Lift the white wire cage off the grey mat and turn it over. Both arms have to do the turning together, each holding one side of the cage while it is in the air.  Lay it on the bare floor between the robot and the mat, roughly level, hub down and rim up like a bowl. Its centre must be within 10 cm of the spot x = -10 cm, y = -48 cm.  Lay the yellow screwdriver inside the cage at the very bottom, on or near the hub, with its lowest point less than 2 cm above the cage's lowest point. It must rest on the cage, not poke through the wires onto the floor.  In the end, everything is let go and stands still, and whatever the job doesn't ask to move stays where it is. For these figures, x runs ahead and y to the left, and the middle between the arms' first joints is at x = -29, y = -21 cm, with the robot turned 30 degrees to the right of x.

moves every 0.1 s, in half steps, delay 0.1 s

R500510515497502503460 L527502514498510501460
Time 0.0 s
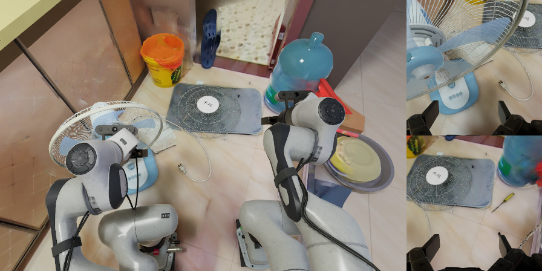C559 R573687377497586550600501505088e561644225 L432692346501588548600499501088e455678204

R499522527496506507460 L554502528497522503460
R499530539493508510460 L578504539494532505460
R496536551492512512460 L596504550494540505460
R494536557492512514460 L602506556494542505460
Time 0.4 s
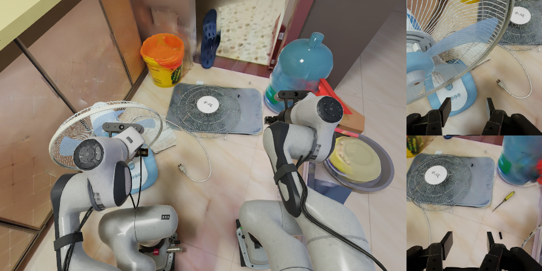C559 R573690379496587549600503503051e561641228 L438693348502589547600502493052e451674205

R494534559493512517460 L602504558494542505460
R493520548494510513467 L577500543495532503469
R494516548496510513483 L573500544495530503483
R491516552496510515493 L576500547495532503494
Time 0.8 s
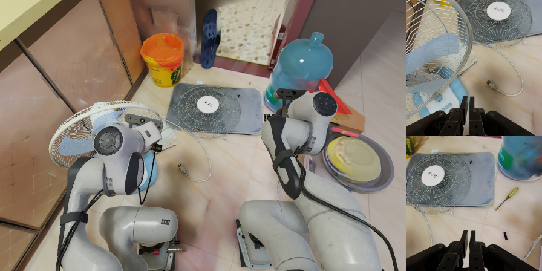C559 R573697385494589546600508498004e562634236 L450695355506590544597505476004e441664209

R492520556496512515500 L586500554494536505500
R493516548496510513500 L575500544495530503500
R493520552496510513500 L577504549495530503500
R492522556496510515500 L580506554495530503500
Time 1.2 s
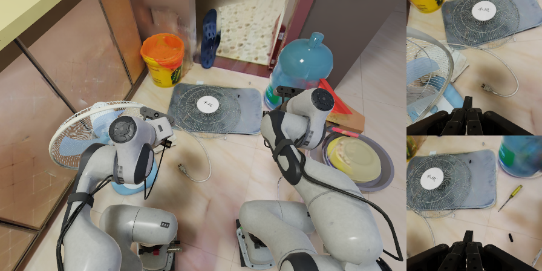C559 R573700390492589544599512494000e563629242 L458696361509591541593507465000e437654214

R491526560496512515500 L587510558494534505500
R493520552496510513500 L574508548495528503500
R493522554496512513500 L574510553494528505500
R494522557496512515500 L575512557496530505500
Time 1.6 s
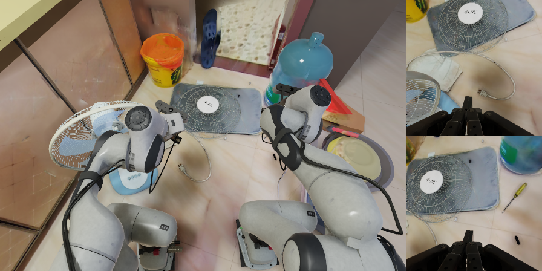C559 R572705396489590543598517490000e565624250 L468699367511592539588510453000e434642224

R493526560496514515500 L584514564496532505500
R495520553496512513500 L571512551497526503500
R494524557496512513500 L571518556495526503500
R493526560498512514500 L572520560496528505500
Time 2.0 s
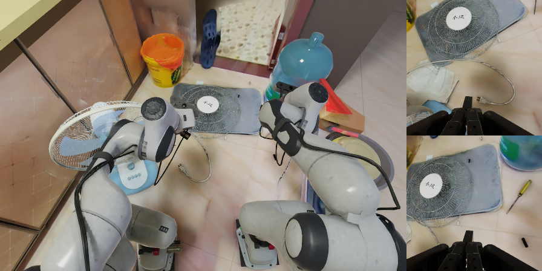C559 R572710402485590541596523484000e567620260 L478702376512593536580513441000e435631237

R494530565498514516500 L577522566498530506500
R495524555499512512500 L565518556499524504500
R496528557499512512500 L564522560498524506500
R495530561499512512500 L563526564498524508500
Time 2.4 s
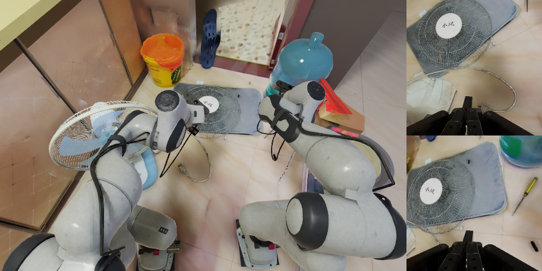C559 R571714408482590540593529478000e568618270 L486706383512593533572515432000e437623250

R495532567498514514500 L565530571500528508500
R496526557499510512500 L556524560500522508500
R499530562499510512500 L552530565502522509500
R498532566501510513500 L550532571503524511500
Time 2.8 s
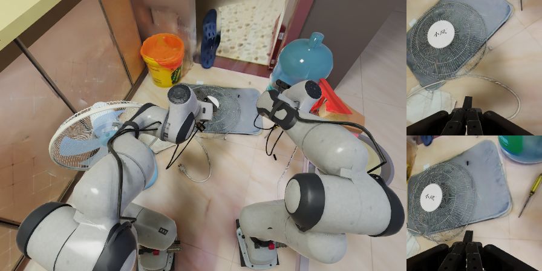C559 R570719414479589540590534472000e569616278 L493710390513594532565516426000e441619261

R499538570502512513500 L553536578504526514500
R501532561502508509500 L544528565503522511500
R501536563502508509500 L543534568505520512500
R499536568501510511500 L540540572505520512500
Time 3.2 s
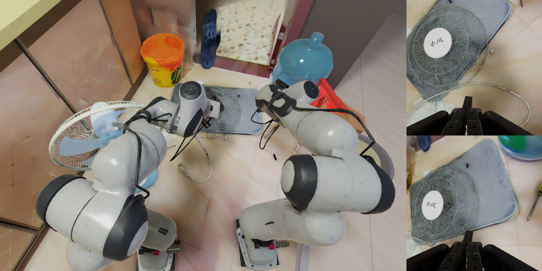C559 R570725421475588541585540466000e568616290 L500717399510594531556520420000e447616276

R499540575502512513500 L539544580506522514500
R502534565502510509500 L531536567505518512500
R503540570504512509500 L525542572507518512500
R502542573504514509500 L520546576508516515500
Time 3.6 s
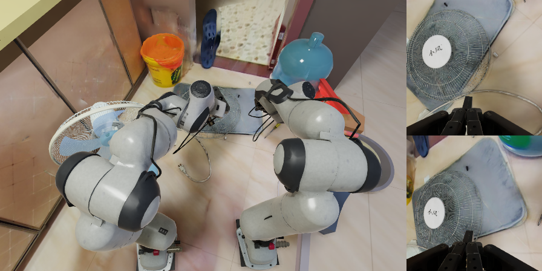C559 R569730428472586542580545461000e567617300 L505723407508594532549525416000e451616287

R500548579505514512500 L516552582512516516500
R503538568504510509500 L514542568509512511500
R502544571505512510500 L509548569509510511500
R499546577505514512500 L500552571513508514500
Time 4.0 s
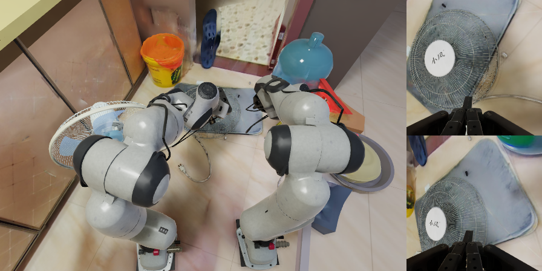C559 R569738437469584545573551455000e563620312 L507732417503593535538532413000e455618300

R495550584506516514500 L494558577515508515500
R494542571505510512500 L498546564512504510500
R494544573505510512500 L486550563514504510500
R495546576506512514500 L475552564517502513500
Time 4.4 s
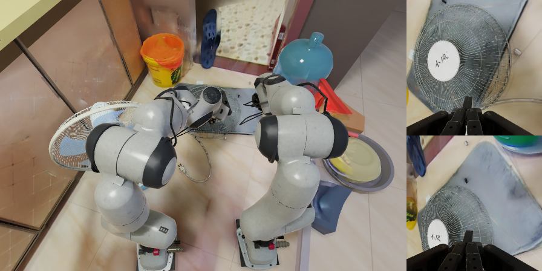C559 R569745445468581549566556450000e560624323 L506740425498591540531539413000e458621310

R497550582510516517500 L465558565519502514500
R499540568508512515500 L477546552516502511500
R499542570509512513500 L472548546516502509500
R498542572508512515500 L463546543518500511500
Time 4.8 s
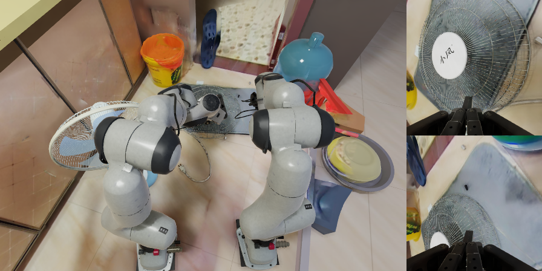C559 R568752454467578554558561447000e558630333 L500749432492588547527548416000e460625319

R494544579510514515500 L452550544521500512500
R496536565509510513500 L462538537516500509500
R498536566509512511500 L458538532518498509500
R498536566511512513500 L450538529520498510500
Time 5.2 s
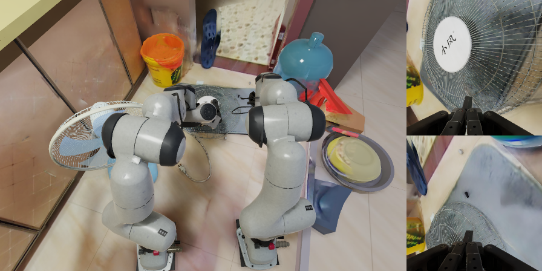C559 R568759462466574558550566444000e558636341 L492757436486583554523556421000e462628324

R497536570513514514500 L438540528522496510500
R498530558511510512500 L452532522517498507500
R500530558510510509500 L446530520516496509500
R499530560511510512500 L439528518520496510500
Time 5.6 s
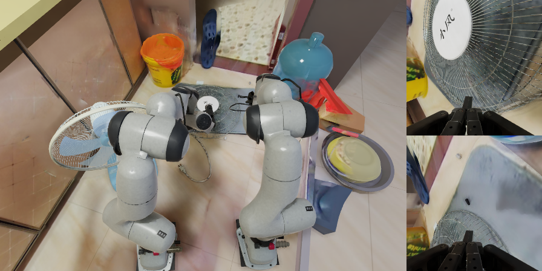C559 R567764468467571563542570443000e558642347 L483764438481577561521564426000e464632328

R497528562511512512500 L429528517522494510500
R497524553510510509500 L442522513518494509500
R499522548510508507500 L447520510516496509500
R500516544509508507500 L452514507515496506500
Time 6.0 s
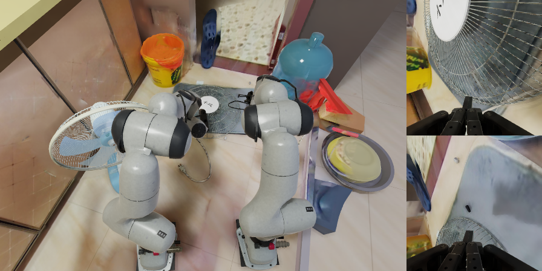C559 R567769474467567566535574442000e558647352 L474769439476571566520571432000e465634332

R501512540509506505500 L455508504513496506500
R500510535509506505500 L458506500512496503500
R501506532509504505500 L463504498510496503500
R501506527507504504500 L466502494510498503500
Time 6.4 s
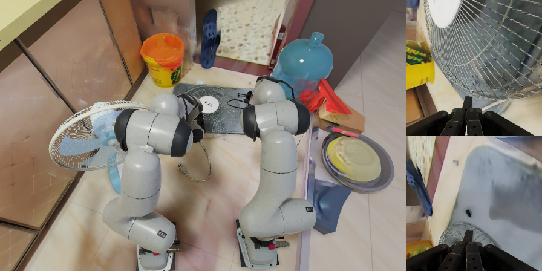C559 R566772478468565569531576443000e558651355 L468772440473566570518575436000e466636334

R501504525507502504500 L468500495508498502500
R502502523508502502500 L471500494508498502500
R500500523508502502500 L471498494508498502500
R500500523507502504500 L473498494508498502500
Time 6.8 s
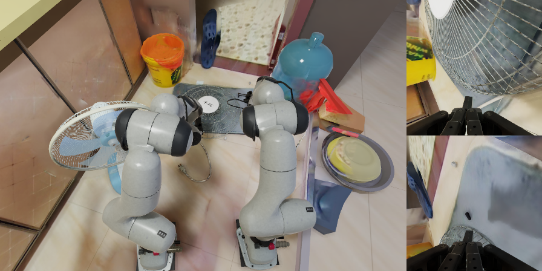C559 R567773480469564570530577443000e558653356 L465774440472564572518577438000e466637334

R498500520505502504500 L477498493506498502500
R501498519506502502500 L483496495
R499496516506502502500 L487494496
R500496515506502502500 L490494497
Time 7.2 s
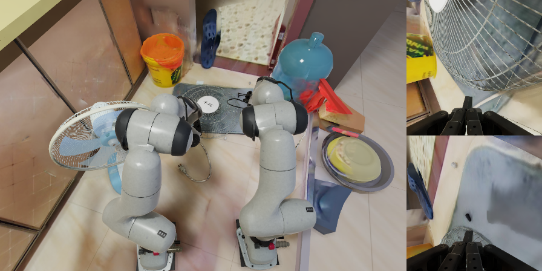C559 R566774481469564570529577443000e558654356 L463774440471563572517578440000e465637335

R501496513 L490492497
R501496513 L490492497
R501496513 L490492497
R501496513 L490492497
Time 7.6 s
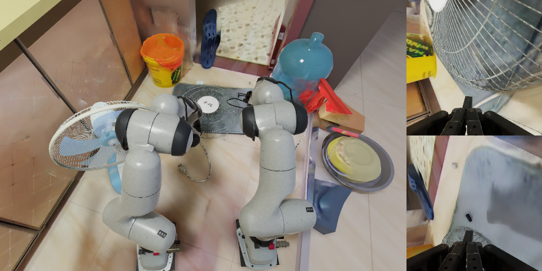C559 R566774481469563571528577443000e558654357 L463774440471563572517578440000e465637335

R501496511 L490492497
R502498507 L491494495
R501500502 L493494496
R499500502 L497494495
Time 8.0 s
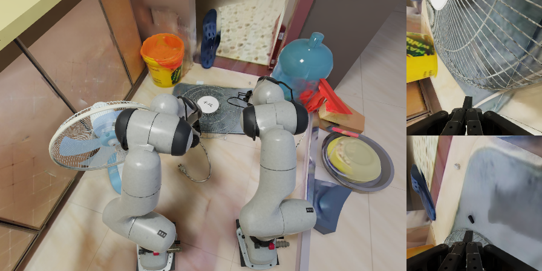C559 R567774482469562572528578444000e558655357 L462774440471562573517578440000e465637335

L499492498
L499492498
L499492498
L499492498
L499492498
L499492498
L499492498
L499492498
L501494498
L501494498
hold
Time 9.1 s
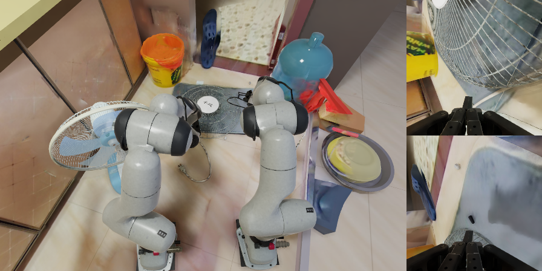C559 R566774482469562572528579445000e559655357 L461774440470562573518579441000e465637334

hold
hold
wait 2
R506512495 L502508492
R509526490 L504516487501502498500
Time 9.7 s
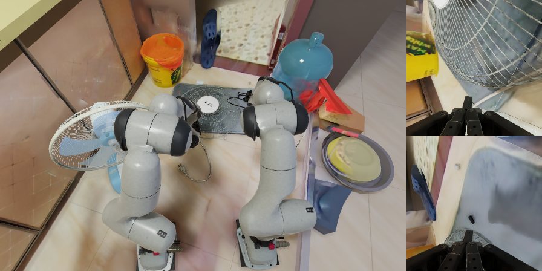C559 R567774482469562572528579445000e559655357 L461773440470562573518579441000e465636334

R509542490 L504530487
R505550491499498502500 L505540491
R501538496 L507536498
R498532499 L510544503
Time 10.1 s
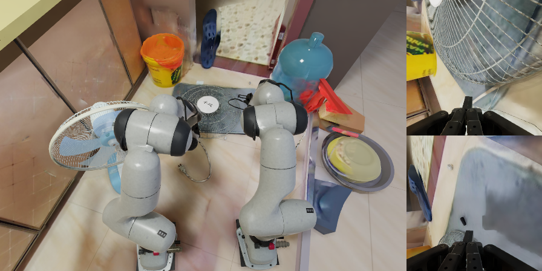C559 R568779481469562572528578445000e559657358 L461775437471561574518579441000e465636334

R497526503 L510548507
R495518503 L508544509
R495516503 L509542511
R495516503 L511540513
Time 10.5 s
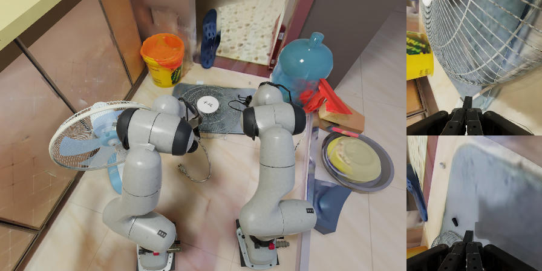C559 R568783481469562572528578445000e560660360 L461778436471561574518579441000e466638336

R498514501 L510538515
R498514501 L512538518
R499512502 L510536517
R500512500 L510536517
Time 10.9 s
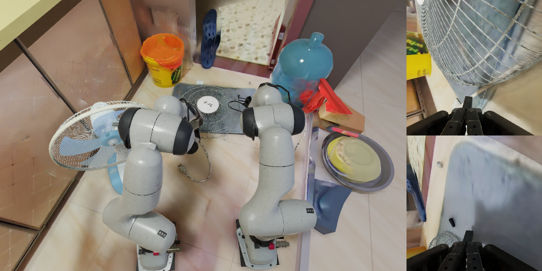C559 R567785481469562572528579445000e559661361 L461781436471561574517579441000e467639337

R501516498 L510532517
R499518496 L510530517
R499522496 L510528517
R500524494 L508526517
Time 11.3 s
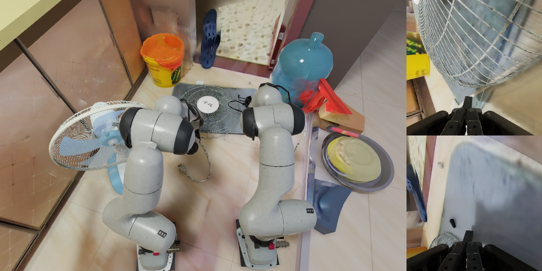C559 R567785482468561573527579445000e560662361 L461782436471561574517579441000e467640338

R500524494 L508526517
R500524494 L508524517
R500524492 L510524515
R498524491 L510524515
R498524491 L510524515
R498524491 L508524515
R498524491 L508524515
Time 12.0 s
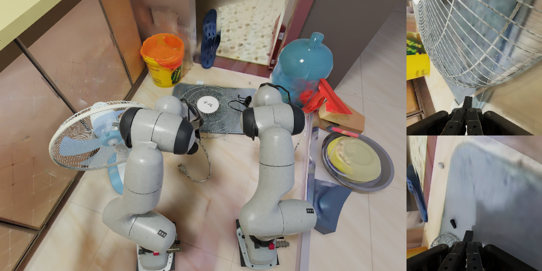C559 R567785482468561573527580446000e560662361 L461782436471561574517579441000e467640338

R498524491 L506524514
R498524491 L507520512
R498524491 L505518510
R498524491 L505516510
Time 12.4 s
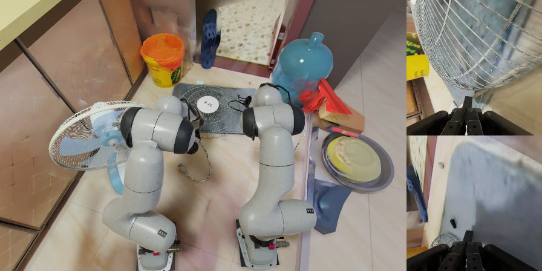C559 R567785482468561573527580446000e560662361 L461783437471561574517579441000e467641339

R498524491 L505516510
R498524491 L505516510
R498524491 L506516508
R498524491 L506516508
R498524491 L506516508
R498524491 L506516508
R498524491 L505516510
R498524491 L504514507
R498524491 L502510507
R498524491 L501506504
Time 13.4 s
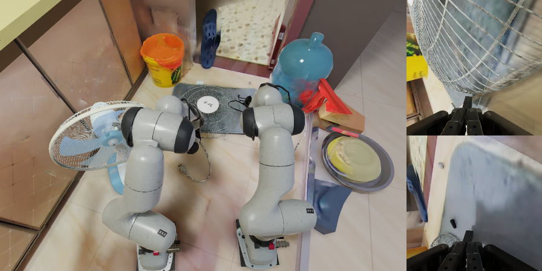C559 R567785482468561573527580446000e560662361 L462784437472561574518579441000e467642340

R498524491 L503504505
R498524491 L501504502
R498524491 L501504502
R498524491 L501504502
R496512491 L512502510
R493500490 L521500514
R493500490 L526506518
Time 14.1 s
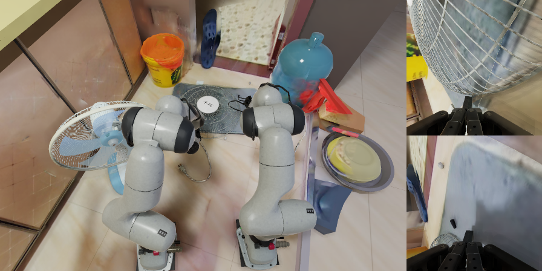C559 R567785482468561573527580446000e560662361 L462785438472561574518579441000e467642340

R493500490 L527514516
R495500490 L519514512
R496500491 L514514508
R497500489 L512512503
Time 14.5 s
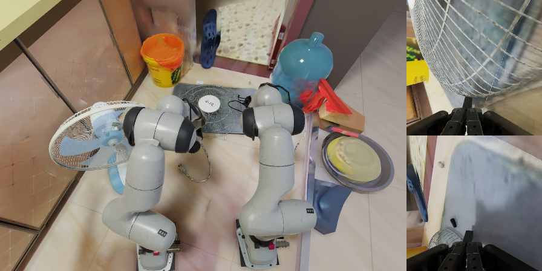C559 R567785482468560573527580446000e560662361 L465785440473561575518579442000e468644341

R499502489 L506512500
R503504490 L503514497
R503504490 L503514497
R503504490 L503514497
R499502489 L507510498496500501500
R495500488 L511508499
R489500488 L516508501
R485502487496496499500 L520506502
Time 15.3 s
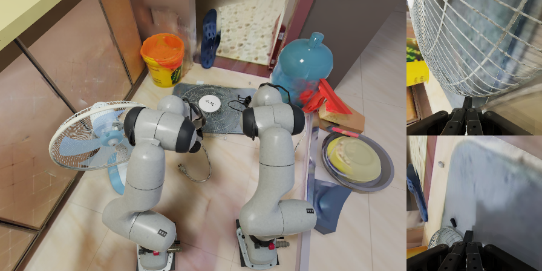C559 R567785482468560573527580446000e560662361 L465785441473561575518580442000e468644341

R479502486 L524506503496502499500
R475502485496496501500 L526504503
R480502484 L522502502
R480502484 L520502504
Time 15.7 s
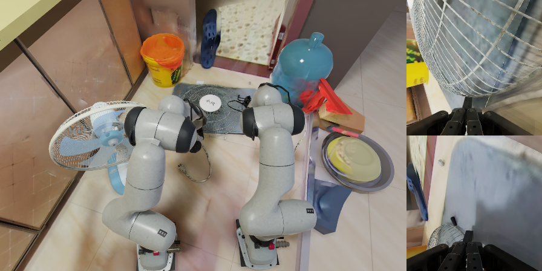C559 R566785482468560573527580446000e560662361 L467785441473561575518579442000e468644341

R480502484 L520502504
R480502484 L520502504
R480502484 L520502504
R480502484 L520502504
R480502484 L520502504
R480502484 L520502504
R480502484 L520502504
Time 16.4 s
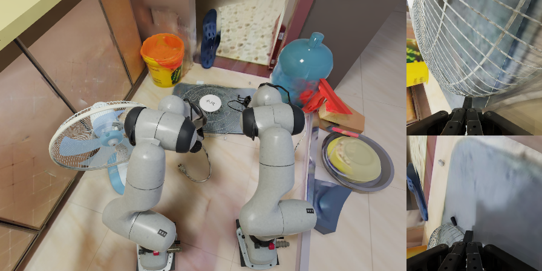C559 R566785482468560573527580446000e560662361 L467785441473561575518579442000e468644341

R459504484496492501500 L543496510498508499500
R435506486494490505500 L566490517499510498500
R422508482494488505500 L579486521501512496500
R406510479494486507500 L595484525501516496500
R406502479494486507500 L594478527501516496500
R406496481493484509500 L594470527500516494500
R406482481491484508500 L594458527498514493500
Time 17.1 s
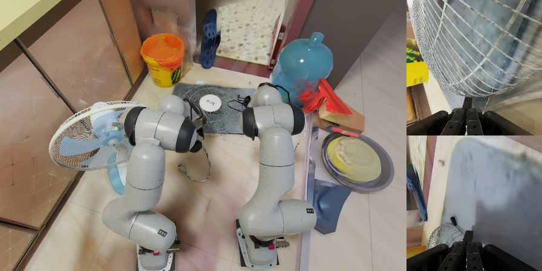C559 R566785482468561573528579446000e559662361 L467785441473561574518579442000e468644341

R405470483490486507500 L594446527496514493500
R404458485489488509500 L594436527495514490500
R402452484487488509500 L595426525495516488500
R404452481486490513514 L594420521496512484514
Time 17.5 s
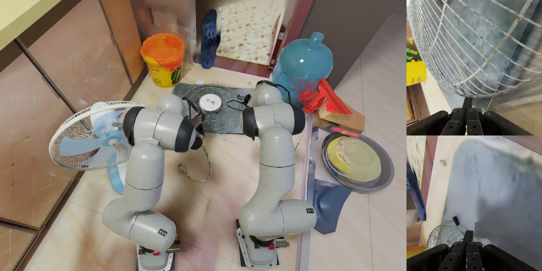C559 R566782482469564570529577443000e559660360 L467785442472564572520577439000e467644341

R403458476483494514511 L593418516497508480511
R403468470481500522522 L596422515504498472521
R402478464480506527509 L596428513508492465510
R401482461480510534515 L597434511517488461515
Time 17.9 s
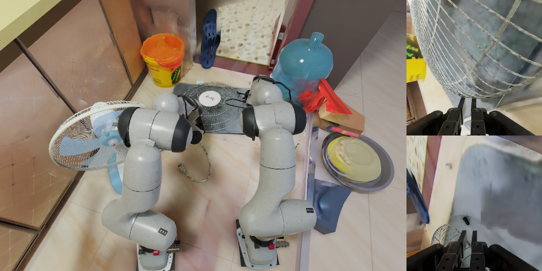C559 R566777484470567568526575439012e558657358 L467781443473567569527574438012e465641340

R401484461483510537505 L599440510524486459506
R408482465488512540510 L591444508533486464509
R416478467492514541505 L584444505540488468505
R426472475497516545507 L576442505546490471506
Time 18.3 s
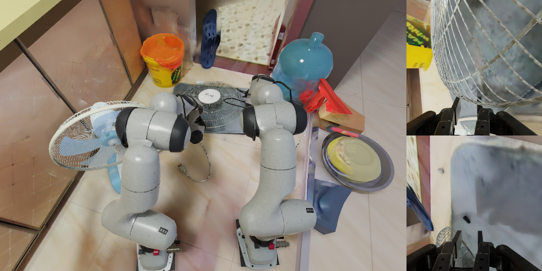C559 R565775482470567568507572431030e559656357 L468778444473564572549574453030e464640339

R437466480503518549500 L563442504546492471500
R444458486505518554500 L553442505546494471500
R451454490507520554500 L544442506546494470500
R454452493507520556500 L537442509546494470500
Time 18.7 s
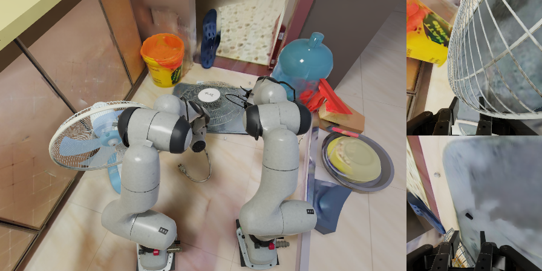C559 R564773482467561572484572432034e561654357 L469775444471551581562574475034e465640339

R460452495507520556500 L531444509544492469500
R464452496509520557500 L526448510542494470500
R472450496509520557500 L520452510541494472500
R472450496509520557500 L519454514541496474500
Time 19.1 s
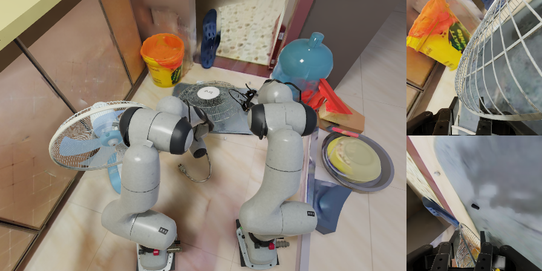C559 R561770483462549578459567438034e565653356 L470769446471537588574567496034e466641339

R473450499509518557500 L519454514541498474500
R473444501511518557500 L520452516541500474500
R472440504511516557500 L522448519541502474500
R473434507513514558500 L523444521540502476500
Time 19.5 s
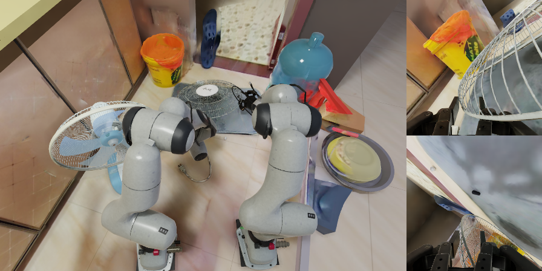C559 R558765484458535584438556445034e568652355 L470764449470523593582556513034e467642340

R473430509513512556500 L522440525540504476500
R473426515517510555500 L519440528542506479500
R473424521520508554500 L517440534543508481500
R485428529529500544466 L504442537543512489467
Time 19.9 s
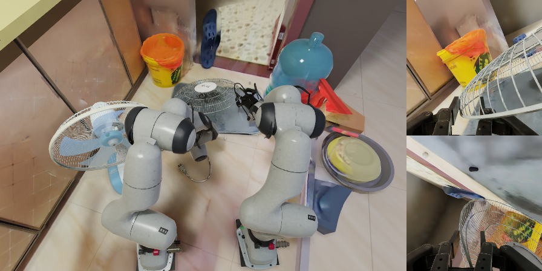C559 R553757486456518588423542453034e571653355 L470756452470507595587542524034e468644341

R495436538538494536466 L493444538540516497467
R503448547544490529467 L482448543536518504467
R498468551543486523478 L488460549529524506481
R496490543531488515482 L498478535520520504486
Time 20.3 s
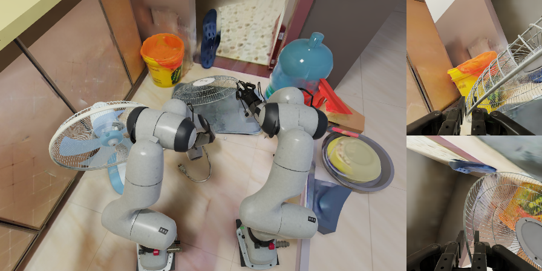C559 R552745491453493588417538459018e574656356 L465747457473488595588538530013e468648344

R499496533520492510483 L504484522514516502487e494514513
R504496524511494505484 L510488509509512498487e494504505
R506490516505496504490 L512490501505512497490
R507488512504496501490 L515488500503510497490
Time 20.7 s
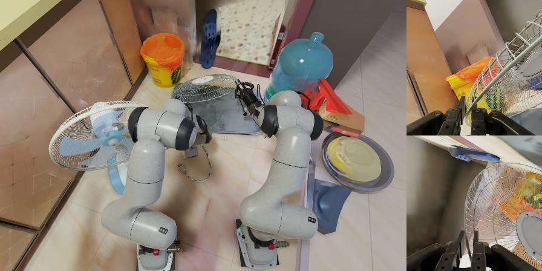C559 R551745494452483586416538460016e576664360 L464747461477482595588538529013e468651347

R507488510504496501490 L513488498503510497490
R507490510503496503490 L513488498503510497490
R508490509 L513488498503510497490
R508492509 L513488498503510497490
R508492509 L513488498503510497490
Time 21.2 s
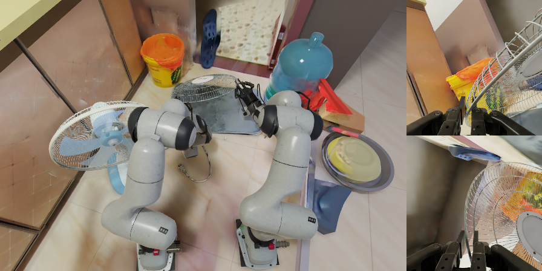C559 R551745494452482586416538460016e576664360 L464746461477482596588538529013e468651347

R506492508 L513490498503510497490
R504492507503496503490 L512490495503508497490
R502492509503496503490 L510492493
R502492509503496503490 L509494492
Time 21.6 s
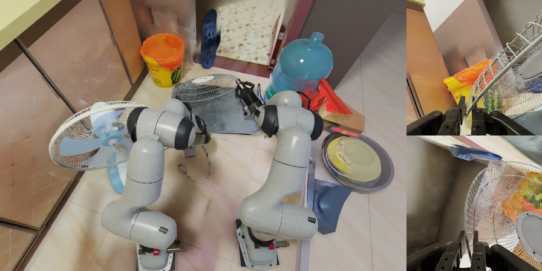C559 R552745494452482586416538461015e576664360 L465746462479481596589537527014e467651347

R502492509503494503490 L509494492
R502492507503494503490 L509494492
R502494507503494503490 L509494492
R500494506503496503490 L509494492
R500494506503494503490 L507496491
R498494508503494503490 L507496491
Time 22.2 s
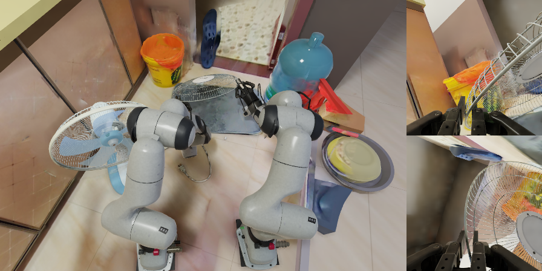C559 R552745494452482586416538461015e576664360 L465746462480480596589536526014e467651347

R498494508503494503490 L505496491
R498494508503494503490 L504496493
R498494508501494502490 L504496493
R498494508501494502490 L504496493
R498496506 L504496493
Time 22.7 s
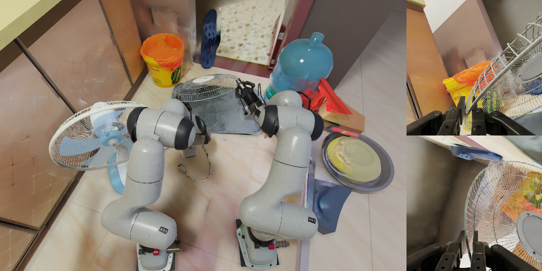C559 R552744495452482586416538461015e577664360 L465746462480480596590536526014e467651347

R498498506 L504496493
R498498506 L504496493
R498498506 L504496495
R499500504 L504496495
R499500504 L501498496
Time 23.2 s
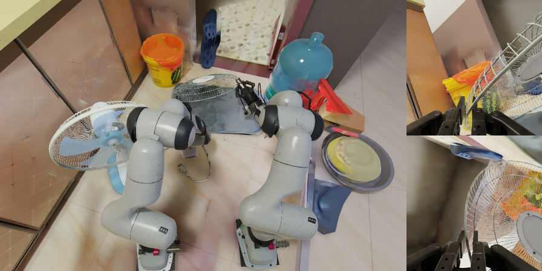C559 R552744495451482585417539460015e577664360 L465745462481480596590536525015e467651347

R499500504
R499502504
R499502504
R499502504
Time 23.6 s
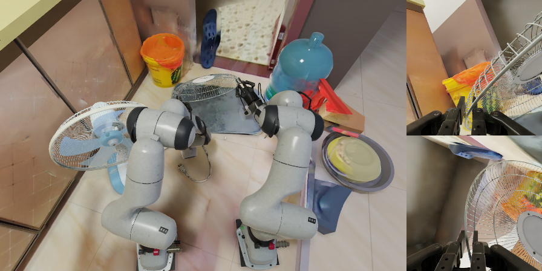C559 R552744495451482585417539460015e577664360 L466745461481480596590536525015e467650346

hold
hold
hold
hold
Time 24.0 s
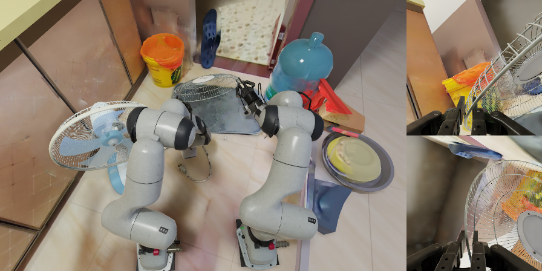C559 R552744495450481585417539460015e577665361 L466745461481480596590536525015e467650346

hold
hold
hold
hold
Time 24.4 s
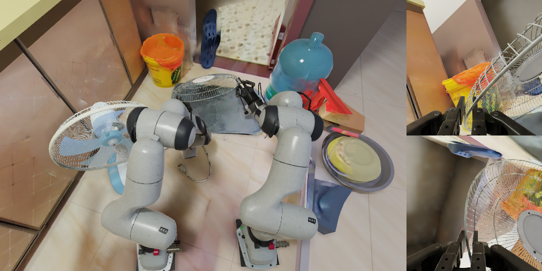C559 R552744496450481584417538459015e577665361 L466745461481480596590536525015e467649346

R501494502496498505490 L503474497494496507490
R502488507490494512490 L510444493490492512490
R503482511487492515490 L515418490487488517490
R503482511490492512490 L513422491487488515490
R500478508488494511490 L514414487485488516490
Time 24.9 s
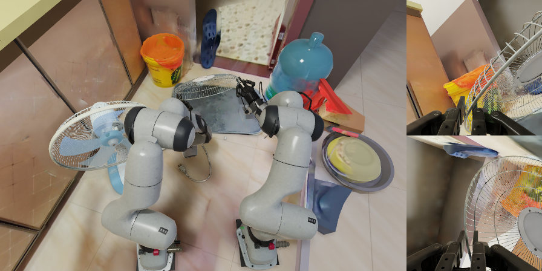C559 R552743496449481584416531455015e578665361 L467739460481482596588541525015e467645342

R497476503485494510490 L513410485483486516490
R494474500481492509490 L511400484480484517490
R495472496484494506490 L508416488484486512490
R495466488482494503490 L506410487482486512490
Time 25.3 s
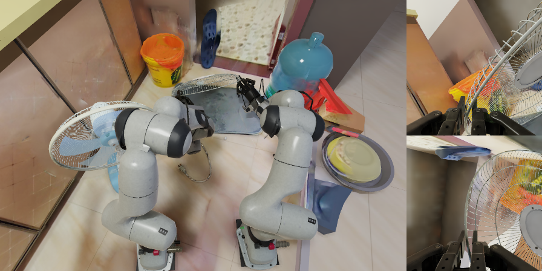C559 R552742498446484582416521449013e578665360 L469729458478489597583550524014e465635332

R492464479478494504490 L504406485480486511490
R491462473474494505490 L503398482476484510490
R494464471480496503490 L502412486481486507490
R491460458477496502490 L499406481479486507490
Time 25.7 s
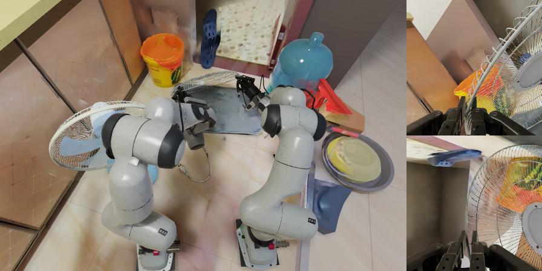C559 R550739498442490581418512443012e578661359 L471718455475499597579557522013e461627321

R491462445473496501490 L496406478475484507490
R489462437466496501490 L495400474471482506490
R493464444475498499490 L495416482480486505490
R490460433473498499490 L490410478478486504490
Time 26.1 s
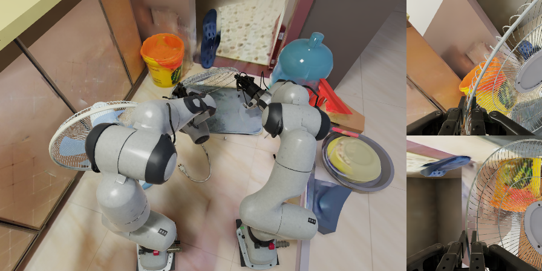C559 R548736495439499579421502439011e576654355 L472707450470510595577562518012e457621309

R487462421470496497490 L485412473472486502490
R486464417468496497490 L483416472470484502490
R486456402466498496490 L481410465466486501490
R485452392464498494490 L478410462465486498490
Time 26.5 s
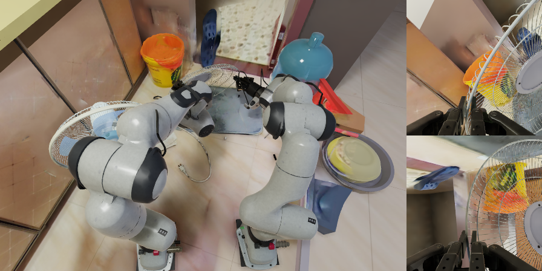C559 R546733488435511575424493435011e575646349 L472698444465523591575565512012e452617298

R489456395466500494490 L476422466467490499490
R491458387465500492490 L472432467466492494490
R494462382465502490490 L471444469465494492490
R499468387467502491490 L472454473465494492490
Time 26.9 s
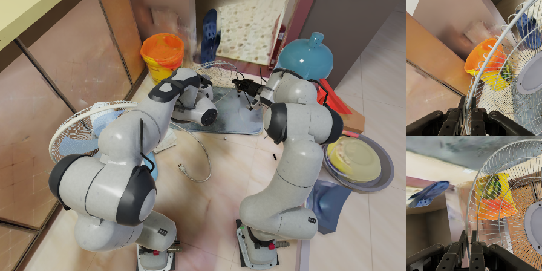C559 R543730476433527569426483435011e571636340 L470689437461539583576565504012e448616286

R505468383466506488490 L475464478465498490490
R512470379464506488490 L476474481462498489490
R515472390470508489490 L481480486466500488490
R520474387468510487490 L483488493464502488490
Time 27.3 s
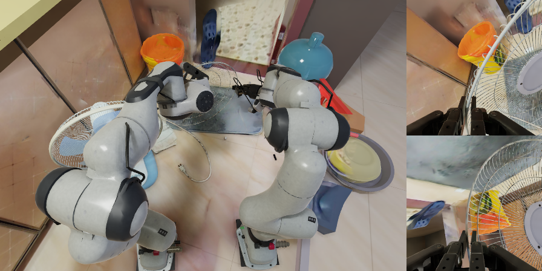C559 R542729463434544561426476437011e568628330 L466686431463556574579561494011e444616280

R525476384467512486490 L486498498463504485490
R524478401472512488490 L490498505468504489490
R529480400470516487490 L494506513466506488490
R534484395467516486490 L500514515462506487490
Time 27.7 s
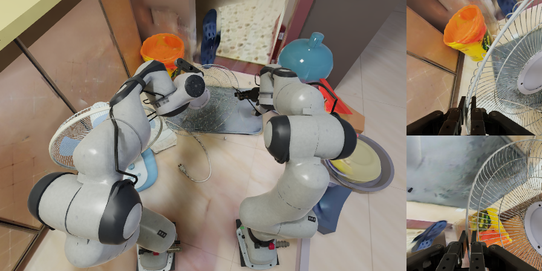C559 R545730451440560553423472443011e565623320 L464689428469571564583552482011e441616278

R529484413474516490490 L503510520468506489490
R536486410472518490490 L511522528466506488490
R544492406468520489490 L516534532460508486490
R539492422476518491490 L517530534467506491490
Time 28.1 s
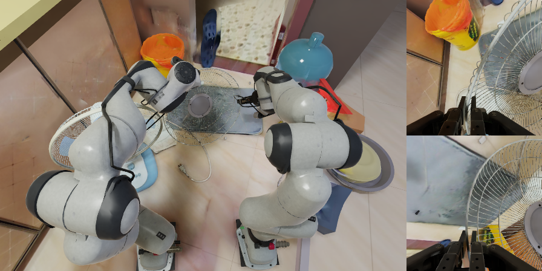C559 R547731441445571544419469449011e564620314 L464693425476581554586544473011e440616280

R542494420474520490490 L522538540465508490490
R545498415470520489490 L528550539460510488490
R537494428475518493490 L524540538467508491490
R539496424473518494490 L528548539465508490490
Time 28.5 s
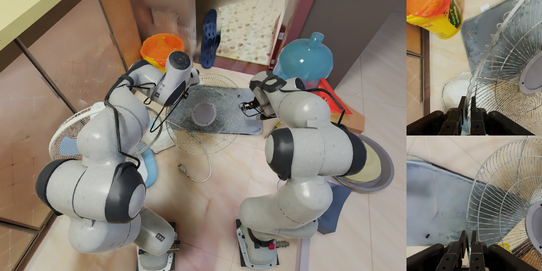C559 R553735429455584531414469460011e564618309 L466702425484592537587531461011e443616288

R542500418468518495490 L534558535462508489490
R537496428474516497490 L532548532467508491490
R539498428474516497490 L536556533465508490490
R540500426472516496490 L539564530463508490490
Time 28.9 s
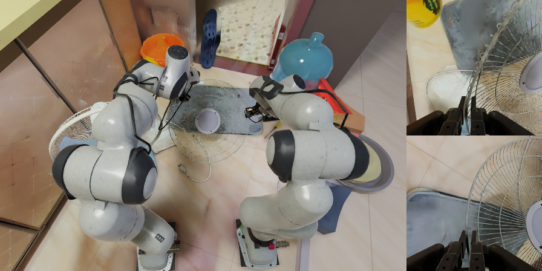C559 R558738421461590520410469468011e564618307 L469710424489597523587520455011e447616296

R536498431474516497490 L537562529465508490490
R536502433472516496490 L540568528465508490490
R535506435471514498490 L541574524463508490490
R532508439471514498490 L540576522463506490490
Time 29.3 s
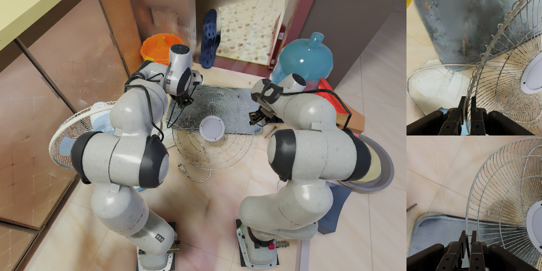C559 R564742411468594505407469478011e565618307 L474721423494600504586507449011e454619307

R533514443469512499490 L540580520463506490490
R531518449469510499490 L541586516463504490490
R532522453468510501490 L542588514463504490490
R533526457468508501490 L543592510463502490490
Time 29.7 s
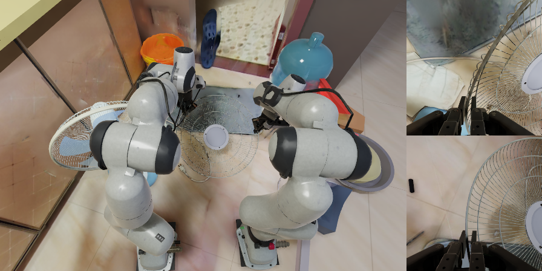C559 R569747401472595489405470487011e566619309 L478733419496599486585496447011e460624317

R532528461468506501490 L544594506463502490490
R531530463466506501490 L543594504464500488490
R524518476476506504490 L534572512472500488490
R521518479476504504490 L531572507472500488490
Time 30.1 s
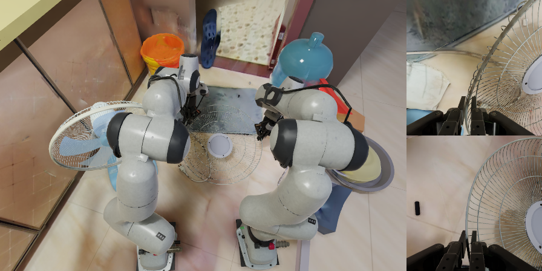C559 R574753394474593473405471492011e568621316 L483745414497595469585486449012e465631327

R523520478474504503490 L532572499470498487490
R526526474470502502490 L534580489466496488490
R520520481476502504490 L530568498474496488490
R518526487476502504490 L526574495472494488490
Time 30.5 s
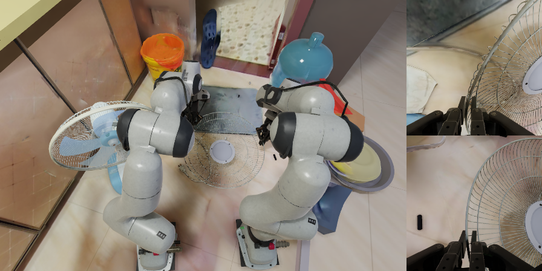C559 R577758390476588460404471495011e571625324 L486755410499590456585478453012e467637334

R518530488474500505490 L526578489470490489490
R520530487472498504490 L526580481468488489490
R517524492478498504490e496540559 L524566490474490490490
R516526496485500502490e489532547 L522562496482490491490
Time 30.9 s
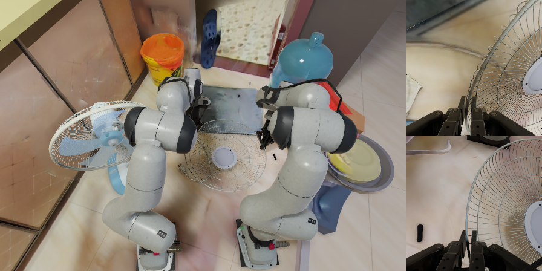C559 R579765386477582448404471497011e573630332 L487765404501583445586471458012e469644341

R513522498493500502490 L521554500488492490490
R509518498 L518546503490492491490
R509514496499502504490 L519540506495492490490
R511512499 L521538508496490491490
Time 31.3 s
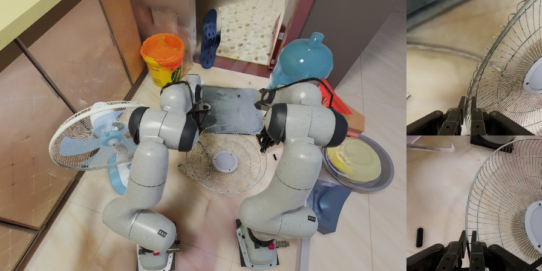C559 R581770385479579443404472497011e572634338 L488771401501580440587469461012e469649344

R510510501e483506510 L520536510497490489490
R510510503503500505490e480506511 L520534510497490489490
R508510502 L518534511497490489490
R503512503505500506490 L514532510498490491490
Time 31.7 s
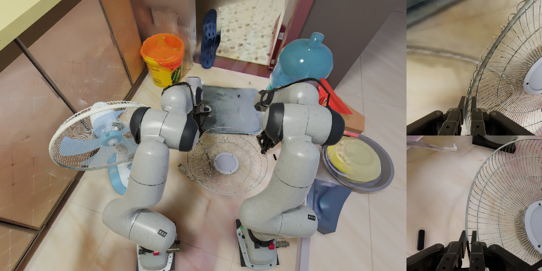C559 R582773384480578441404473497011e571636340 L489775400502579438587468462012e470650346

R503512503505502506490 L513532512498490491490
R503508503504502507490 L513526512498490491490
R503502503504504507490 L513522514498492491490
R503498503504504507490 L513518514501492490490
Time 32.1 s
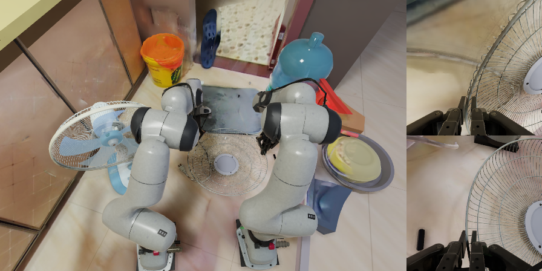C559 R582775384481578440404473496011e570637342 L490777399502578438587468462012e470651346

R503496505506504508490 L512516516501492490490
R501494504506504508490 L512514516501492490490
R501494504506504508490 L512514516501492490490
R501494504506504508490 L512514516501492490490
R501494504506504508490 L512514516501492490490
R499494502506504508490 L510514515501492490490
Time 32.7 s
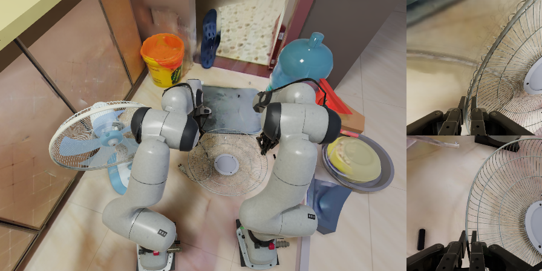C559 R582775384480578441404473496011e570637342 L490778399502579438587468462012e470652347

R499494502505502506490 L511514513498492491490
R496494501503502505490 L507512512498492491490
R494494500 L505512512498494493490
R496494501 L505512512500494494490
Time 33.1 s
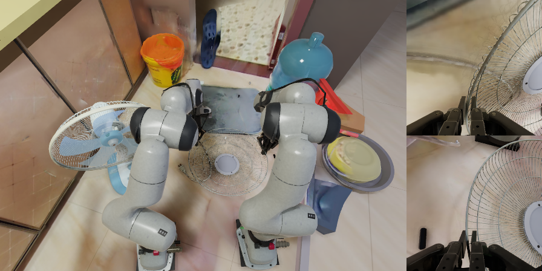C559 R583775384479578441404472496011e570637342 L490778399504579438587467463011e469652347

R496494499 L507512510500494494490
R496494499 L507512510500494494490
R496494499 L507512510500494494490
R496494499 L507512510500494494490
R496494499 L507512510500494494490
R494494500 L505512510499496496490
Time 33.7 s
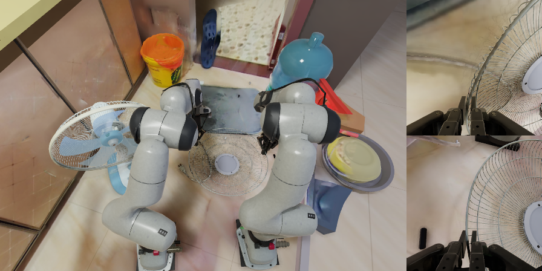C559 R583775384479578442404472496011e570637342 L491778400506579439587466464011e469652347

R494494500 L504512507
R492494498 L502510507
R494494498 L503508505
R494494498 L505508506
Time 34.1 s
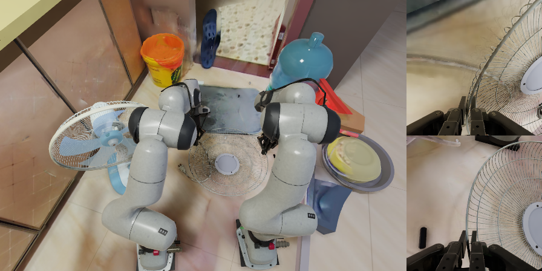C559 R583775385478578442404471496011e570637342 L491778400508579439587465466011e468652347

R494494498 L505508506
R494494498 L505508506
R494494498501502502526 L503506505498502499526
R494494498501502502526 L503506505498502499526
R494494498502502501526 L503506505498502499526
R495496496500500500515 L505504506499502498516
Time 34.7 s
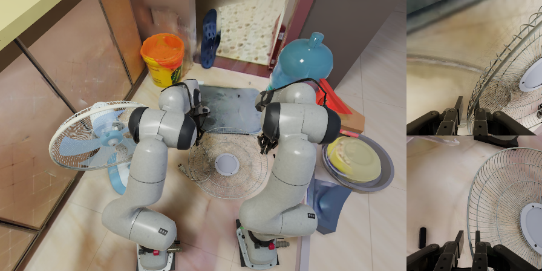C559 R583775385477579443405470498027e570637342 L490779400508578438587465467026e468652348

R491498495 L508500509
R489500495 L510496509
R489500495 L512492510
R489500495 L514492508
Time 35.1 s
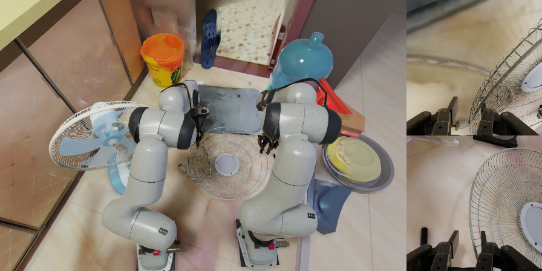C559 R584774385476579443405470499036e570637342 L489780400508578438588465467037e468653348

R491500495 L514492508
R491500493 L512492508
R495500494 L512492508
R498500493 L512492508
R499456498500498500508 L511448513
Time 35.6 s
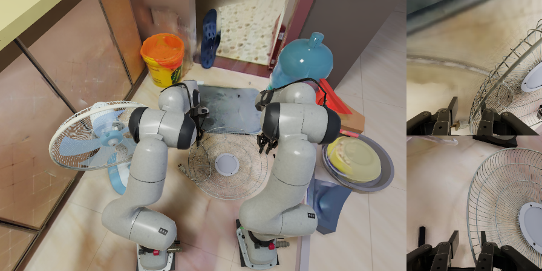C559 R583774385477579443405470498036e570637342 L490780400508578438588465467037e468653348

R501414504500498500508 L508406517
R499408512501482498508 L502394515
R498418520503466497500 L492396512
R498450522506454493500 L486416504
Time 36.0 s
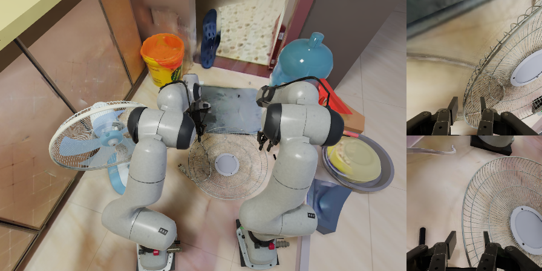C559 R582767386476578443405469497044e569634339 L492773403509578438587463466037e467652348

R497476524506446493500 L482436499
R501492525504442493500e466500503 L479454494
R508500531506442495500e467504507 L479462492
R514502537506442493500 L480466490
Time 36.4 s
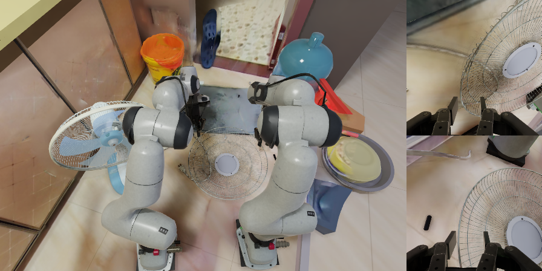C559 R579760389490581442407471475044e566631336 L491762405511578438586462467037e465648345

R521504542508442494500 L478466490
R525506545508442494500 L479466488
R527508545508442494500 L477468487
R528508548508442494500 L475470485
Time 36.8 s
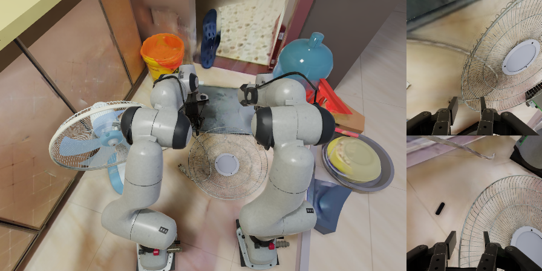C559 R579760394509583445419474448044e561631336 L489759405510578438586462467037e464647345

R525510549508442494500 L476472483
R526510547508440494500 L474474480
R527512545508440494500 L471476477
R529514544508440494500 L470478473
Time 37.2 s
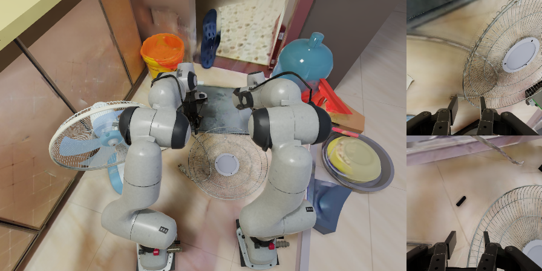C559 R582760400523584452433478429044e559631336 L488757405510578438587462467037e463646344

R530514542508442494500 L469480470
R532514540508442494500 L468482468
R534512541508442494500 L468484466
R536510542508440494500 L473486469
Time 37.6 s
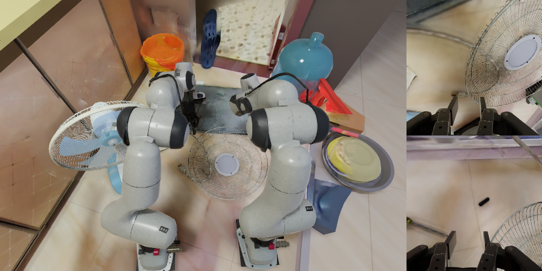C559 R586762408539585465456484412044e558631335 L485755405510578438587463468037e462645343

R536508540508440494500 L479488473
R538508540508440494500 L482490476501506502500
R543508539508442494500 L485490479501506502500
R549508541506442493500 L485490481502506501500
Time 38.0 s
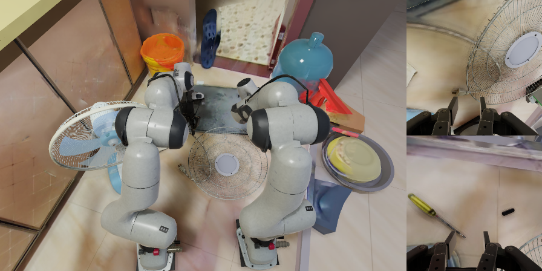C559 R591764416550585481482489402044e558631335 L484755403510577438587463468037e462644343

R550510542506442493500 L487490482502506501500
R552512544506442493500 L487490482502506501500
R554516545508442494500 L487490482502506501500
R558520546508442494500 L487490482502506501500
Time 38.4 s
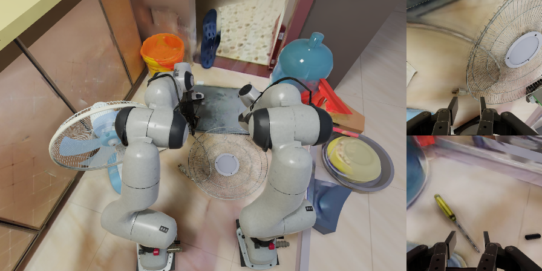C559 R599766423556583499508494400044e559631335 L484755403510577438587463468037e462643342

R559526548506442493500 L487490482502506501500
R557534548506444493500 L488492484
R551540548504450493500 L493494490
R540542541504460495500 L495500494
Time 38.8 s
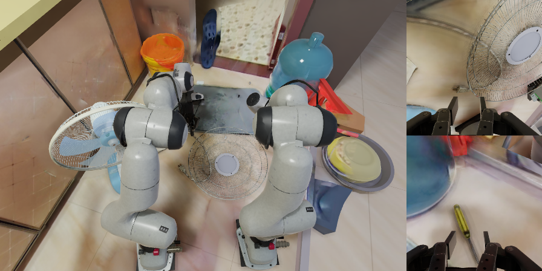C559 R608767430557580519534498406044e562631336 L482754401509578437587464467037e461642341

R529544537503470497500
R522540540503476497500 L499506502
R518538538503480497500 L501506504
R515536534503484497500 L500506506
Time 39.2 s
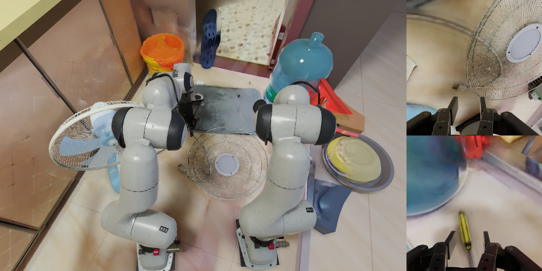C559 R613771434555579528547499412044e564634339 L482753400508578438587464466037e461640340

R515534529503486497500 L500506506
R513532527502486499500 L498504506
R512532524502486499500 L499504504
R512530524502488499500 L501504504e510504503
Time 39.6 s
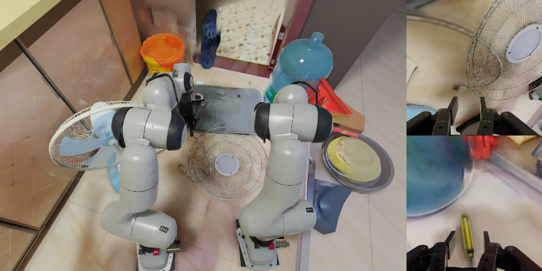C559 R615773436555577532551499414044e564637342 L482753401508578438587464466037e461640340

R510530522502488501500 L501504502
R507526519502490501500 L501504502
R504522514502492501500 L501504502
R503518511 L501504502
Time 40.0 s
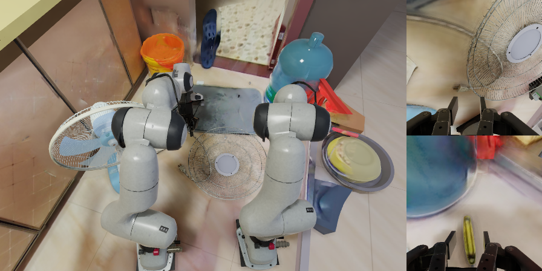C559 R616775438554577535554500416044e564639344 L482753401508578438586463466037e461640340

R502518509 L501504502
R502516509 L503504503
R502516509 L506504502
R502518509 L508504502
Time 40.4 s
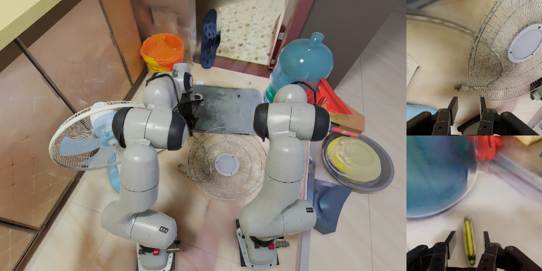C559 R617775438554576536555500416044e564639345 L481753401508578438587464465037e461640340

R502518509 L508504502
R502518507 L506504502
R502518507 L506502502
R502518507 L506502502
R500518506 L508502502
R500518506 L508502502
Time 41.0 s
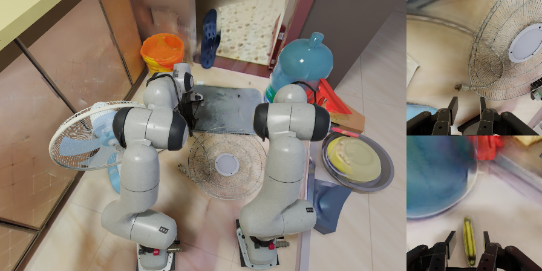C559 R617775438554576536555500416044e564639345 L481753401507578438587464465037e462641340

R502516507 L508502502
R502514507 L508502502
R502512507 L508502502
R500510506 L508502502
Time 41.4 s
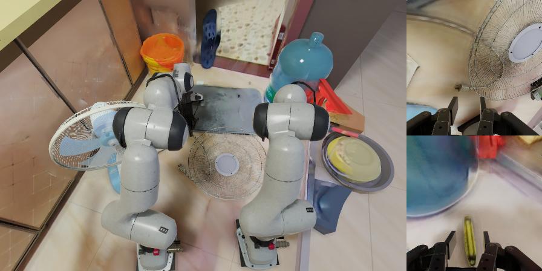C559 R617776439554576536556500417044e564640345 L481753401507578438587464465037e462641340

R501510504 L508502502
R501510504 L505500504
R501510504 L503500503
R501510504 L501498504
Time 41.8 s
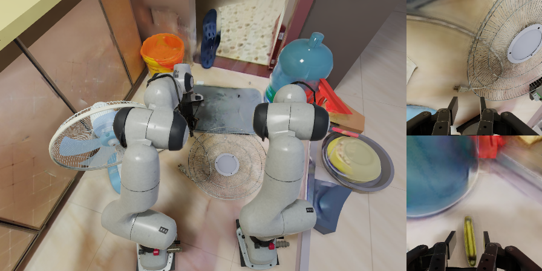C559 R617776439554576536556500417044e564640346 L482754400508578438587464466037e462641340

R501510504 L501498504
R501510504 L501498504
R501508502 L501498504
R501504502 L501498504
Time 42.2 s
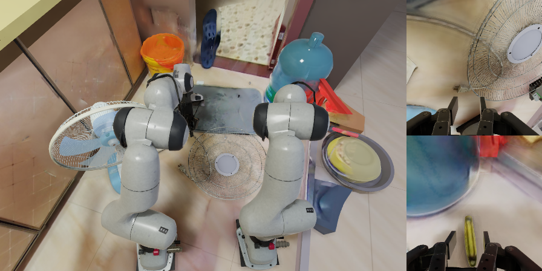C559 R617777439553576537556500417044e564641346 L482754400508578438587464466037e462641340

L501498504
hold
hold
hold
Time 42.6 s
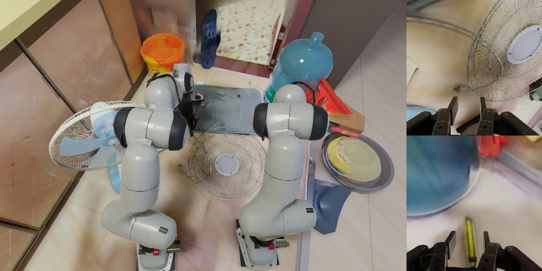C559 R617777439553577537557500418044e564641347 L482754401508578438587464466037e462641340

hold
hold
R501514502500502500500
R503528503500504500500
R505538506498506499500
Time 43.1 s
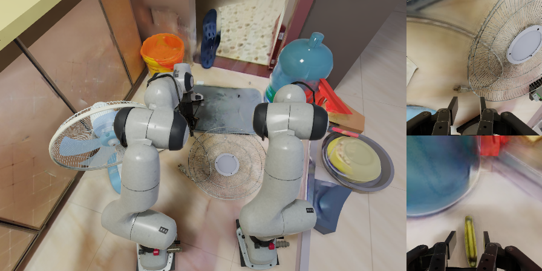C559 R617778439553577537556500417044e564642347 L482754401508578438587464466037e462641340

R504542507498506499500
R502536509
R500528506
R498522506
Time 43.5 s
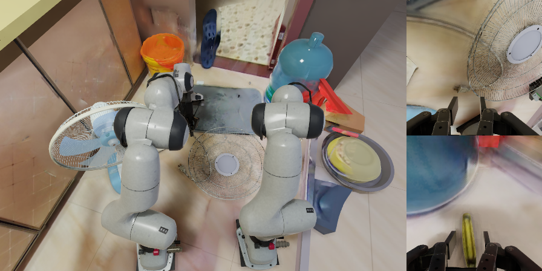C559 R618783440554577535555500417044e564645350 L482754401508578438587464466036e462641340

R497518503
R497516503
R497516503
R497516503
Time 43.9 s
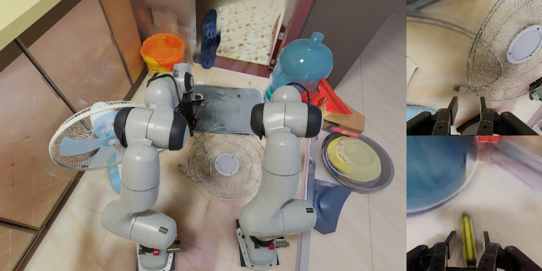C559 R618785440554577535554500416044e564646351 L482754401508578438587464466036e462641340

R495516503
R495516503
R495512503
R495508503
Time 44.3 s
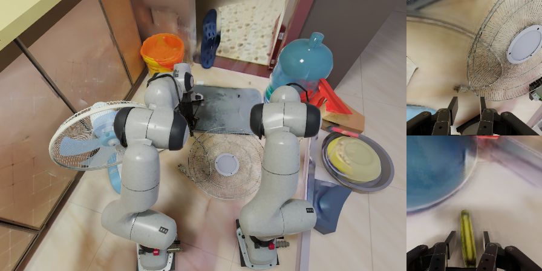C559 R618786440554577535554500416044e564648352 L482754401508578438587464466036e462641340

R495508503
R495508503
R496508501
R496508501
R498508499
R498508499
R496508499
R498508499
R498508499
R498508499
R498508499
R498508499
R496508499
R496508499
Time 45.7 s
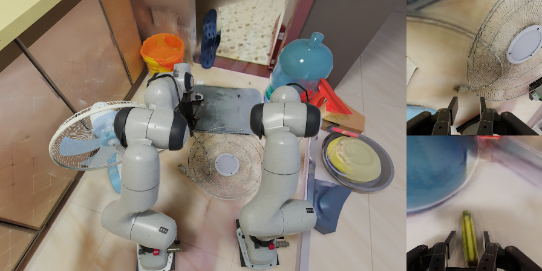C559 R618786440554577535554500416044e564648352 L482754401508578438587464466036e462641340

R497508497
R497508497
R496500499
R496492501
R496492501500502500460
R496492499500502500460
R496492499500502500460
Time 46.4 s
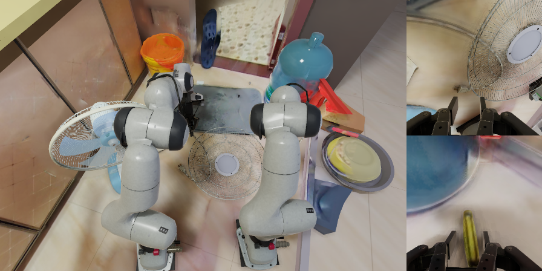C559 R618786441554577535554500416035e564648352 L482754401508578438587464466036e462641340

R496488493498502499473
R496490493498502499484
R498490493498502499484
R498490493498502499484
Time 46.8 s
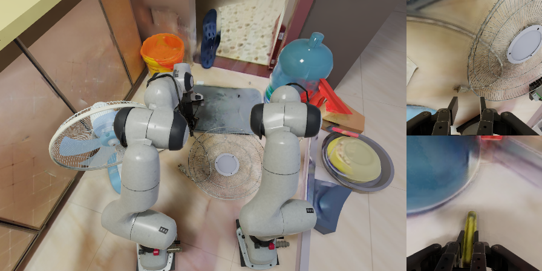C559 R618786441554576535554501416016e564648352 L482754401508578438587464466036e462641340

R498490493
R498490493
R498490493
R498490493
R494446486500498494490
R490402476501496488490
R476366462502492480490
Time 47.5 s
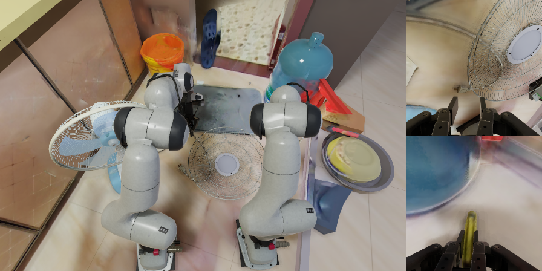C559 R617784442554576535554500416016e564646351 L482754401508578438587464466036e462641340

R462344445503490474490
R443346430504490470490
R432356418505488468490
R421372413506488471490
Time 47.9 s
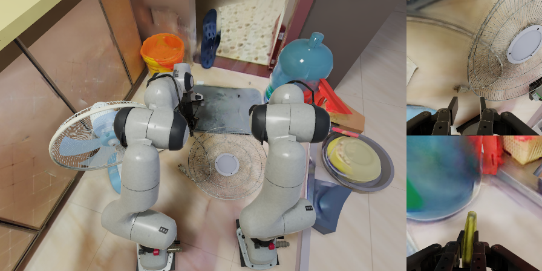C559 R612765438562568539557495418016e561634338 L482754401508578438587464466036e462641340

R415384411505490474490
R417404418506492481490
R423420428504494485490
R428434433503496488490
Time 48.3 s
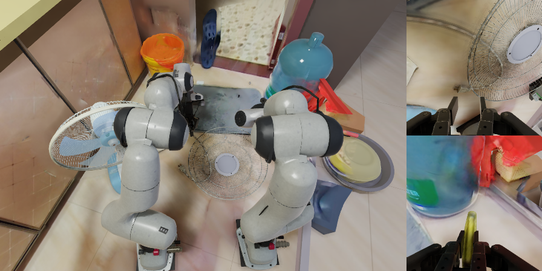C559 R601751428568560542559490420016e558624323 L482754401508578438587464466036e462641340

R428448438502500492490
R426458439
R423462441503502497490
R423470441502504499490
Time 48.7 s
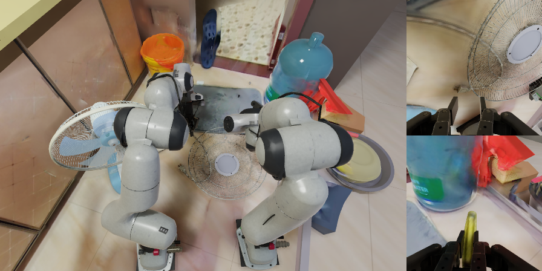C559 R588744418571556543559487420016e558619311 L482754401508578438587464466036e462641340

R422478440504504501490
R421482442503504503490
R423492442502506507490
R425500443504508509490
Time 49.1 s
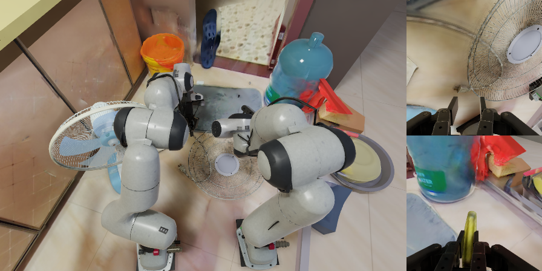C559 R576743409572557541557487419016e557618306 L482754401508578438587464466036e462641340

R425504443505510510490
R429512444505510512490
R429520444507512512490
R430526447506512514490
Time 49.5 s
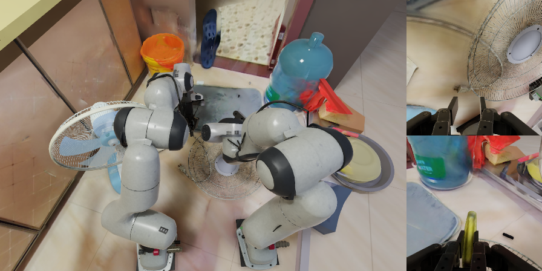C559 R564746400570561537554488417016e556617303 L482754401508578438587464466036e462641340

R434532448508514515490
R437540451508514515490
R439548451506514514490
R440560454506514516490
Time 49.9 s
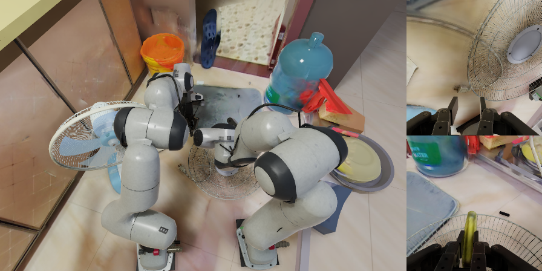C559 R555750393568565533551491414016e554617302 L482754401508578438587464466036e462641340

R439570458503514518490
R439578460503514518490
R445584461503514518490
R448588464503514518490
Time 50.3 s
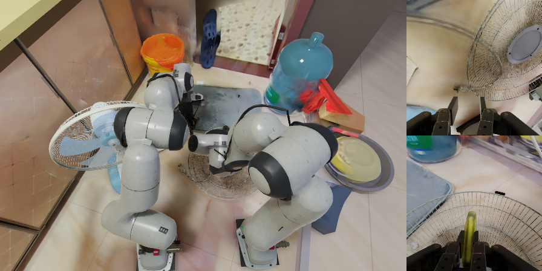C559 R547760384565571529546494411016e550618305 L482754401508578438587464466036e462641340

R451586467504512516490
R463568477504510514490
R471560485505508510490
R475554493506508508490
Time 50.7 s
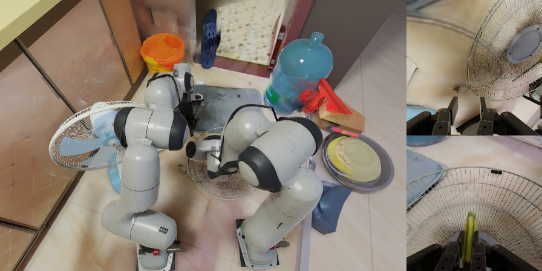C559 R542770378561575526542497409016e545621311 L482754401508578438587464466036e462641340

R477550500505506506490
R478546504505504504490
R477540508507502504490
R478536512507502504490
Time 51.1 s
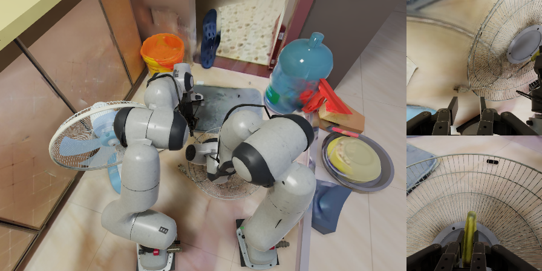C559 R541776375561576523540496408016e542623314 L482754401508578438587464466036e462641340

R477532514507502504490
R479530517507500504490
R480530517509500505490
R481530515510500503490
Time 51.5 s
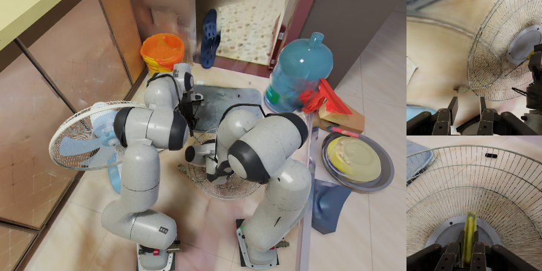C559 R540780374560577522539496408016e540624317 L482754401508578438587464466036e462641340

R483524516508500502490
R483518516508500502490
R482514520508498502490
R484512518507500504490
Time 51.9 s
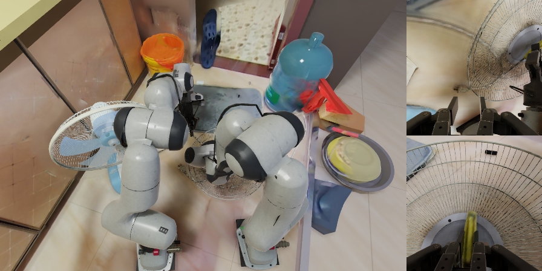C559 R539782373560577522538496408016e538625318 L482754401508578438587464466036e462641340

R484510518507500504490
R484510518508500502490
R487510517508500502490
R487510517508500502490
R487510517508500502490
R487510517508500502490
R487510517508500502490
R487510515508500502490
R493510510
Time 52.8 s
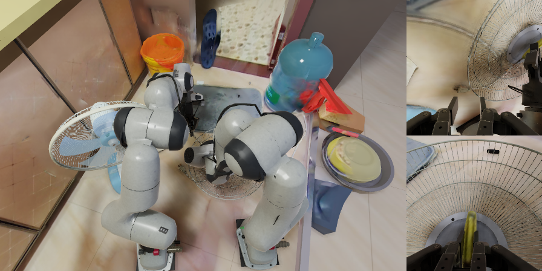C559 R538782375560577524539499408016e538626319 L482754401508578438587464466036e462641340

R496506505
R499502504
R501500504
R501498504
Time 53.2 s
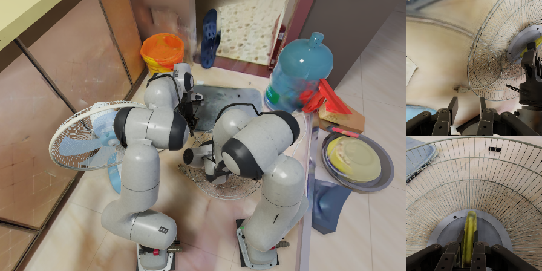C559 R537783375560576525538500408016e536627320 L482754401508578438587464466036e462641340

hold
hold
hold
hold
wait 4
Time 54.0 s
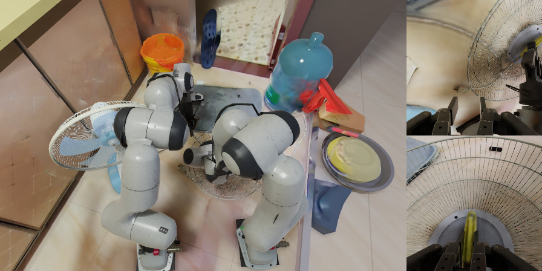C559 R537783376560576525539500408016e536627320 L482754401508578438587463466036e462641340

hold
hold
hold
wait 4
R501498498500500500524
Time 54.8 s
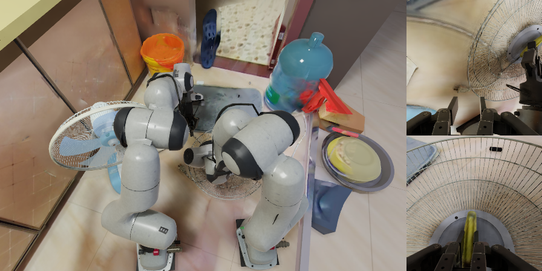C559 R537783376559576525539500408016e536627320 L482754401508578438587463466036e462641340

R501498498500500500524
R501498498500500500524
R501498498500500500515
hold
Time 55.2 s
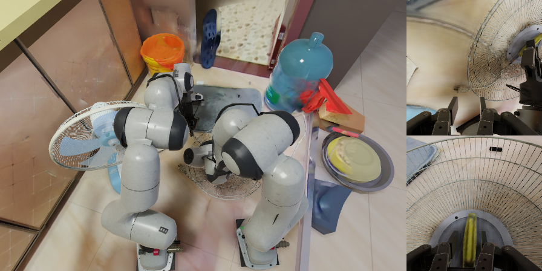C559 R537783376559576525539500408039e536627320 L482754401508578438587463466036e462641340

hold
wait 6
R486464490
R470430481
R465394475
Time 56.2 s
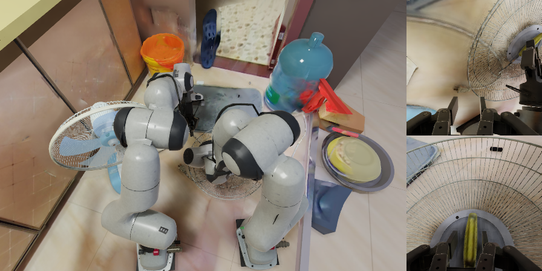C559 R536782376559576526538501408040e537626318 L482754401508578438587463466036e462641340

R467370472
R477360472
R484358475
R496400478494498500500
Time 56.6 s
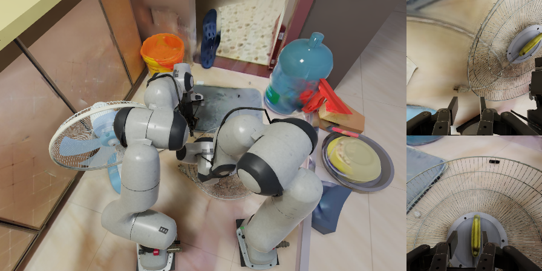C559 R531768375559576527538503407040e543620308 L482754401508578438587463466036e462641340

R502444480494498500500
R506482481492498500500
R506502481490500497500
R502506484490500497500
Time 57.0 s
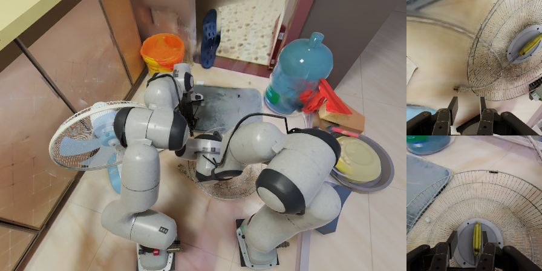C559 R530755374558576528539504408040e552617298 L482754401508578438587463466036e462641340

R499504489492500498500
R496502491492500498500
R496502491492500498500
R496502491492500498500
R496502491492500498500
R496502491492500498500
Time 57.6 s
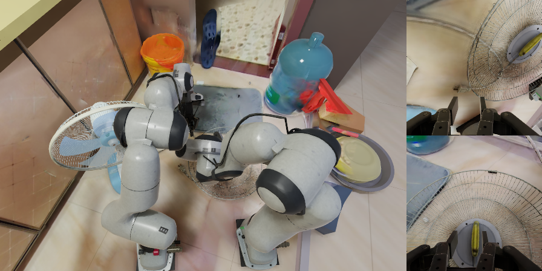C559 R531755373558576527539504408040e552617297 L482754401508578438587463466036e462641340

R498502493492500498500
hold
hold
R498500506
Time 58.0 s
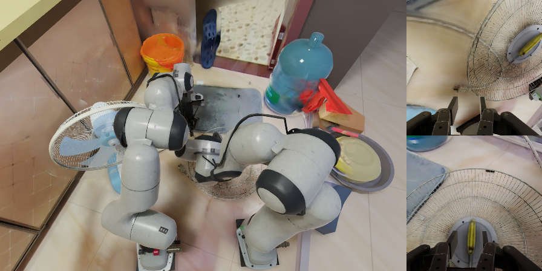C559 R530755371559577525539501408040e552617297 L482754401508578438587463466036e462641340

R498500506
R498498506
R498498506
R498498508
R498498508
R498500508
R498500506
R498500506
R498500506
R498500506
R498500506
R498500506
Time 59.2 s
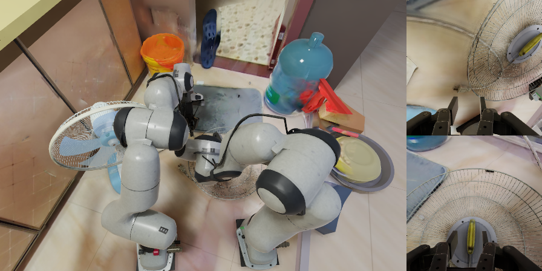C559 R530755371559577525539500408040e552617297 L482754401508578438587463466036e462641340

R498500506
R499502504
hold
R500504500
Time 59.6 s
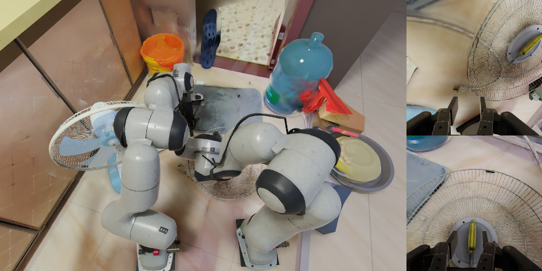C559 R530755372559577525539500408040e552617297 L482754401508578438587463466036e462641340

R500504500
R500504500
R500504500
R500504500
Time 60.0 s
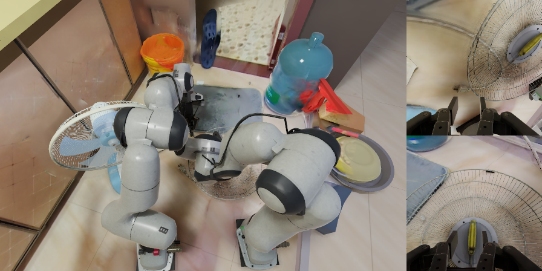C559 R530755372559577525539500408040e552617297 L482754401508578438587463466036e462641340

done
